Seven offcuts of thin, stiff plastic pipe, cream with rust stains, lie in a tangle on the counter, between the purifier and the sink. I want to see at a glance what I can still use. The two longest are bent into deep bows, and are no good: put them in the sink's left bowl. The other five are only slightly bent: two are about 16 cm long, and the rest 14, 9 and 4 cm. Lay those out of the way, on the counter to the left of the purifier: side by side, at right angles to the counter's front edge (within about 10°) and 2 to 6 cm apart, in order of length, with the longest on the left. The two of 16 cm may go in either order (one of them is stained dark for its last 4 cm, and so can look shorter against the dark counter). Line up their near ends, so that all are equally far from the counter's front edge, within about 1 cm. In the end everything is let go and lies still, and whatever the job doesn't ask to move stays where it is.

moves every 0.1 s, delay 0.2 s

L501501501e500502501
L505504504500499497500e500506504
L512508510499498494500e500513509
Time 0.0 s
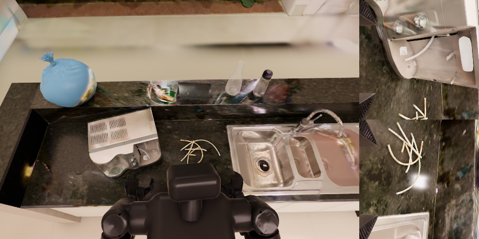C559 R561802343484557581598500520103e581731212 L449804338509559580599501488104e439731207

L519513515499498492500e500520514
L527514522499498490500e501525520
L534517525498499488500e501530525
L543515531498500487500e500533531
L550515533497501487500e500535537
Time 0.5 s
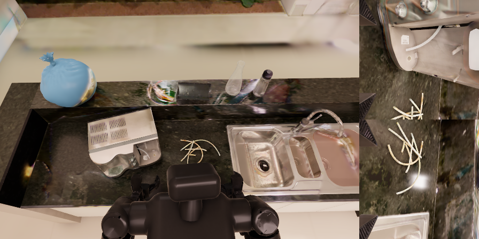C559 R561802343484557581598500520103e581731212 L458810343515559579599487492104e439739214

L559512536496503486500e500535544
L566509536495506486500e500535550
L571505536495508488500e500532556
L574502533495511490500e500529561
L575498529494514492500e499524566
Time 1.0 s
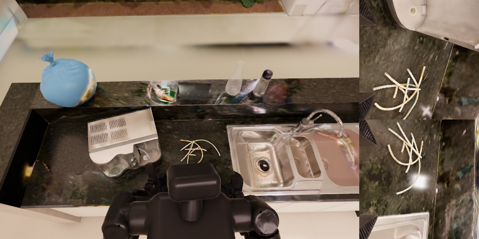C559 R561802343484557581598500520103e581731212 L487818357533562571592461491104e439755234

L570495524494515495500e499518570
L564492521495516498500e499512572
L556494515494518501500e499505573
L545494512495519505500e499498574
L532494512496518508500e498491572
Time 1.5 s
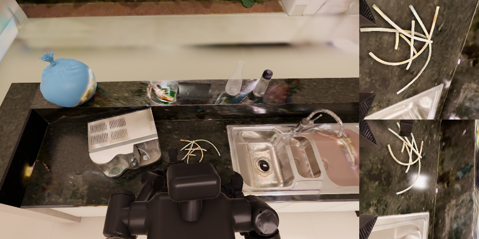C559 R561802343484557581598500520103e581731212 L527819365558567547581448473104e439764269

L519494512497517510500e498485570
L506495513498516513500e497479566
L495495516499514515500e498474563
L485494519499512516500e498470558
L476493522500511516500e498467552
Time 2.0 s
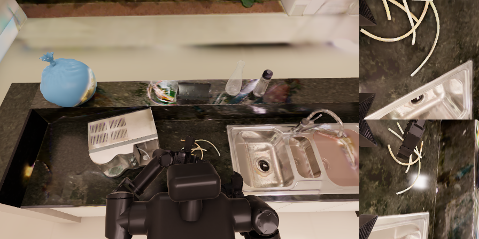C559 R561802343484557581598500520103e581731212 L536818366556579524579458455104e439758299

L471490525501509515500e497466546
L468488526501507515500e498466540
L467487526501505514500e499467534
L468485525502503512500e498470528
L471485523502503511500e498473522
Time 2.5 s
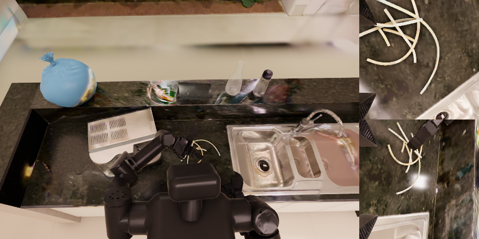C559 R561802343484557581598500520103e581731212 L524815373537592514579477442104e438744321

L475487519501502509500e500477518
L482489515501501506500e500483512
L490494509501500504500e500490507
L495498505e500496503
L498500502
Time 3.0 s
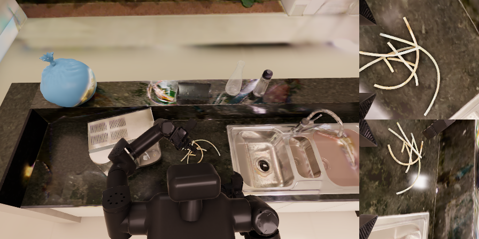C559 R561802343484557581598500520103e581731212 L513810381523596514579490439104e438733331

hold
hold
hold
L501509501500499500460
L502518501499498501460
L503524498498498502460
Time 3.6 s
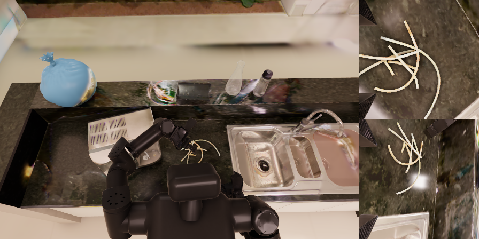C559 R561802343484557581598500520103e581731212 L512810382522597515579491440102e438732331

L504525497498498502460
L504525498499498502460
L504525498499498502460e511499502
L505524498499499501472e510498503
L502523503500500501485
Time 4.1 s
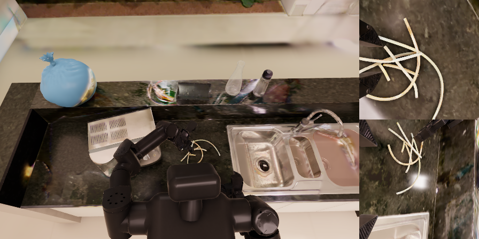C559 R561802343484557581598500520103e581731212 L513821383518597514582493443037e443734331

L503516504500500500494
L503511501
L502506501
L501504501
L501502501500500500495
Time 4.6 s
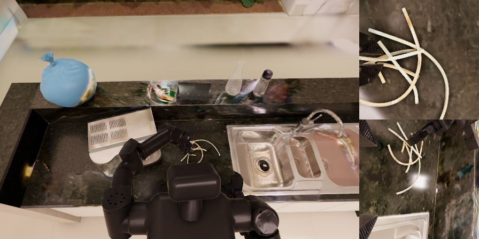C559 R561802343484557581598500520103e581731212 L514830383518598513582493444015e447734331

L501501500500500500495
L501500501500500500494
hold
hold
hold
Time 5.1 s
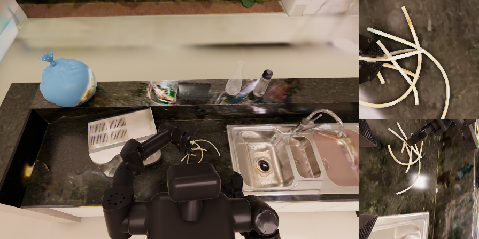C559 R561802343484557581598500520103e581731212 L515831383518598513582493444008e448734331

hold
hold
L500492500500500500494
L500484500500500500494
L500472501
L499465502
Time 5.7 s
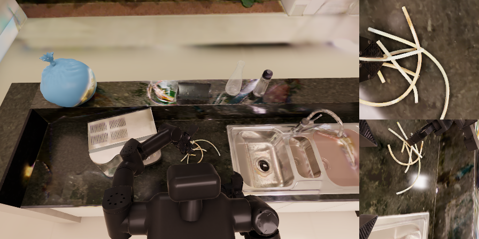C559 R561802343484557581598500520103e581731212 L515829383517598513582493444006e448733332

L500477503e491490505
L500492503e495493504
L497500501
hold
hold
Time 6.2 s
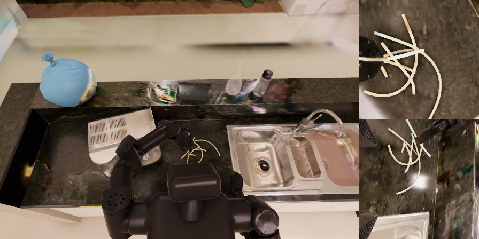C559 R561802343484557581598500520103e581732212 L515820383518598513582493444006e444731333

hold
R495503508497497498460 L491499493501500500496
R490506517494494496460 L483499486503500500496
R484502528493492495460e528533540 L475501479503500500496
R482501532492491495463e529538552 L472502475502500500496
R482500535493490494479 L471501475503499500496
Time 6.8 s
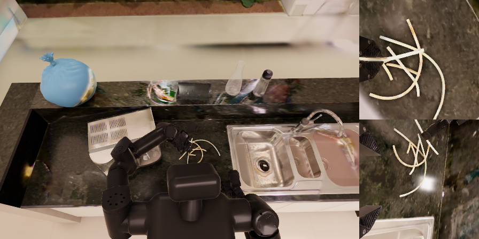C559 R558806347482566573597499525066e585739221 L509819379517597517582495443006e435733330

R482500536494491494488 L471501475503499501496
R481501535493490494500 L471502473502500501496
R481502535492490495500 L471501474503500500496
R482501536493491495500 L470500475503499500496
R483502536493491494500 L470501475503499501496
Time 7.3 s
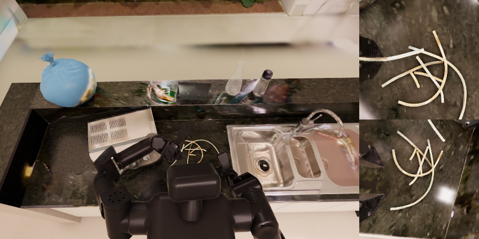C559 R550810359479578558591495540045e592754248 L497818369517596522582499443006e419736320

R482503535492491494500 L470501476503499501496
R483503535492491494500 L471501474503499500496
R483503535492491494500 L470500474503499501496
R489504535491491492500e515468586 L470500473502499501496
R491504538490491491500e503463584 L470500475503499501496
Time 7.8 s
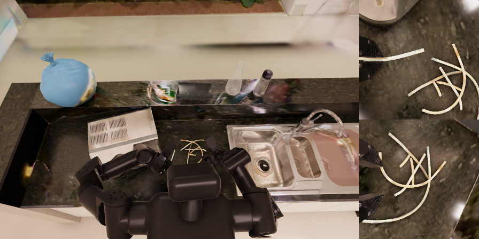C559 R540814373477589540583496556045e592758285 L483817358516594529583503444006e403734307

R493501543493492491500 L469501475503499501496
R488503536492491493500 L470501474502499501496
R484505532491491493500 L470501474502498501496
R486504534492491492500 L470501474503498501496
R485503533492491493500e459450552 L469501472502499501496
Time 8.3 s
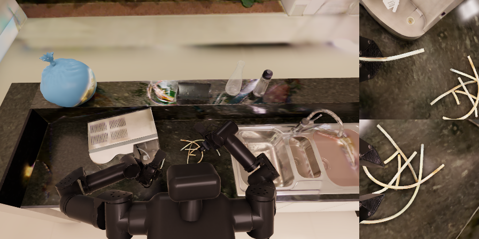C559 R533818387483597519572499569045e590742319 L468816348514592536584508447006e389727293

R495500523496495494500e475465531 L468501472502499502496
R505496514501498496500 L468501474502498502496
R503500502 L469502472502498501496
L468501473502498501496
L467502472501498502496
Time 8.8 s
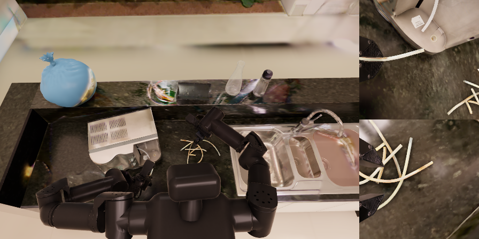C559 R528819397489599509565500576045e578727336 L454815338513589543586512450006e380713280

Re501493504 L466501475502498502496
Re502491504 L466501476502498502496
R505499504 L466502475502497502496
L466502477502497501496
L463502478501497502496
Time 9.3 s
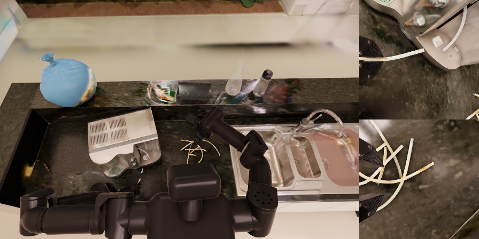C559 R528820397489599509565500576045e579725337 L438814328510586550587517454006e376698272

L461502480501497503496
L463502481502497502496
Re501491505 L462502482502497502496
Re501490505 L462503482501497502496
R504499503 L462502484500496502496
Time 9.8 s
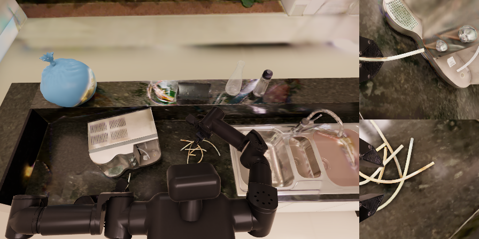C559 R527820396488599508565502576045e579725337 L420814320506583556590520460006e376686268

L462502485500496502496
R498500498 L462502487500497501496
R498500498 L462503487499497501496
L461503489499496502496
Re500492504 L462503491498496502496
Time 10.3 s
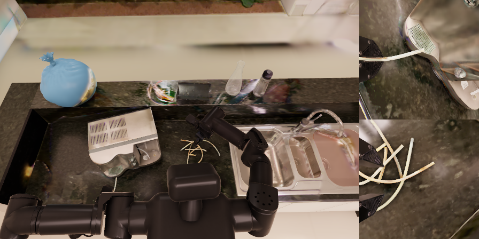C559 R528820397489599509565501576045e579723338 L404814315502582557591521466006e376682266

Re500491504 L462503494497496502496
R504499503 L461502499497495502496
L462502504497495502496
L463502508497496502496
L463502512497496502496
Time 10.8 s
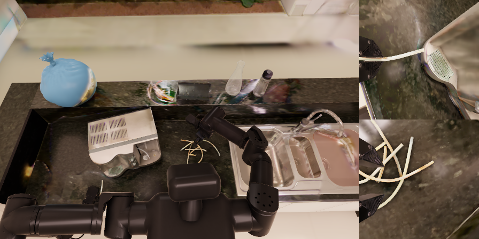C559 R529820397489599509565500576045e580721339 L386816311496585553594521473006e377679266

L463502514496496502496
L465502516496496502496
L465501518496496502496
Re499493503 L466502519496496502496
Re499493503 L467502520496496502496
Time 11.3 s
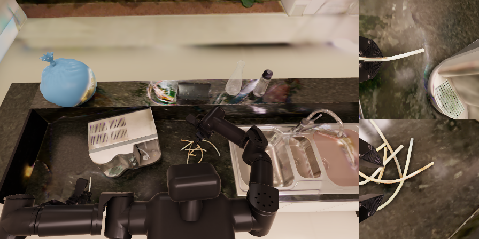C559 R528820397489599509565500576045e580720339 L368818316490589545595521478006e377678266

R503500503 L468503520496496502496
L468502521496496502496
R498500498 L468503521496496502496
R498500498 L468503522496495502496
L469503521496495502496
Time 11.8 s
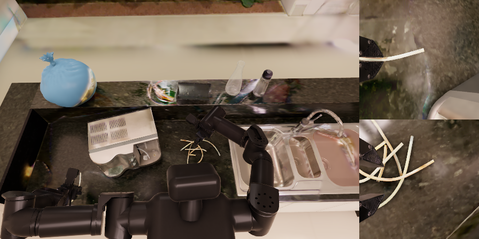C559 R529820397489599509565500576045e580719340 L351819324485592535596522483006e376682268

L469502522496495502496
L468503522496495503496
L469503523496495503496
Re499494503 L471504522496495502496
Re499494503 L470503523497495502496
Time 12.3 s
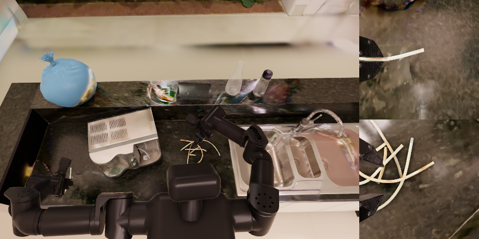C559 R528820397489599509565500576045e580719340 L335821332478594524596525489006e376692272

R504500503 L470504522497494502496
L473504521497494502496
L486503517499496501496
R498500499 L491506515500497501496
L488510510498498501496
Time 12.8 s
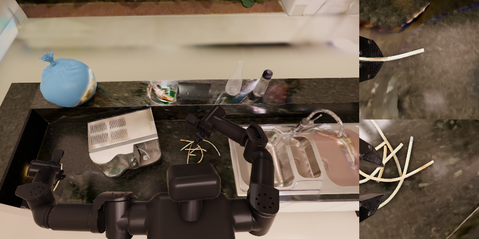C559 R529820397489599509565500576045e580717341 L320823340472595514596529495006e379708281

L490512509498498500496
L496508508
L499507505
L499508502
L500510500
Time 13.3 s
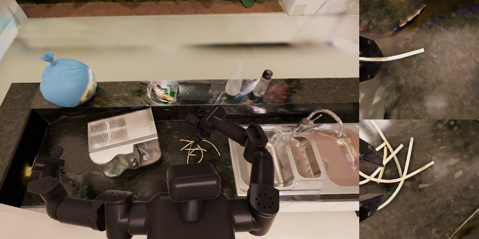C559 R529820397489599509565500576045e580717341 L315827344471595511595530497006e383716290

L500509500
L501507500
L500506500
L500507500
L501506500
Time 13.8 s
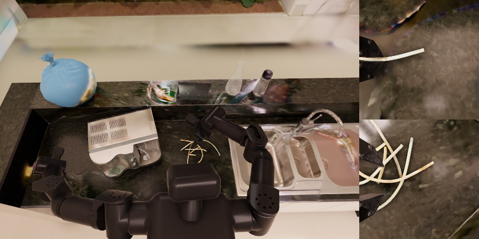C559 R528820397489599509565500576045e580717341 L315831344471595511595530497006e385719292

L501503500500499501514
Re500495502 L500501500500499501513
Re500495502 L501501500500500500510
R503500502
hold
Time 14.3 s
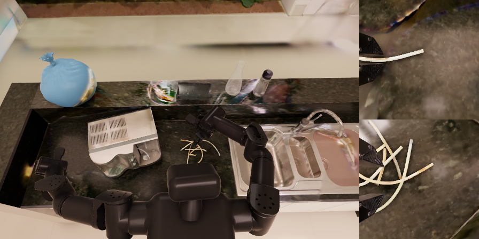C559 R528820397489599509565501576045e580717341 L315832345470595511595531497015e386721294

hold
hold
hold
hold
hold
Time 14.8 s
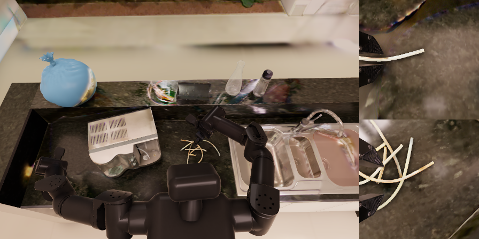C559 R528820397489599509565500576045e580716341 L315833344470595511595531497017e386721293

hold
R499509501500500500469 L503486499
R498518502500500500469 L506473498
R498525500500500499477 L512470493502505500500
R498528499499500499491 L520477490503508499500
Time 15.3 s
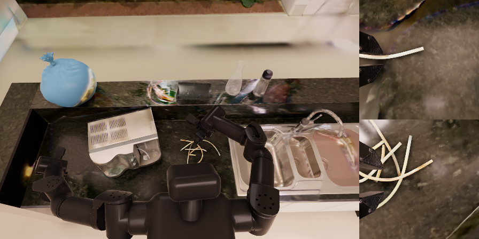C559 R528822398489599510565500576030e579717341 L317830345470595511595530498017e384717290

R497521499 L526487482502510499529
R498514499 L529493482503511499529
R499508499 L532497479502512499521
R500506499 L532497479502512500508
R500504499500499500495 L532497480503511500500
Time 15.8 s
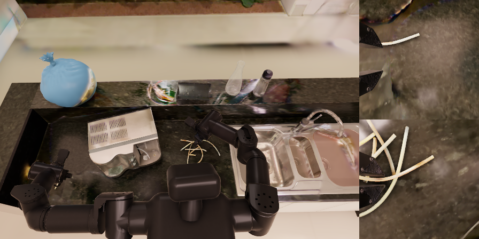C559 R527831399490599509565500576014e572721340 L331821341475594524594529484044e376698275

R499502499500499500495 L532498481503511500500
R499502498500500500494 L532498482503511500500
R499501498 L534497483503511500500
R499494498500500501492 L531497484503510500500
R499489499500500501494 L527498487502508500500
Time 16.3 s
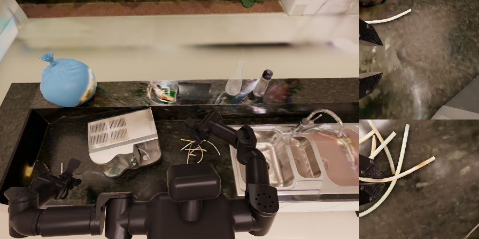C559 R527832399490599509565500576006e572721340 L348819335481591537589532467045e376686270

R501488501500500500495 L521499489502506500500
R499492502500500500495 L512499494501503500500
R499491501500500500495 L508500494500502500500
R500488500 L510499496501503501500
R500487502 L511499496501503500500
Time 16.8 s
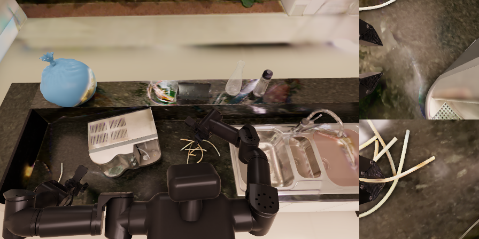C559 R527829398489599509565500576005e574719341 L357818331485590542585533460045e376682268

R500489502 L510500496501503500500
R500491501 L507499496
R500492501e504501499 L508500496500502500500
R501492501e504501499 L507499497
R498493498 L507500497501502500500
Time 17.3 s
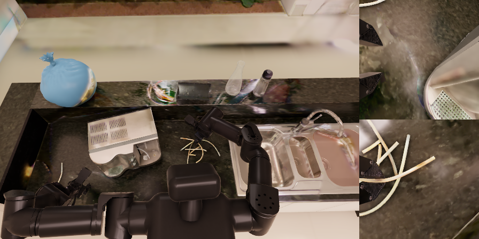C559 R527823399489599509565500576005e576717341 L361817330486589544583535456045e376681268

R499495499 L505500498
R500497500 L502501497
hold
hold
hold
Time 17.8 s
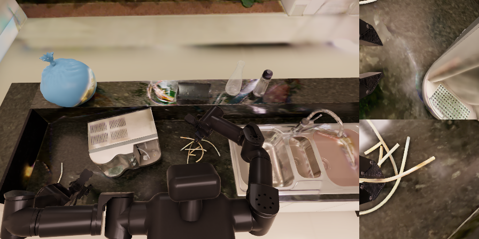C559 R527821398489599509565501576005e578718341 L364817330487588545582535455045e376680268

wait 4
R511498497500505500495 L510498497499503500500
R521497493500509500495 L521497495497507500500
R530497488500513501495 L529496494496509500500
R531497486500514501495 L533495496497510500500
R533497486499514501495 L535495497497510500500
R532497485499514502495 L535495498496510500500
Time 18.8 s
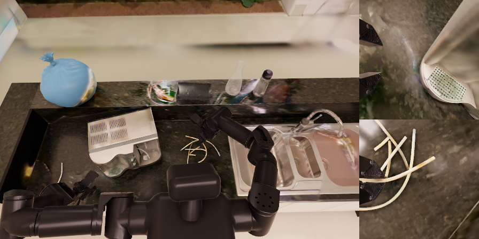C559 R536819396491599511575500566005e587719337 L373816327491590543577534445045e377678267

R533498486500515501495 L535495502496510500500
R534499486500515501495 L536496503497510500500
R533499485500515501495 L536496504497510500500
R535500486500515500495 L537497504496510499500
R534501485500514501495 L538498506497509499500
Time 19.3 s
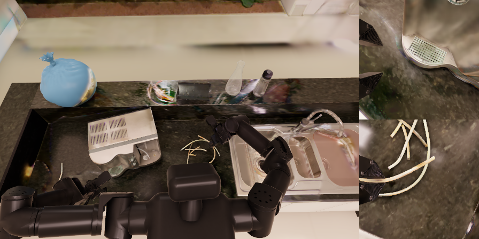C559 R553816389492599514590501544005e603723327 L390814326497593538565530430045e377676268

R534501485500514501495 L538499507497509499500
R535501485499515500495 L539499507497510499500
R534501485499515500495 L538499509498510499500
R534502485500515501495 L539500509498509499500
R535502485500514501495 L539500509497509499500
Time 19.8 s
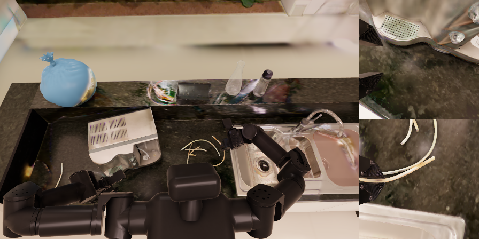C559 R570815382495599515598502518005e617723315 L408814327503595530551524418045e376681270

R535502484499514500495 L540500509498509499500
R535502485500515500495 L539500510498508499500
R535502485500515500495 L540501508497508499500
R535503483499514500495 L541501511498508498500
R534502484499514500495 L542501510498508498500
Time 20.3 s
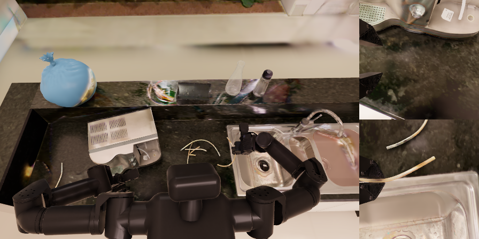C559 R587815376498599517600504491005e627718302 L425815329507597523538519409045e376695274

R534502484500515500495 L540500510499508499500
R534502485500515500495e511489478 L541500511499508498500
R535503483499514500495e509489480 L540501510498508498500
R535504483499515501495 L539501513498507499500
R535504483499515500495 L538501515498507499500
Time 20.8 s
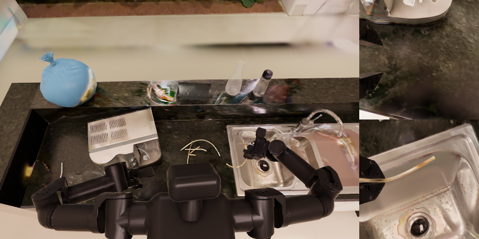C559 R604815369501598517594505465005e634711292 L443816332510598517524515404045e381714281

R535504484499514500495 L537500519498507499500
R534505484500514500495 L534500521499506500500
R536508484500514499495 L533500523500506500500
R534511482499514500495 L532500523499506499500
R531517484499513500495 L531500524499506500500
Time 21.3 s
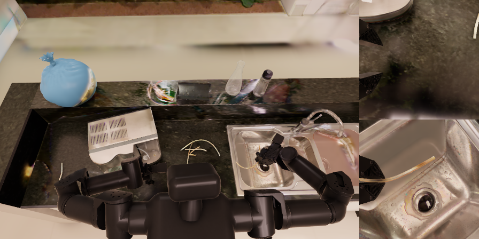C559 R621816363504598517581507442005e637704285 L461817338512599511513510401045e390727295

R530522485499512500495 L530500526499506500500
R522529487499510500495 L531500525499505500500
R517534490499507500495 L530499526500505500500
R509537492499504501495 L531500524499505500500
R507538494499503500495 L530500524499505500500
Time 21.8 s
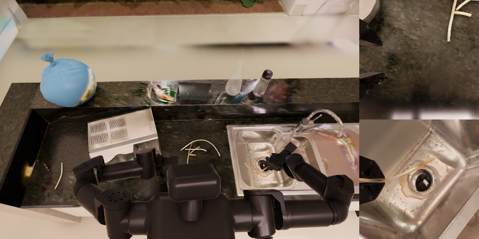C559 R635826357507598516567507426005e637704284 L476818348514599506503506400045e402730311

R503538495 L530500524499504500500
R500538496 L530500524499504500500
R500538497499501500495 L530500524499504500500
R499538499e483534505 L530500524500504500500
R499538499e481534506 L530500523500504500500
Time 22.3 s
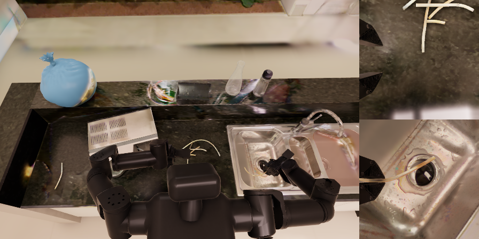C559 R638844355508599515565506424005e632718286 L491819358514599502495503400045e416730323

R499538498 L530500522499503501500
R499536498 L529500523499503501500
R499533500 L531500523500503500500
R499526499 L527500521500502500500
R499518499 L523499517
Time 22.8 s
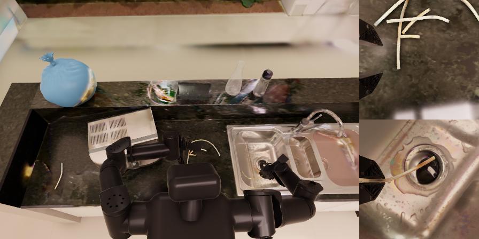C559 R638862355508599515564506424005e623733291 L505821369514599499488501401045e431729332

R500513500 L519499515500501500500
R499508500 L511499509
R499504500 L508499507
R499503499 L509500507
R499504499 L510499507500501500500
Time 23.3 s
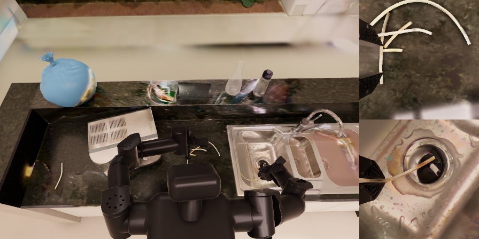C559 R638869355508599514564506423005e617738296 L514821375514599499486501401045e443727335

R499504499 L508499506
R499503499 L506499507
R499503499 L507499506
R499503499 L507499505
R498503499 L506499505
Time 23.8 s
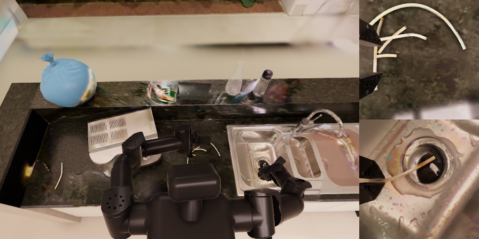C559 R638870355508599514564506423005e616739297 L518821378514599498485501401045e447727336

R499502499500500500525 L504499504
R499502499500500500525 L501499502
R499502499500500500520
R499502499500500500508
hold
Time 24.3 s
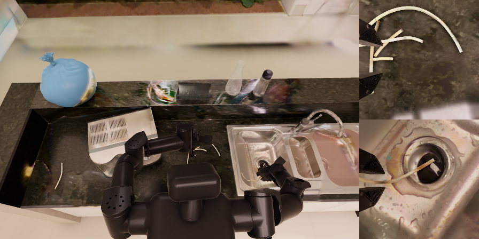C559 R638871355508599515564506423024e615740297 L520821379514599499485501401045e450727336

hold
hold
hold
hold
hold
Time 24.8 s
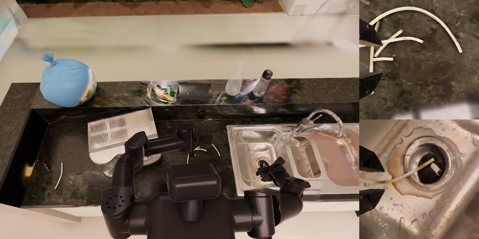C559 R638871355508599515564506423029e615740297 L520821379514599499485501401045e450727336

L501509500503499500469
L501518499507498499469
L503526495504499499477
L503528494500499500492
L502521498
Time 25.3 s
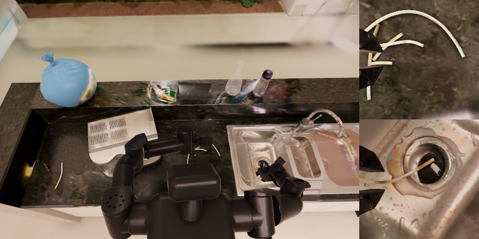C559 R638871355508599515564506423029e615740297 L521827380515599505487507401017e450729334

L503514497
L502509499
L501506499
L501504499500501500494
L501503499500501500494
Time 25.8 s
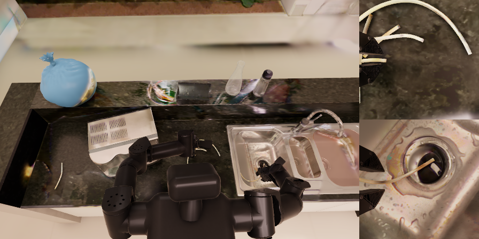C559 R638871355508599515564506423029e615740297 L521833380514599505488507401016e453732333

L500502499500500500493
hold
hold
hold
hold
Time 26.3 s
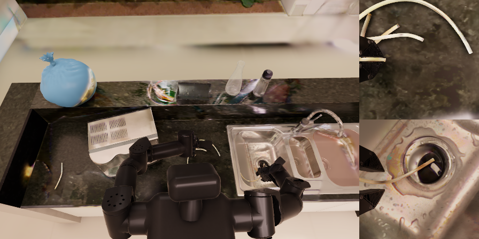C559 R638871355508599515564506423029e615740297 L521833380514599505487507401006e453732332

hold
L500493499500500500495
L500484499500500500495
L500471502
L500462505
L500474506
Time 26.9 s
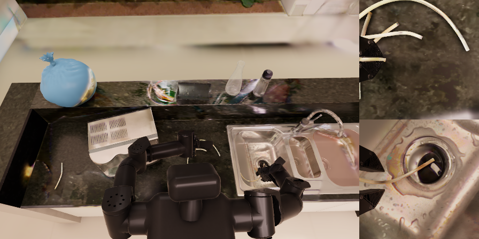C559 R638871355508599515564506423029e615740297 L521830378514599504487506401006e452732333

L500489506
L498498502
L499498502
L499498502
L499498502
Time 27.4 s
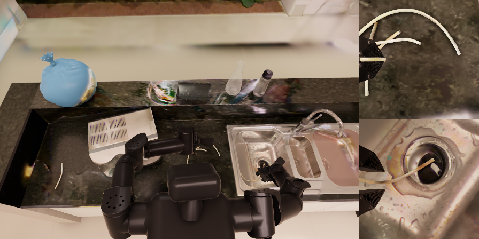C559 R638871355508599515564506423029e615740297 L522822379515599505487507401006e449728335

hold
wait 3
R500485500 L491499494
R500470500 L483499489502500500496
R503474500 L485500492
R501475499 L485501489501500500496
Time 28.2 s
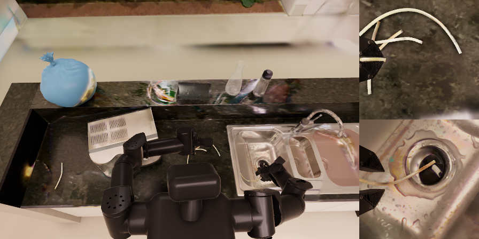C559 R637868355508599514564506423029e618737295 L520821378515599506487508401006e447728335

R498469499 L482500487502499500496
R502465501 L479501486502499500496
R500465501500498500516 L480501485502499500496
R498464501500498500516 L479500485502499500496
R499464502500499500511 L480500485502499500496
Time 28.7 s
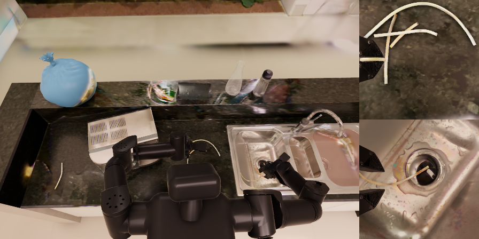C559 R637853355508599514564506423031e628726288 L510821373514598510488512401006e436729333

R498465502500497500500 L479500486502499500496
R496464503500496500500 L479500484502499499496
R496468503500497500500 L480500486502498499496
R493469505500495499500 L476500484502497500496
R490468505500493499500 L472499481503497500496
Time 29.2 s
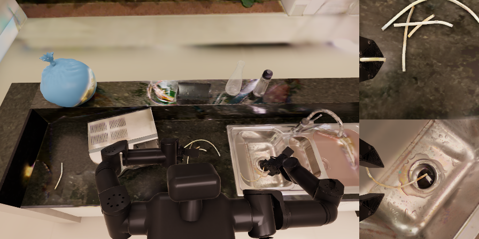C559 R636835356507599515567506426044e635713284 L500820366514598515490517402006e423730328

R484469510500490500500 L469500479503497500496
R481472513500488500500 L468500478503496500496
R475477517501486500500 L468500479503496499496
R474481518500484499500 L468500479503496499496
R470487519500482499500e494518508 L467500480503495500496
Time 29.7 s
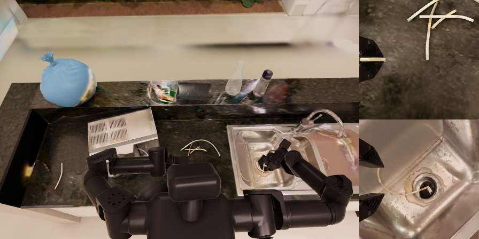C559 R628822359505599514578505438044e637706285 L485819358513596523495523403006e410730318

R467490521501482500500e492523510 L467500480503494499496
R467494519500483501500 L467501481503494499496
R468496519499482500500 L465501481502494499496e473488470
R468495522500482500500 L466500481502493499496
R468496521501482500500 L464499485504493499496
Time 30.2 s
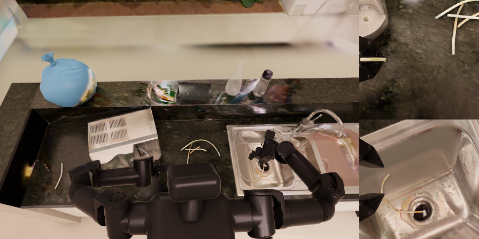C559 R614817367502599514594502467044e633714290 L469819350512594531505530405006e396728303

R468497521500482500500 L466500483503493498496
R467497520500482500500 L463501481502492499496
R466497521500482500500 L463500483503491499496
R468497519500482500500 L464500482503491498496
R467497520500482500500 L463500483503491498496
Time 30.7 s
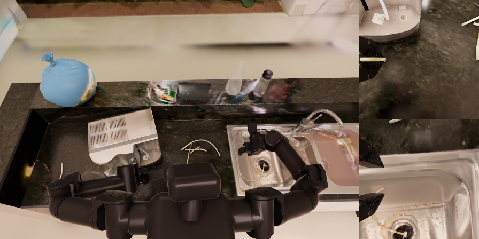C559 R598817376499599513600501500044e625722302 L452817343511592539518537409006e384719288

R468497520499482500500 L462500483503491499496
R467498519499482500500 L461500484503491499496
R468497519500482499500 L461501484502490498496
R468498518500481499500 L459502483502489498496
R468499518500481499500 L459501484502489498496
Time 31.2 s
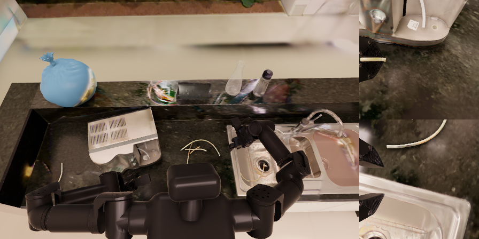C559 R582817385496599510595500533044e614724317 L436816337509588547534541416006e377704275

R468500518500482499500e478484528 L460502483502489497496
R469501518499482499500e477482527 L460501484502489497496
R473501519500481498500 L459503482500488497496
R472502518500481498500 L460502484500488497496
R471503516499482498500 L460502484499488497496
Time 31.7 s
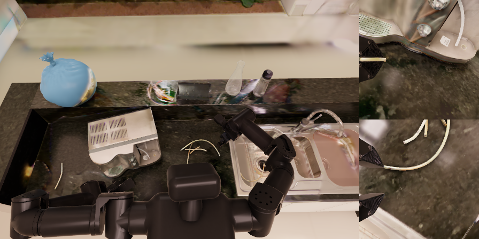C559 R566819394493600507578501562044e603719330 L419815331506585553553542427006e376689269

R471504517500482498500 L461503484498487496496
R472504517500482498500 L461503485497487496496
R472505516499482498500 L462504485496487496496
R485503511500489499500 L462504486495486496496
R497500504 L462504487495486496496
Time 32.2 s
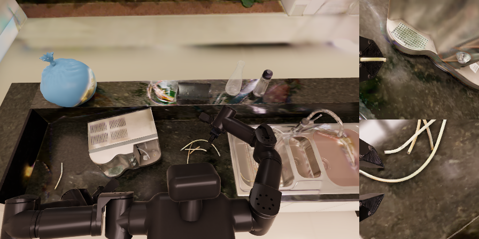C559 R550821402493600503553501585044e588715339 L401816323502586551573534440006e376682265

R505500501 L462504490494486496496
R502499501 L462505490492485496496
R502500500 L463504495492484497496
R502500500 L463504499491484498496
L465504506491485498496
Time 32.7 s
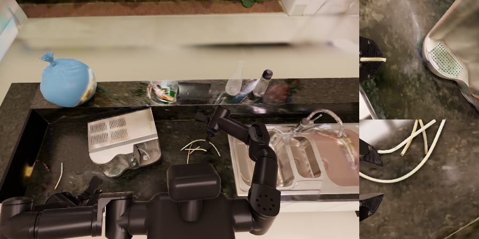C559 R547821404493600503548500588044e584714341 L383819316498592538589519459005e377679264

L467505513492485498496
L470505522492486498496
L471505528492487499496
L475503535494488500496
L479503535495489500496
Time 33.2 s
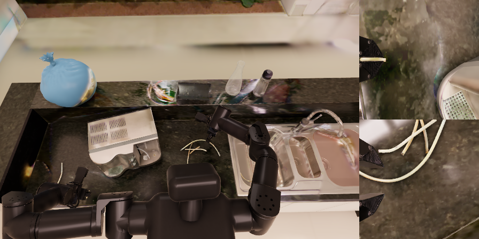C559 R548821404494600503548500588044e584714341 L366823318493598518598510483005e376683266

L489502526498493500496
L492507521500495500496
L491511515498495500496
L492511515498496500496
L496506513
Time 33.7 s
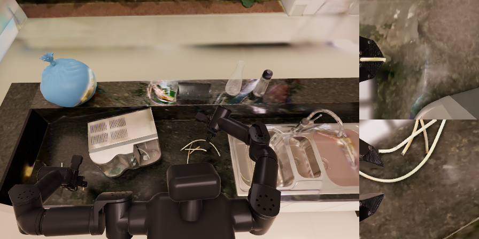C559 R548821404494600503548500588044e584714341 L358825328491599508600509497005e376695273

L499507507500499500496
L499509503
L500510502
L499509501
L499507500
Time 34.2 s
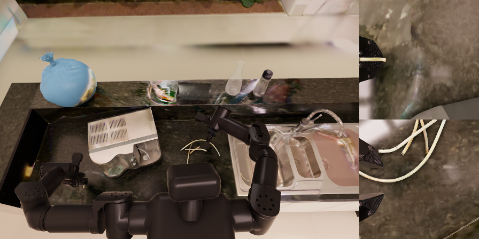C559 R548821404494600503548500588044e584714341 L356829332491599507600509500005e377701277

L499507499
L500508500
L500507499
L500504499500499500514
L499502499500499500513
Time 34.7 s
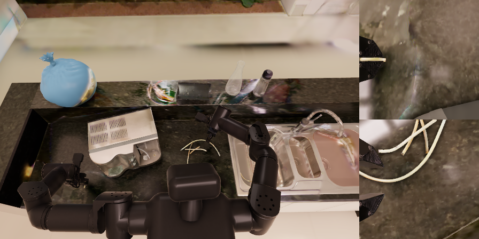C559 R548821404494600503548500588044e584714341 L356832333491599507600509500005e377703279

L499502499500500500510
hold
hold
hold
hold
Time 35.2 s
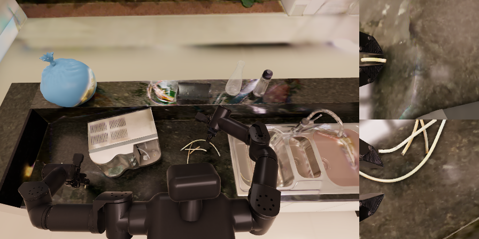C559 R548821404494600503548500588044e584714341 L356833333491599507600509501016e377703279

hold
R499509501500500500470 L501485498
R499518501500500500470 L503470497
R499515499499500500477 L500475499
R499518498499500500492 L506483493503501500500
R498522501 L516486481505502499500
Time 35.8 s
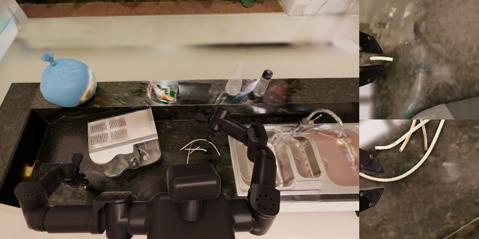C559 R548825404493600503548500588019e582716341 L357827331491599506600509501017e376699276

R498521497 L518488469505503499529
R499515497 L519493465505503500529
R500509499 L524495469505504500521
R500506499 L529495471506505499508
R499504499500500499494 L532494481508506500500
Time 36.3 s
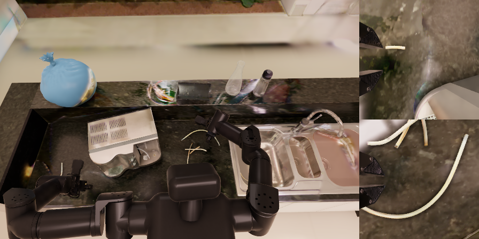C559 R547833405493600503548500587015e577721340 L366821323493598518600508497041e376686267

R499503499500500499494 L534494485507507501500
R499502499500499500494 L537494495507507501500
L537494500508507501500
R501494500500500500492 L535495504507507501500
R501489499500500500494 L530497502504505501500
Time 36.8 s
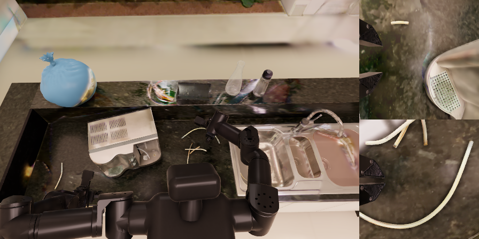C559 R547834405493600504548500588006e576721340 L384818318494593536598512485045e377679263

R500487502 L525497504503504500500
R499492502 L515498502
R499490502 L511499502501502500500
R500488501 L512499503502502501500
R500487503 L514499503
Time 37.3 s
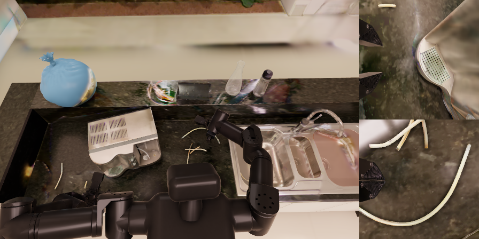C559 R547830404494600503548500588000e579719340 L392817320495591540597514480045e377679263

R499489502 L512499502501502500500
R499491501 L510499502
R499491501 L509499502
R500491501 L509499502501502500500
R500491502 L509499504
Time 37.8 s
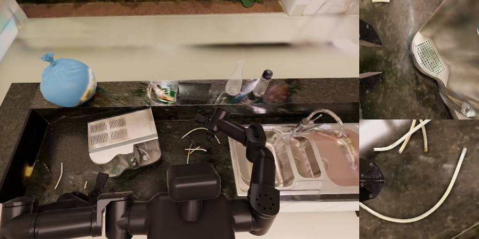C559 R547825404494600503548500588000e581717341 L397816321495590542596516477045e376681263

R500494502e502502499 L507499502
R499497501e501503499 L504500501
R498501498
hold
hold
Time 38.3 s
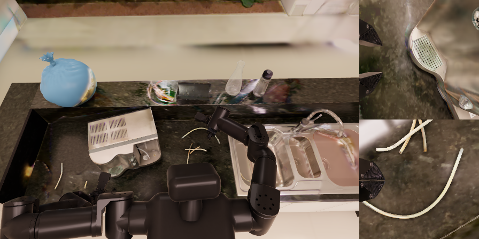C559 R547822405494600504548500588000e583716340 L400816321496590543596516476045e376681263

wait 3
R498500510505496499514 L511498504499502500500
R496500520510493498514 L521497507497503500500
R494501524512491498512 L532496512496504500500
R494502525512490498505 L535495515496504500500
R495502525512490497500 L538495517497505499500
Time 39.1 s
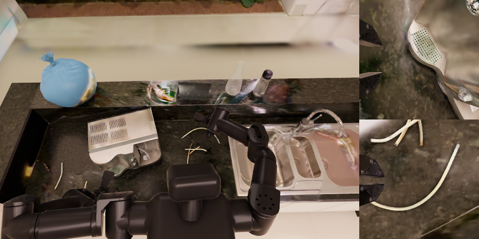C559 R546822411495599513542490590010e583716340 L405816322496592539595516473045e376683265

R495501525512491497500 L536495517497505499500
R494506523511492498500 L537496515497505499500
R495511521509493498500 L537496517497505500500
R497522514504496499500 L538498516497505500500
R497528510 L538498518498505499500
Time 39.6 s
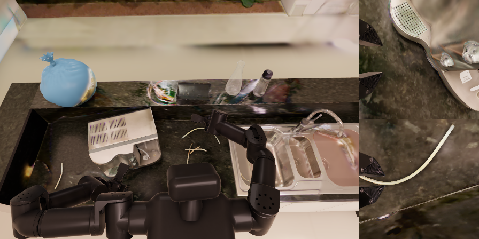C559 R543823425495594534526468591013e581719340 L421815327497595531593514465045e376693271

R500522505 L537499516497504499500
R500514502 L535500517497504500500
R500507502 L536501518497504499500
R499505501 L536502518497504499500
R499503500500500500495 L534503519497504500500
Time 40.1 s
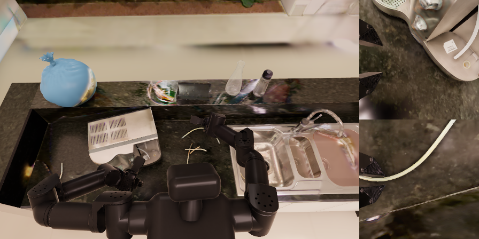C559 R543832429495593536524466591013e571724339 L439815333499597524589511457045e379708283

R499502500500500500495 L535503519497503500500
R499501500500500500494 L535503519497503499500
L535503518497504499500
R498494499500499500493 L531503517498503500500
R498489500500499500494 L528503514498503500500
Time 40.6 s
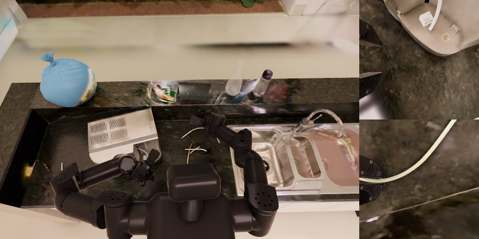C559 R543833429495593536524466591006e570725339 L457817341500599516586508450045e390723299

R500486502501500500495 L522503511498502500500
R501485502501501500495 L517502509
R499485501500500500495e510497500 L513502507499501500500
R499486503e508498500 L510502505
R498490500 L507501505499501500500
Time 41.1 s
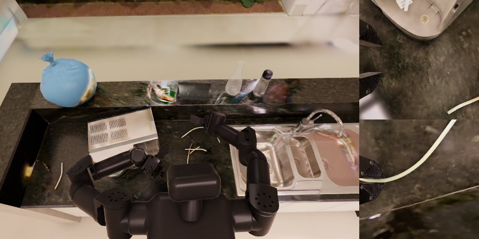C559 R543828429495593536523466591005e574723339 L467818345501599514585507447045e398728308

R500492499 L506501503
R500491502 L506501504
R499490502 L506502503499501501500
R500491501 L506502503
R500493501 L504501503
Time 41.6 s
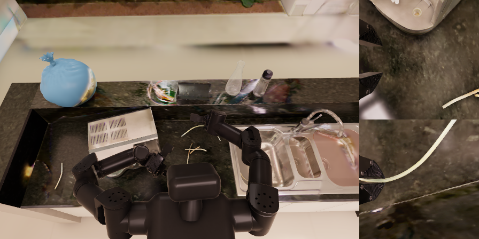C559 R543824429495593536523466591005e577721339 L471818347501599512584506446045e401730311

R500496501
R500498501
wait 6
R509498495500503500495 L508499505500506498500
R519496490500506500495 L517498511500512496500
R527495486500508500495 L524496518501515495500
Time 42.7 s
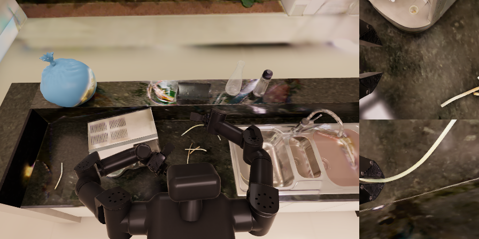C559 R543822429495593536524466591005e580720339 L473819348501599511583505444045e404730313

R528495483500508500495 L527495520501517494500
R528496481499508501495 L529495521501518494500
R529497481499509501495 L529495523501518494500
R530497482500509500495 L530496523501517494500
R529497482500509500495 L529497523502517495500
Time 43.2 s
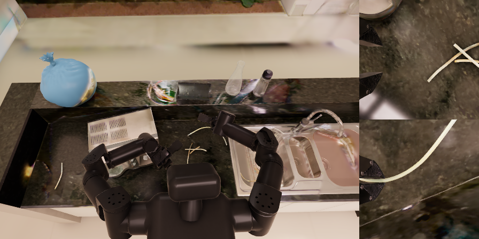C559 R557819421500593536538467586005e593719335 L485818356514599509562498422045e411728321

R529498482500509501495 L528499522501517495500e518480523
R530498482500509501495 L527500524501516495500e519479523
R531499481499509500495 L522500528502515497500
R530500481499509500495e519507482 L523500528502514497500
R529500482500509500495e518508481 L523501528501513497500
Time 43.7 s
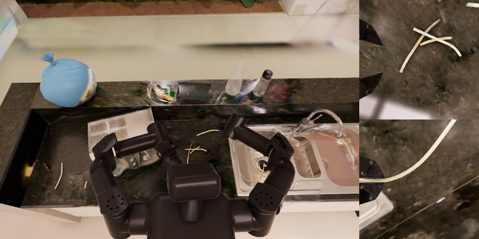C559 R573817412506593536552467579005e605719328 L499818367526596503536493407045e421722331

R529502480499509501495 L521501529501511497500
R530501480499509501495 L520501530501510497500
R532501482500509500495 L520502529501510497500
R531502481500509500495 L520502529501509498500
R531502480499509500495 L520502529501508498500
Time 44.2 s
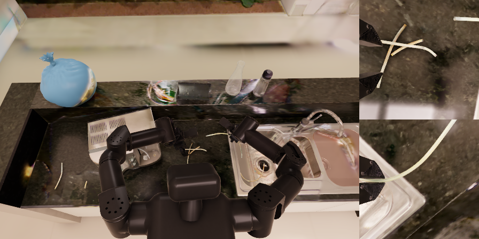C559 R588816403511594534565468569005e614720320 L511819381533595498514493401045e433717338

R531501481499509500495 L513501518501504499500
R531501482500509500495 L504501505
R531502481500509500495
R531502480499510500495
R531502481499510500495
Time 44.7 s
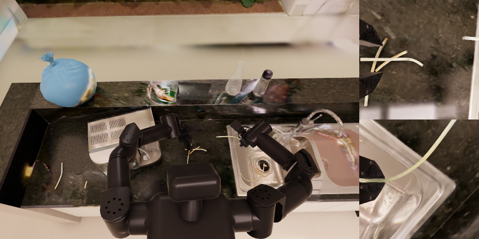C559 R604816394516594531575468558005e622719311 L517820389534594496506494400045e444717340

R532502482500509500495
R533503481500509500495
R533504480499509500495
R532506481499509500495
R533507481500510499495
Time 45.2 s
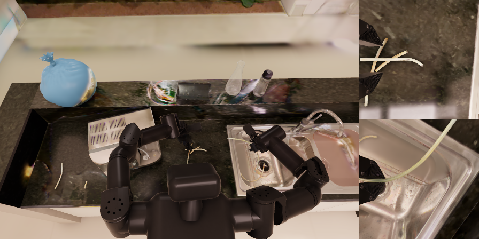C559 R619817385520594528584469544005e627717303 L517820389534594496506494400045e444717340

R531513482500509500495
R529517482499508500495 Le499506498
R524524483498507500495 Le499506498
R519529487499506500495 L502501497
R512535489499504500495e492520498
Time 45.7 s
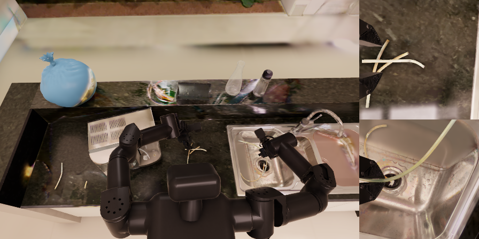C559 R636823376524594524591470529005e630717297 L517820390534594496506494400045e444717340

R507538490e490523499
R501539493
R501538494499502500495
R500538495
R499539495
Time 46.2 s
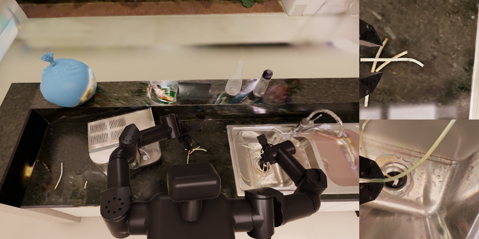C559 R640838374525594523592469526005e626724297 L517820389534594496506494400045e444718340

R499538496
R498536497
R498523498
R499518498
R500518500
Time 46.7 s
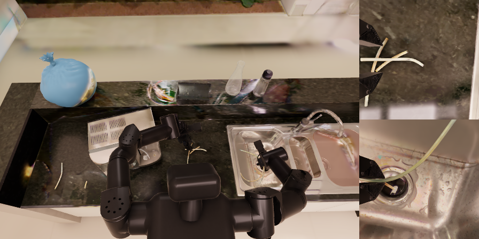C559 R640856373525594522592470525005e618734302 L517820389534594496506494400045e444718340

R498520498
R498514499
R499510499
R499509500
R498510499 Le500505498
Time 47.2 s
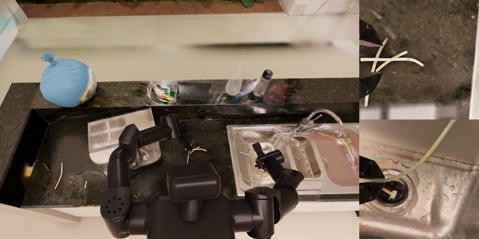C559 R640864373525594522592470525005e611739305 L517820389534594496506494400045e444718339

R498509499 Le499506498
R499507499 L502500499
R499507500
R499508500
R498506499
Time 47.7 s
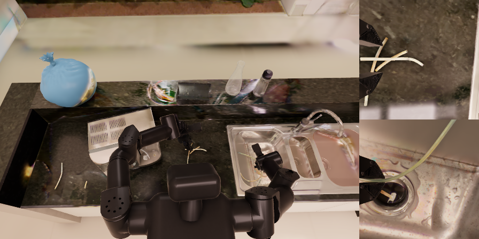C559 R641867373525594522592470525005e608741306 L517820389534594496506493400045e443719339

R498503499500500500525
R499501500500499500525
R498501499500499500520
R499501499500500500508
hold
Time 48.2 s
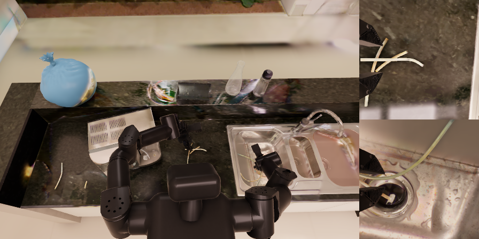C559 R640869373525594522592470525024e605742308 L517820389534594496506494400045e443719339

hold
hold
hold
L502510500496499499469
L505519501492499499469
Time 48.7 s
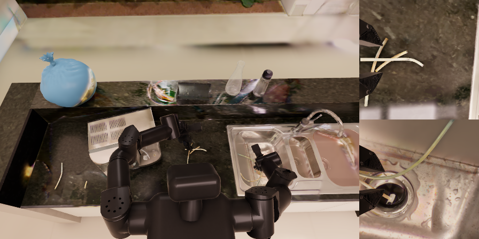C559 R640869373525594522592470525029e605742308 L517820389534594496506494400045e444720339

L508525499495499500477
L510526497499500500492
L508520495
L504514496
L503507498
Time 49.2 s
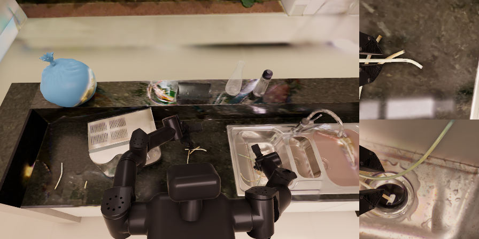C559 R640869373525594522592470525029e605742308 L520830389535593490506487401016e455725337

L502504499
L501503500500500500494
L501502500500500501494
L501501499500500500494
hold
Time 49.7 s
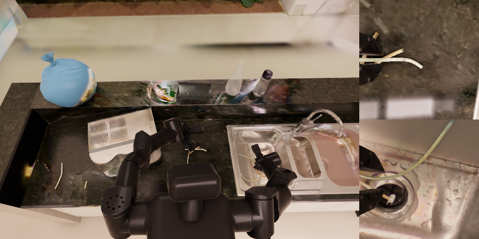C559 R640869373525594522592470525029e605742308 L521832389535593490507487401012e458726336

hold
hold
hold
hold
L500492500500500500495
L500484500500500500495
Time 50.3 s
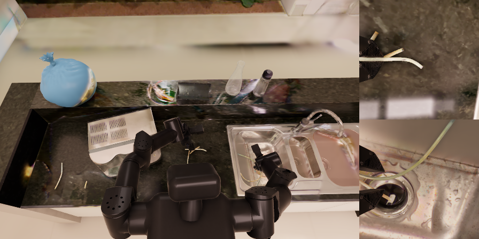C559 R640869373525594522592470525029e605742308 L521832389535593490507487401006e457726336

L499471504
L499463505
L499474505
L499489505
L499499501
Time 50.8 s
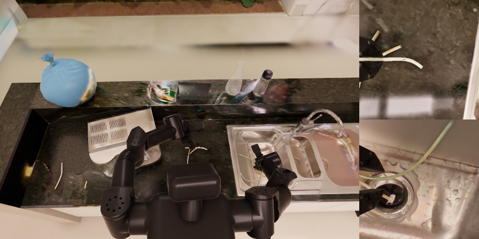C559 R640869373525594522592470525029e606742307 L521822388535593489507486401005e451722338

hold
hold
R500485500 L495499492
R500470500 L490499482
R505475501 L490499487
R504475500 L490499487500500501497
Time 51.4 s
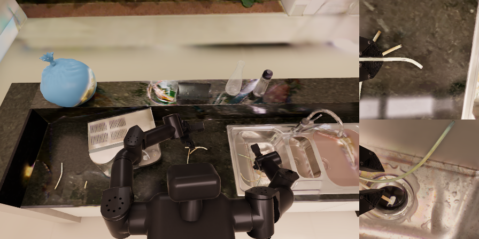C559 R639866372524595522592471525029e609740306 L520821386535593490507487401005e448720339

R500470498 L489499482
R504465501 L489499480
R504464502 L487500480501500500497
R503464499 L487500478501500501497
R504465501 L487500478501499501497
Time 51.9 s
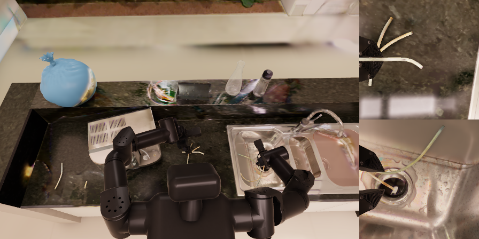C559 R639849372524595522592471525029e622730299 L514820377534594491507488401005e436720337

R503465501 L488499480
R503463501 L486500478501500500497
R504464501 L486500480
R503464502e510486492 L486500480501499501497
R503463502e509486492 L485500480
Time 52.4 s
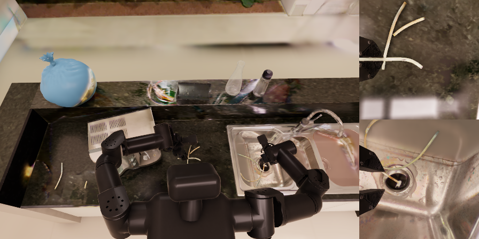C559 R639833372524595521592471525029e629721296 L509820367533594493507490401005e426721334

R503465501 L486500479501500501497
R504480500 L481500478501499501497
R503493501 L479500475501498501497
L474500474502498502497
L473500474502498501497
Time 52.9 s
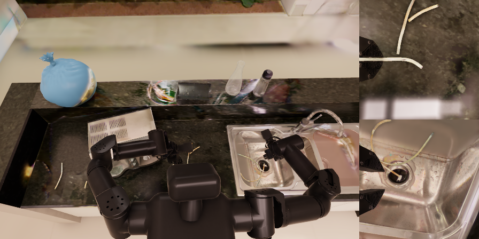C559 R640819373524594522592470525029e632715293 L499820356531595497510494401005e414721328

L472500476502498501497
L470500477502497502497
L469500478502497502497
L468500478501497501497
L467500480502496501497
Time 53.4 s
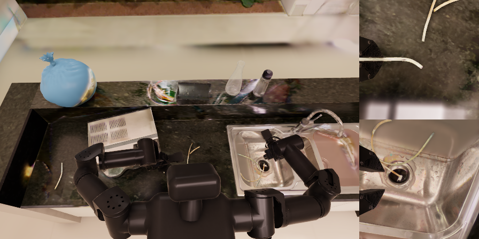C559 R640819373525594522592470525029e632715293 L487819346529596502513499401005e402720319

L467500481502496501497
L467500481502496501497
L466500483502495501497
L466501483502495501497
L466501484502495501497
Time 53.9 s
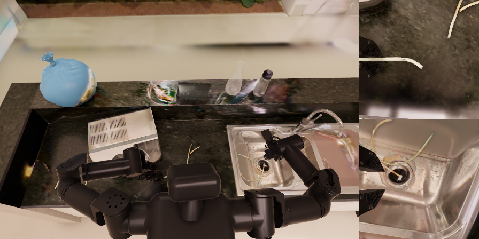C559 R640819373525594522592470525029e632715293 L471818337527596509520503402005e389715305

L465500483502494501497
L464500485502494501497
L464500485501494501497
L464500486501493501497
L464500487502492500497
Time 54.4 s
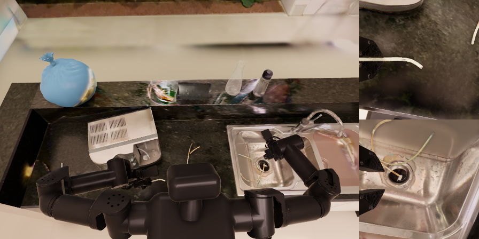C559 R640819373525594522592470525029e632715293 L454818331525595516528509405005e380707288

L463500487502492500497
L462501486501492500497
L462501486501492500497
L460501487501491501497
L461501487501491500497
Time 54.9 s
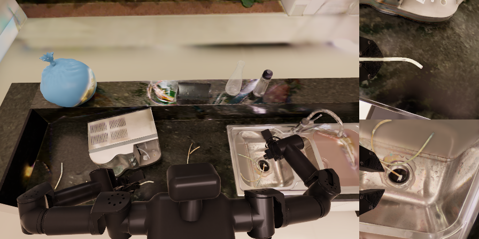C559 R640819373525594522592470525029e632715293 L438817326524594523540512409005e376697272

L461501488501491500497
L460502487501490500497
L461501487501490500497
L460502487501490500497
L461502488501489499497
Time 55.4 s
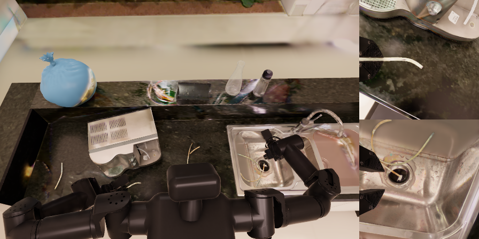C559 R640819373525594522592470525029e632715293 L420817321522593530554514417005e376688259

L461502487500489499497
L461502487500489500497
L462502488501489500497
L462502489501489499497
L461503489501488499497
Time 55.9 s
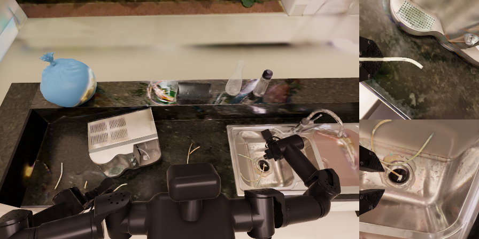C559 R640819373525594522592470525029e632715293 L402817316518592535569514429005e378683252

L461503492501487499497
L462503493501487499497
L462503497501488499497
L462503498500487499497
L462503504501487500497
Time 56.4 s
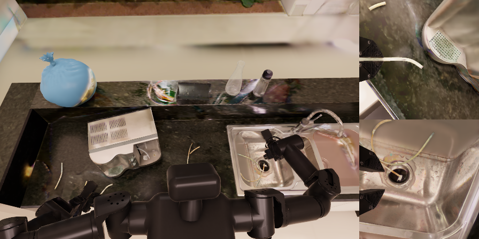C559 R640819373525594522592470525029e632715293 L384818312513591540584512447005e379682249

L464504509501488499497
L466504513501488499497e496508512
L467503517501488499497
L470504518500488499497
L470504519500488500497
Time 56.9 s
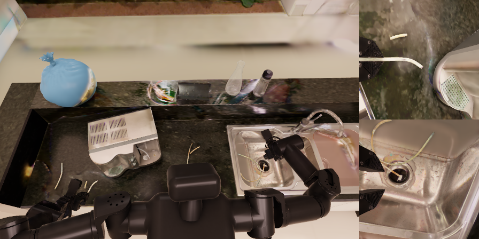C559 R640819373525594522592470525029e632715293 L366820315505590543594510469005e378685251

L471502524501489499497
L471502525501489499497
L471502526501489500497
L473502527501489500497
L473502527501489500497
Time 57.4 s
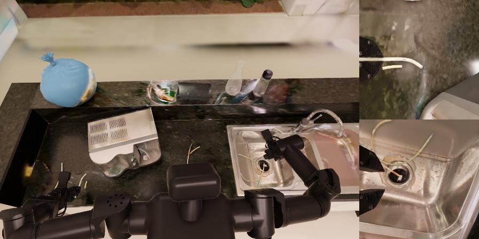C559 R640819373525594522592470525029e632715293 L351822325497590543599508491005e377690258

L474502526501489500497
L484501518501494501497
L488505514500496501497
L488510511500495500497
L489510511500496500497
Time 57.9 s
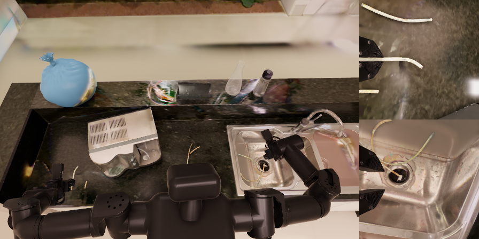C559 R640819373525594522592470525029e632715293 L340823335489590543599508508005e376695266

L494507506
L497508502
L498510500500499500497
L499510499
L500509499
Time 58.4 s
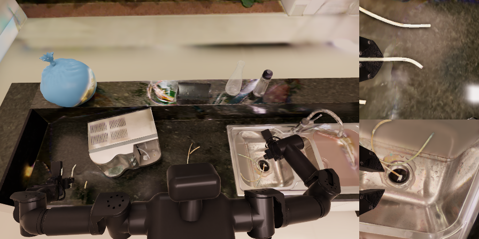C559 R640819373525594522592470525029e632715293 L336827339487589543599508513005e376699272

L499507499
L500507499
L499507499
L500506499
L500503499499500500514
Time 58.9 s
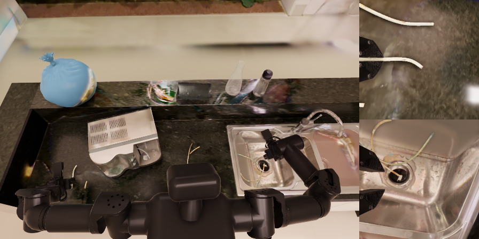C559 R640819373525594522592470525029e632715293 L336831339487589543599508514005e377702275

L499501500499500500514
L499500500500500500511
L499500502500500500505
hold
hold
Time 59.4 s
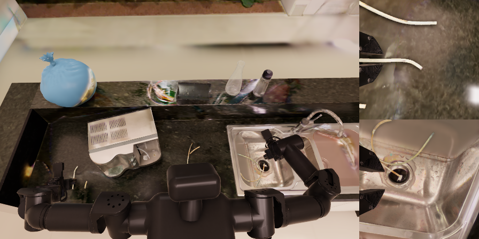C559 R640819373525594522592470525029e632715293 L336832338487590542599508514016e377702275

hold
hold
L502487498
L504475494
L511471494503500500500
L519474494504501500500
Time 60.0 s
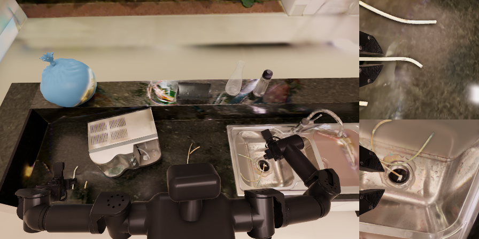C559 R640819373525594522592470525029e632715293 L337830337488590541599508513017e377701273

L529484493503502500528
L533491494504501500528
L537495494504502500521
L537497489503502500508
L536497489503502499500
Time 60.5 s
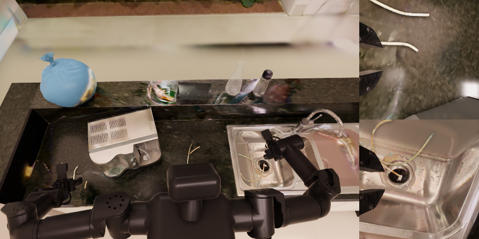C559 R640819373525594522592470525029e632715293 L349820336488587547599508511041e376693261

L536497489502502499500
L536497490502502500500
L537497491503502500500
L537497490503502500500
L537498490502502500500
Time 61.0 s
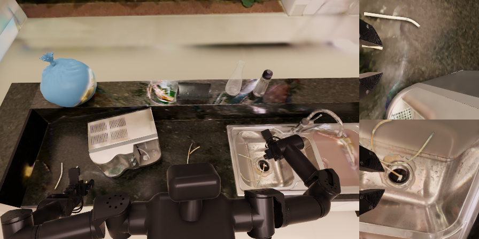C559 R640819373525594522592470525029e632715293 L367818332489584553599508508045e377689255

L537498492501502500500
L538498493501502500500
L538498496501502500500
L539499497501502499500
L540499501500502499500
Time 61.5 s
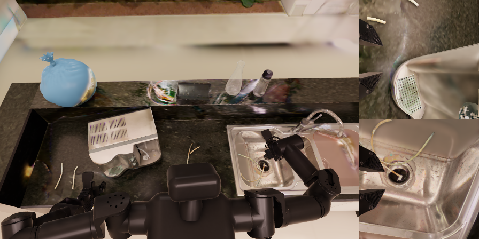C559 R640819373525594522592470525029e632715293 L384816330489582557599510505045e377689253

L539500501499502500500
L540499504499503500500
L540500504498503499500
L539501507497502499500
L538500509497502500500
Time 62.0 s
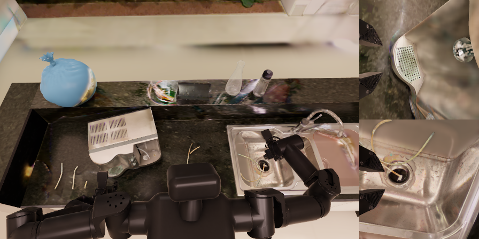C559 R640819373525594522592470525029e632715293 L402815331490582557599511502045e377692258

L540499512497503500500
L540500511496503499500
L540500512496503499500
L539499512496503499500
L540499512496503499500
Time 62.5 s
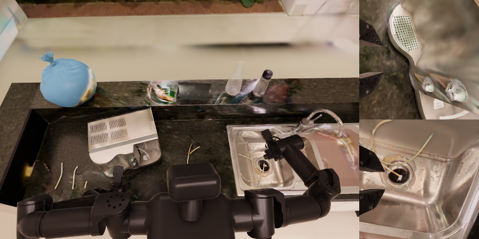C559 R640819373525594522592470525029e632715293 L420816334491586551599512499045e376699269

L539500512496502500500
L539500512496503500500
L540500513495503499500
L538501514495503499500
L537500515496503500500
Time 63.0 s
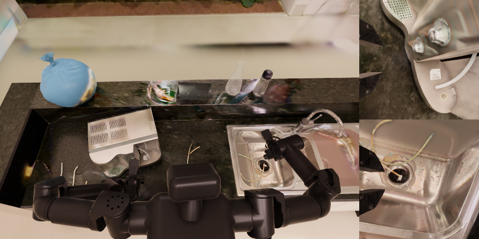C559 R640819373525594522592470525029e632715293 L438817338492590542599512495045e379707286

L536501514496502500500
L537501515496502500500e519518531
L536501515496502500500e521517529
L537502513495502499500
L535503513495502500500
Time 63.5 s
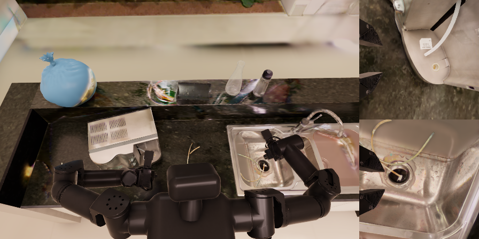C559 R640819373525594522592470525029e632715293 L455817345492594535599511491045e388714303

L535501517497502500500
L535501517497502499500
L534501517496502500500
L533500519496502500500
L534500520497502500500
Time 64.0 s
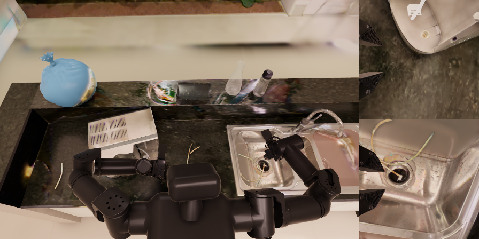C559 R640819373525594522592470525029e632715293 L473819351494596526599510488045e401720317

L532500520497501500500
L533501519496501500500
L532500521497501500500
L533500521497501500500
L532501520497501500500
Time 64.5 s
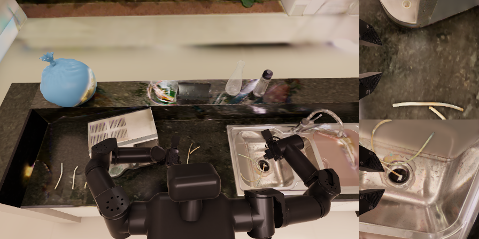C559 R640819373525594522592470525029e632715293 L490820361494598517599509485045e418722330

L533501520497501500500
L530500518497501500500
L526500516498501499500
L520500513498501500500
L510500507
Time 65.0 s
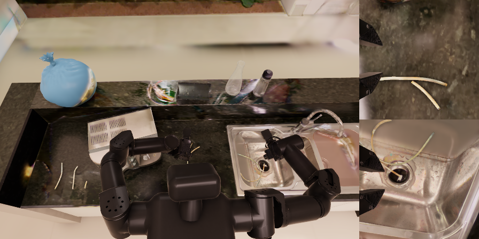C559 R640819373525594522592470525029e632715293 L504821369494599512598508484045e434722336

L510499507
L509501506499500500500
L510500506
L508500505
L507500504
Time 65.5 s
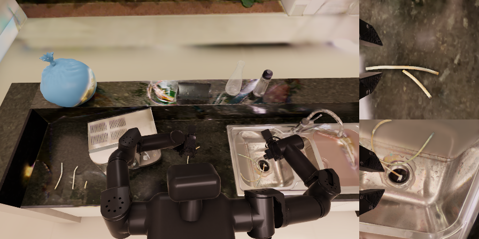C559 R640819373525594522592470525029e632715293 L510821373494599509598508483045e442721338

L507500504499500500500
L507500504
L507500505
L504500502
hold
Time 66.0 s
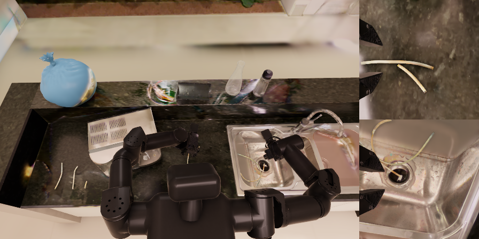C559 R640819373525594522592470525029e632715293 L513821375494599509598507483045e447721339

hold
hold
L499510500499500500469
L499519501499500500469
L498526500500500500477
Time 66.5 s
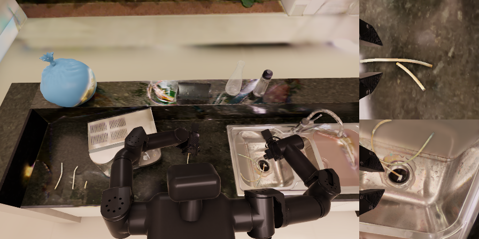C559 R640819373525594522592470525029e632715293 L514821376494599509598507483042e449721339

L499528498499501500492
L498522497
L498514498
L499509498e503510495
L499507498e502510495
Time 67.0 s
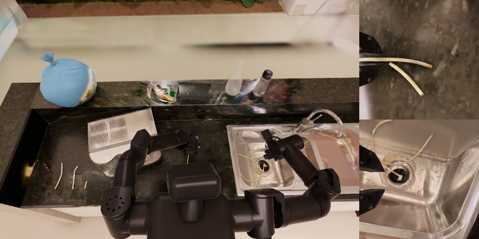C559 R640819373525594522592470525029e632715293 L514831377495600508598506482016e454724337

L501505496499499500494
L500504498500499500494
L501502499500500500494
L500501498
L500501498
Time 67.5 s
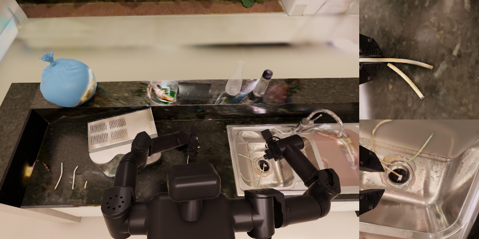C559 R640819373525594522592470525029e632715293 L513834377494600508598507483010e454727336

hold
hold
hold
L500493499500500500495
L500485499500500500495
L500472502
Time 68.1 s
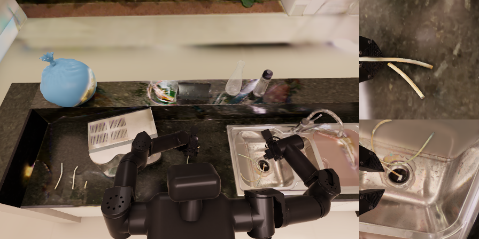C559 R640819373525594522592470525029e632715293 L513833376494600508598507482006e454727336

L500463505
L500475506
L500491505
L499498502
hold
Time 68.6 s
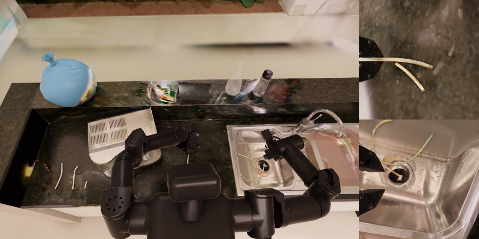C559 R640819373525594522592470525029e632715293 L514823376495600508598507482005e447723337

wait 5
L491500493501500500496
L483499485502500500497
L475500478503500500496
L473501474503500500497
L472501472502500500497
L472501472502500500496
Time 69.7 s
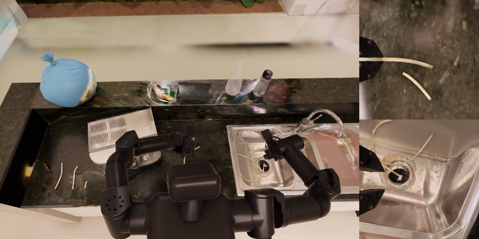C559 R640819373525594522592470525029e632715293 L507821371494599513598508483005e437724336

L472501472502500500497
L471501472502500500496
L471501472503500500497
L472501472503499501497
L472501471502499501497e472494484
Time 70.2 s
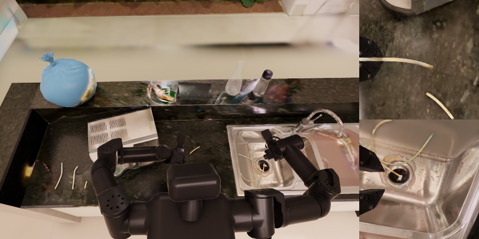C559 R640819373525594522592470525029e632715293 L491820358495598520598509484005e418725327

L472500471502500500496e472492484
L471499474503500500496
L471499476503500500496
L471500473502500501497
L470500473502499501497
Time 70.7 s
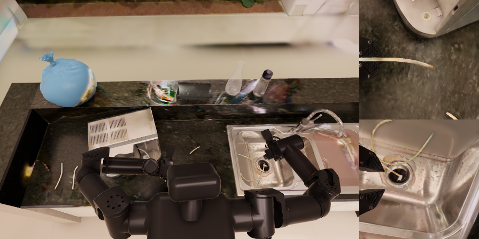C559 R640819373525594522592470525029e632715293 L479819347494597525598510485005e404723319

L470500474503499500497
L469501474503499500496
L468501474502499500496
L467500476502499501496
L466500478503498501496
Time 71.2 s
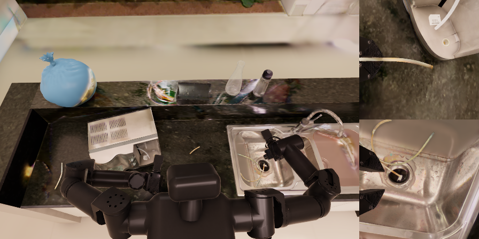C559 R640819373525594522592470525029e632715293 L464818336494594532598511486005e391720305

L467500478503498500496
L465500478502498501496
L464500480503498501497
L464500482503498500496
L463500480502498501496
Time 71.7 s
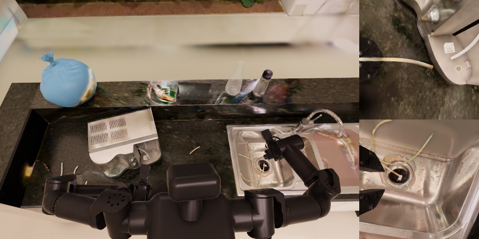C559 R640819373525594522592470525029e632715293 L448817328493592539599513489005e381712288

L462499483503498501496
L464499483503498501496
L462500482502498501496
L462501482502498501497
L459501483502497502496
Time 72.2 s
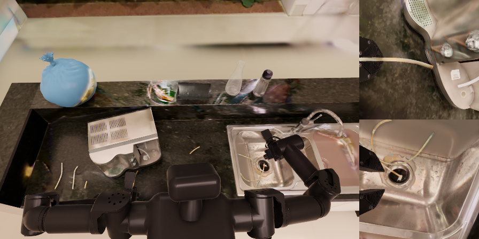C559 R640819373525594522592470525029e632715293 L431816321492588546599513491005e376700270

L461501483501498501497
L461501484501498501496
L460501484501498502496
L461502484500498501496
L461502484
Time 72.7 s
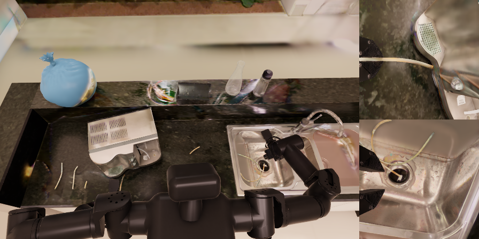C559 R640819373525594522592470525029e632715293 L413815315491586550599513495005e377690257

L460502486499498501496
L460502487499497501496
L460502491498497502496
L460503493496498502496
L461503498496498501496
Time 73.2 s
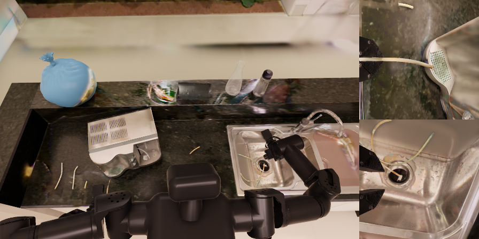C559 R640819373525594522592470525029e632715293 L395816310490587549599513498005e378683251

L460502501496498501496
L461503506495498501496
L462503511495498501496
L464502516495499501496
L466503518495499501496
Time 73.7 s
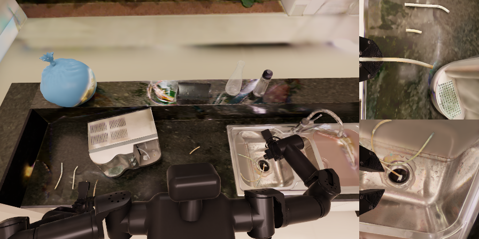C559 R640819373525594522592470525029e632715293 L377818309487590541599513501005e379680250

L467503521495498501496
L467503521495498500496
L468503523495499500496
L467503522495499501496
L469503523495498501496
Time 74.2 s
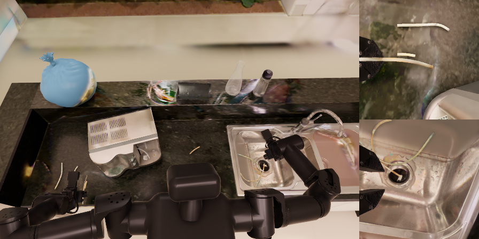C559 R640819373525594522592470525029e632715293 L358820318486595529599514503005e377685257

L469504522495498501496
L469504524495498500496
L469504523495498500496
L469503524495498501496
L470504523494498501496
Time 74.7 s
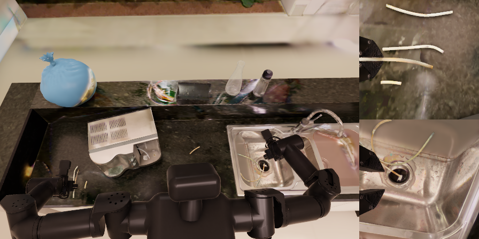C559 R640819373525594522592470525029e632715293 L344822327485597519599514505005e376692267

L470504524495498501496
L473504523495498501497
L484503515497499500496
L489507514498499500496
L486510509
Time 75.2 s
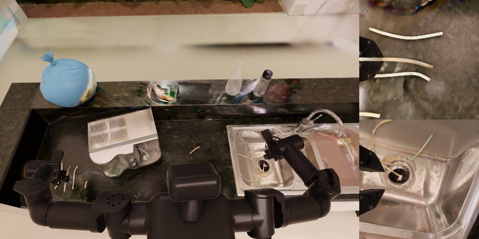C559 R640819373525594522592470525029e632715293 L329824336483598509598516506005e378703283

L489511509498499501496
L493508504
L498509502
L499510499
L500511497
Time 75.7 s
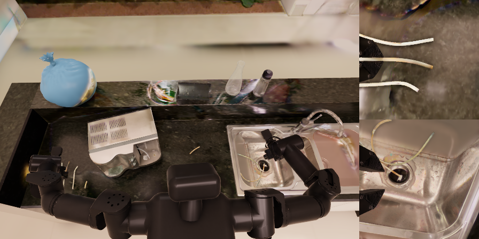C559 R640819373525594522592470525029e632715293 L324827341482598507598517508005e382710292

L500510497498500499497
L500508498
L500508499
L500509498
L500507497
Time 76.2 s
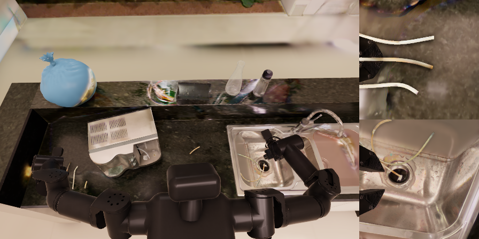C559 R640819373525594522592470525029e632715293 L324831341483598506598516507005e384714296

L500504498499500500514
L500502498500500500514
L500501498500500501511
L500501497
L501501498
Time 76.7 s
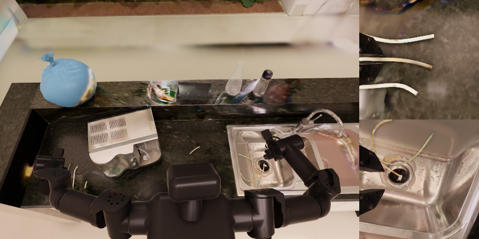C559 R640819373525594522592470525029e632715293 L324833341482598506598517507016e385715297

hold
hold
hold
hold
hold
L502485499
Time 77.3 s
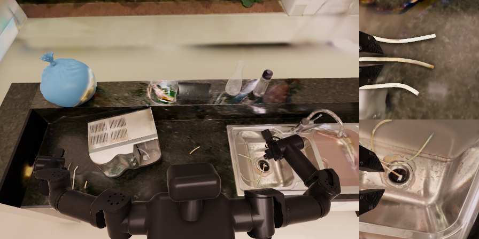C559 R640819373525594522592470525029e632715293 L324833340482598506598517507017e384714296

L505471498
L513469500505502499500
L522476500508505498500
L529485493507506498528
L531491492508506499528
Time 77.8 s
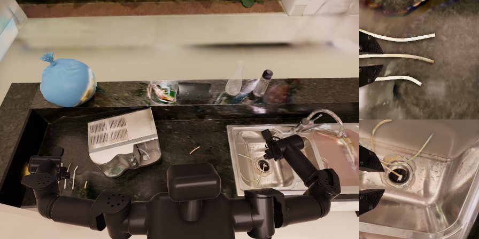C559 R640819373525594522592470525029e632715293 L329825339483598509599516506017e379705287

L534495490508507499521
L534496486507507499508
L534496486506507499500
L534496487506506499500
L534496489507506500500
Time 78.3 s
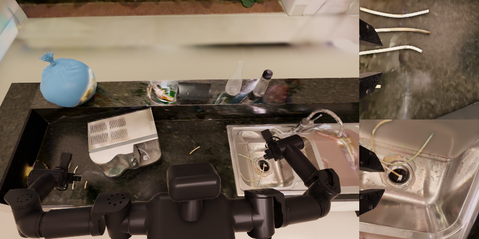C559 R640819373525594522592470525029e632715293 L345820337487596525599515496045e376694270

L534497488507507500500
L535497487507507500500
L535497488507506500500
L536497489506506499500
L535497490506506500500
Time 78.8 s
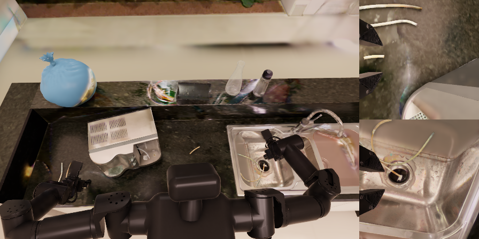C559 R640819373525594522592470525029e632715293 L364817332491591541597517485045e376687259

L535497491506506500500
L537498491505506500500
L536498494505506500500
L537499496505506500500
L537499498504506500500
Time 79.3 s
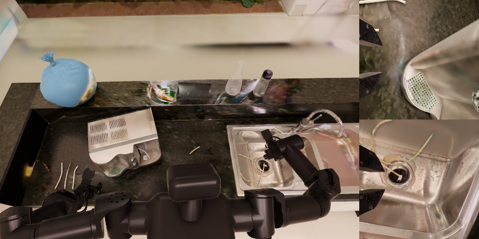C559 R640819373525594522592470525029e632715293 L380815330495586551595520477045e377685256

L539500501503506500500
L538499504503506500500
L539500505502506500500
L538501506501506500500
L539500508500506500500
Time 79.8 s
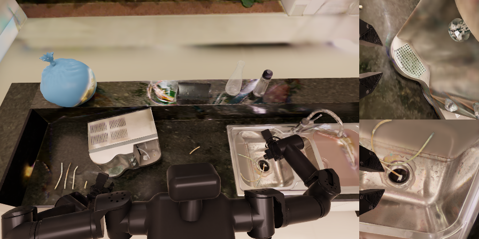C559 R640819373525594522592470525029e632715293 L399814331499581558592524468045e377687258

L538500510500506500500
L538499512500506500500
L537500513499506500500
L538499514499506500500
L538499515499506500500
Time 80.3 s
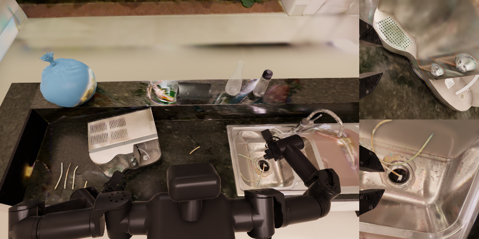C559 R640819373525594522592470525029e632715293 L415815333503583556588525460045e376692263

L539499515499505499500
L539499515498505499500
L539500514498506500500
L539499516499506500500
L539500515498506499500
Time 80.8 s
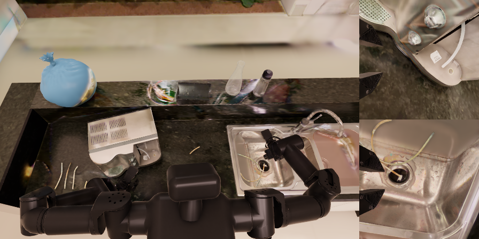C559 R640819373525594522592470525029e632715293 L434816339507586551583524450045e377701275

L538499515498505499500
L537499515498505499500
L537500516497505499500
L536500517498505500500
L536500518498505500500
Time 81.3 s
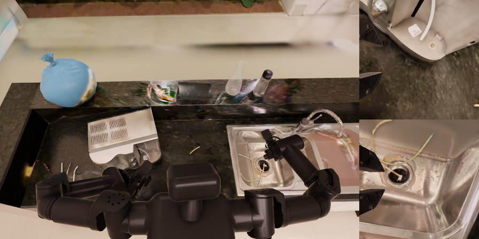C559 R640819373525594522592470525029e632715293 L451817343511588545580520443045e381709288

L536501516497505499500
L535500519498504499500e520518528
L534500519498504500500e522518527
L535501518497504499500
L535502518497503499500
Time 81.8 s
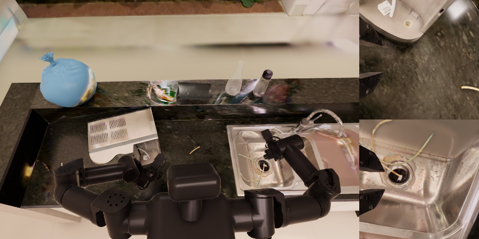C559 R640819373525594522592470525029e632715293 L468818350514591539575516436045e389717303

L533500523498503500500
L532500523498503500500
L532499525498503499500
L531500524498503499500
L530499526498503499500
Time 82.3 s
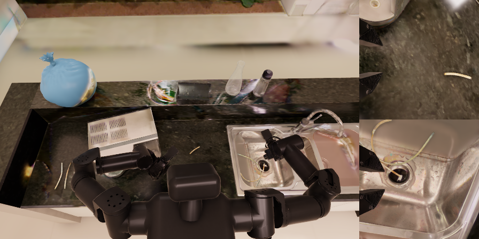C559 R640819373525594522592470525029e632715293 L484819358517593532571511431045e402723317

L531499525498502499500
L530499526498502500500
L531500525498502500500
L530499526498502499500
L530499525497502499500
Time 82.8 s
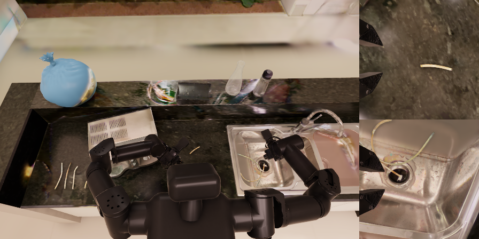C559 R640819373525594522592470525029e632715293 L498821368519595526568507427045e417724328

L527499524
L524498521499501500500
L519499516
L510499512
L508500508499500500500
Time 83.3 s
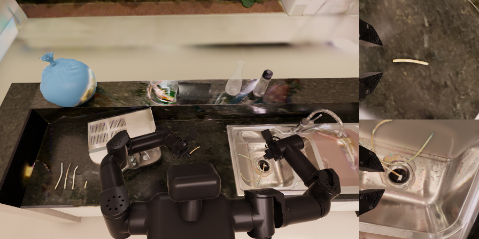C559 R640819373525594522592470525029e632715293 L511821378520596521567502426045e433723335

L508500508
L509499510
L508499507500501500500
L506500506
L505499507
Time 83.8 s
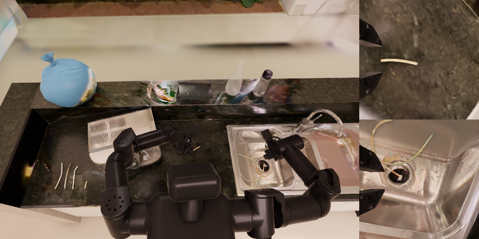C559 R640819373525594522592470525029e632715293 L516821382521596519567501425045e439722337

L506500506499500500500
L506500506
L503499505
L501499503
L500499502
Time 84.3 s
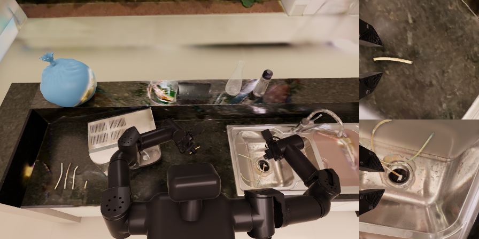C559 R640819373525594522592470525029e632715293 L519821384521596518566499425045e444721338

L500499502
hold
hold
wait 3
L504508504500503500469
L509517509500505500469
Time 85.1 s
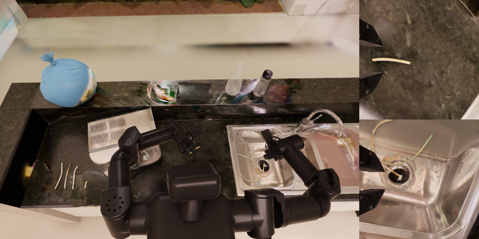C559 R640819373525594522592470525029e632715293 L519821385521596518566500425045e445721338

L510523508500503501477
L509525506500501501492
L506521501
L504514499
L502508499
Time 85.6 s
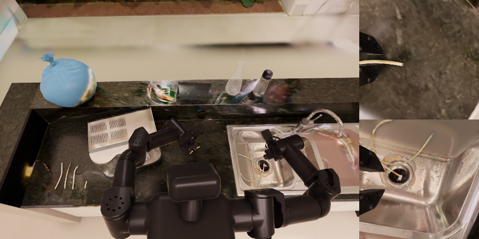C559 R640819373525594522592470525029e632715293 L522830389521596517563500422016e454722338

L502506499
L501505499500500499494
L501503499500500499494
L500502498500500500494
L500502498
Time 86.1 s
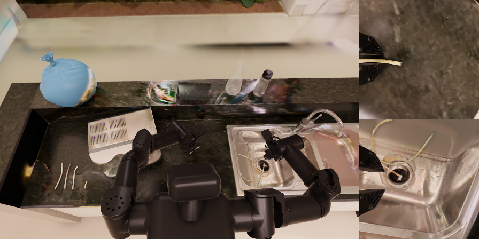C559 R640819373525594522592470525029e632715293 L523833389521596517563500422012e457724337

L501502498
L501502498
L500501498
L501501498
L501493498499500500495
L500484499499500500495
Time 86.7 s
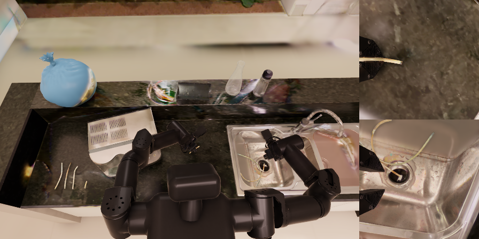C559 R640819373525594522592470525029e632715293 L523833389521596518563501422006e456724337

L500471503e486493504
L499461506e483490505
L502474504
L500490504
L499498503
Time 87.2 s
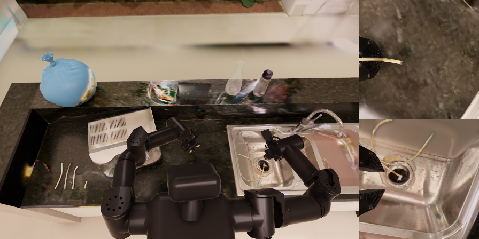C559 R640819373525594522592470525029e632715293 L523822388521596516562499422004e452722338

L499498502
L499498502
L500498502
L500499502
L500499502
L500499501
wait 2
L491499493501500500497
L482498486
L474501480501500500497
L472501477
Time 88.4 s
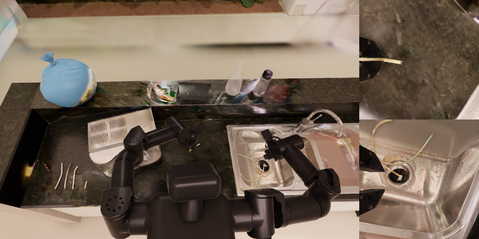C559 R640819373525594522592470525029e632715293 L521821387521596518562501422004e448721338

L472501475500499499497
L471500476501499499497
L471500475
L471500475501499500497
L471500476
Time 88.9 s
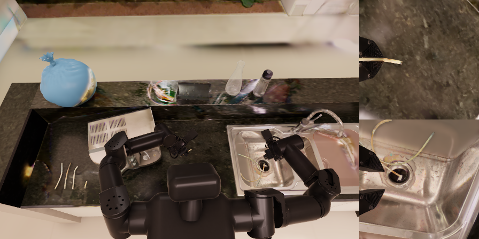C559 R640819373525594522592470525029e632715293 L507820377521596521563503422004e429724333

L471501475501498500497
L471500476
L472500474500499499497
L471500476501498499497
L470501475501498500497
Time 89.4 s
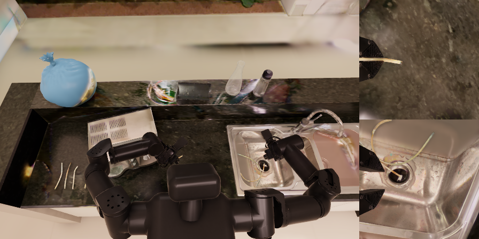C559 R640819373525594522592470525029e632715293 L492819365521595524564505424004e411724323

L470501474501498500497
L470500475501497500497
L469501475500497500497
L469501476500497500497
L468500477501497500497
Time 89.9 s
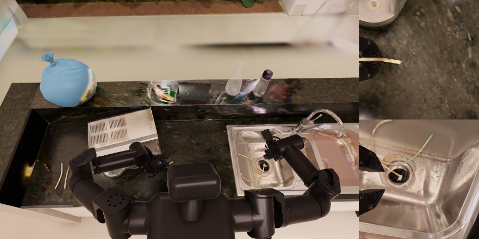C559 R640819373525594522592470525029e632715293 L479818355521594528567507426004e397721313

L469500477501497500497
L468500477500497500497
L467500478500496500497
L466500480501496500497
L467500480501496499497
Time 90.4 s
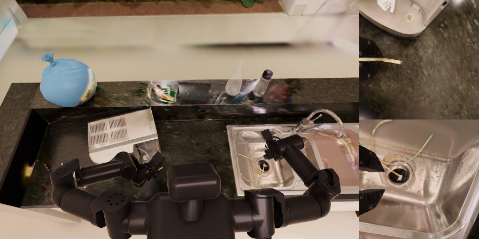C559 R640819373525594522592470525029e632715293 L463818346519593531571509430004e386715298

L466500481500495499497
L465500481500495500497
L465499483501495500497
L465499483501495500497
L464500483501494500497
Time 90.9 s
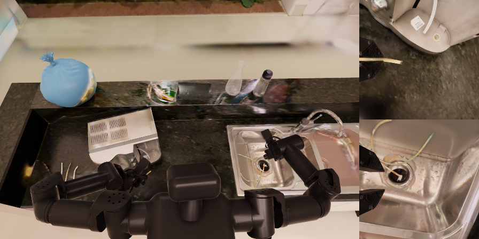C559 R640819373525594522592470525029e632715293 L445817339518591536576510436004e378704281

L464500483500494499497
L464500483500494499497
L463500485501494500497
L463501483500494500497
L462501483500493500497
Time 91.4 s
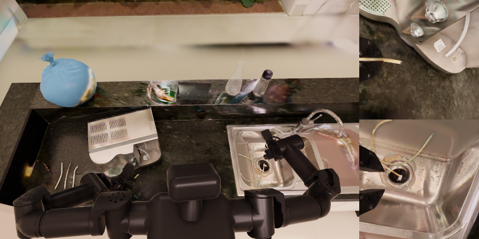C559 R640819373525594522592470525029e632715293 L430815334517590540582510443004e376694269

L462501485500493500497
L463502484500493499497
L463502485500493499497
L462502484499493499497
L463502486498492499497
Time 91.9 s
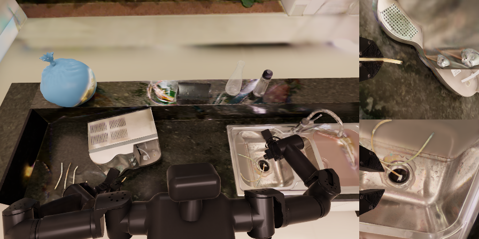C559 R640819373525594522592470525029e632715293 L413815328515589544588509453004e376686260

L462503486498492500497
L463503488498492499497
L463504489498492499497
L462504493498492499497e500496502
L463504496497491499497e499498504
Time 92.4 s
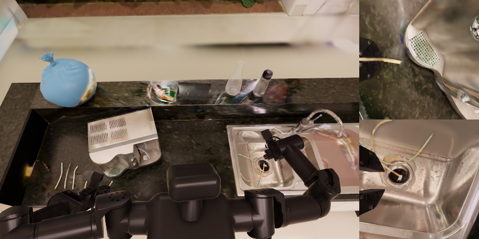C559 R640819373525594522592470525029e632715293 L395816322511590543593505465004e377682256

L463506499496492500497
L465506503496492499497
L465505509497491499497
L466505512497492499497
L468505515497492499497
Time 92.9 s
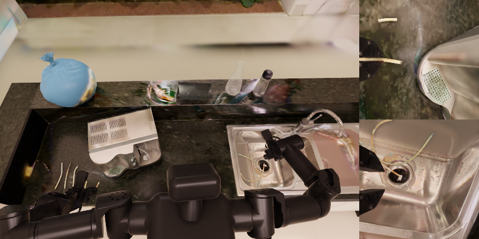C559 R640819373525594522592470525029e632715293 L377819321507592539598501480004e377683257

L467505517497492499497
L469505518497492499497
L468505519497491500497
L469505519497491500497
L472505518497492500497
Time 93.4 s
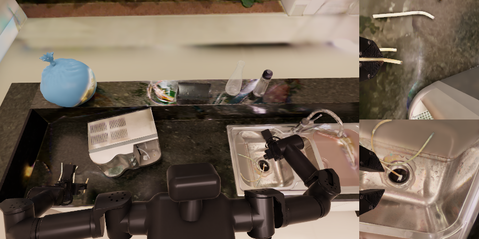C559 R640819373525594522592470525029e632715293 L360822328503594533600498496004e376688263

L483503513499495500497
L488507511499497500497
L488511508498497499497
L490512508499497499497
L494508505
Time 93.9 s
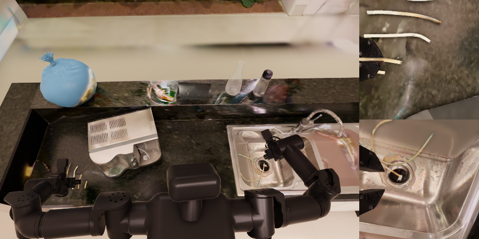C559 R640819373525594522592470525029e632715293 L349825334500596529600498507004e376695270

L498508501
L499509500500499500497
L500510498
L500510498
L500508498
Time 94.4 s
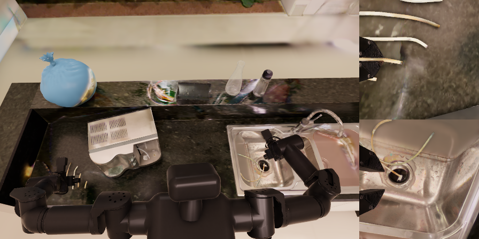C559 R640819373525594522592470525029e632715293 L347829337500596529600497509004e376699274

L500508498
L500508498
L501506497
L501504498499500500514
L500502498499500500514
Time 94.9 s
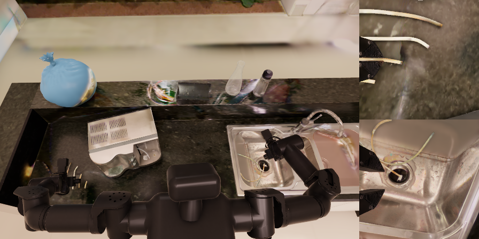C559 R640819373525594522592470525029e632715293 L346832337500596529600497510004e377701276

L500501499499500500511
L500501499500500500505
hold
hold
hold
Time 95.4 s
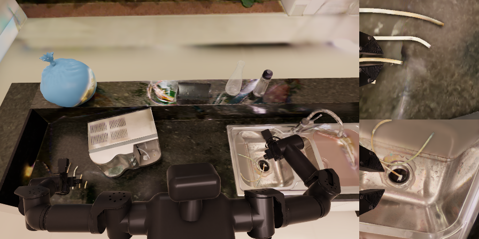C559 R640819373525594522592470525029e632715293 L346832336500596529600498510017e377702276

hold
L500488496
L500476494
L497468492
L498469491
L499473484
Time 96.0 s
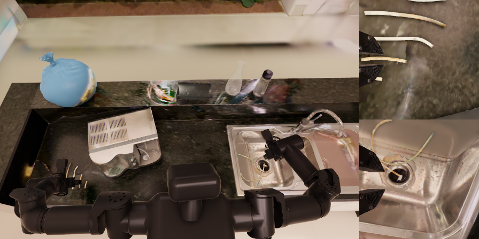C559 R640819373525594522592470525029e632715293 L347827334500596528600497509017e376697272

L499475481
L498477477
L499478477
L499486486
L499495495
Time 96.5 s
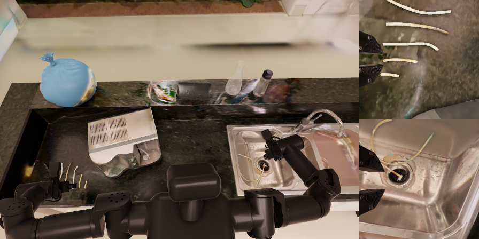C559 R640819373525594522592470525029e632715293 L347815325500596528600497509017e376687262

hold
hold
hold
hold
hold
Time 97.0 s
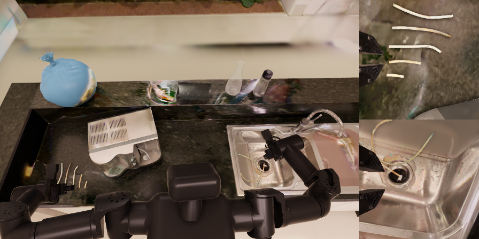C559 R640819373525594522592470525029e632715293 L346813322499596528599498510017e377684259

hold
hold
hold
hold
hold
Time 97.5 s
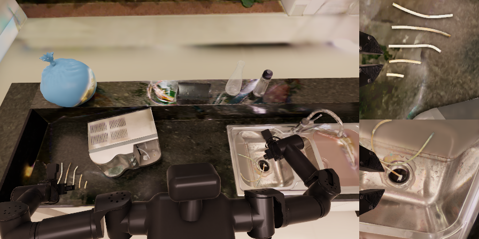C559 R640819373525594522592470525029e632715293 L347813322500596528600497510017e377684259

hold
hold
hold
hold
hold
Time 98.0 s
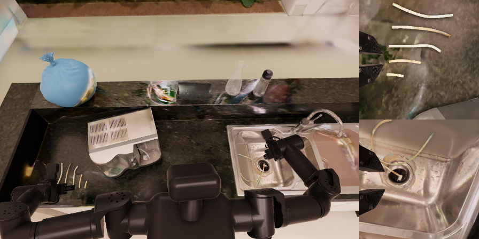C559 R640819373525594522592470525029e632715293 L347813322500596529600497510017e377684259

done
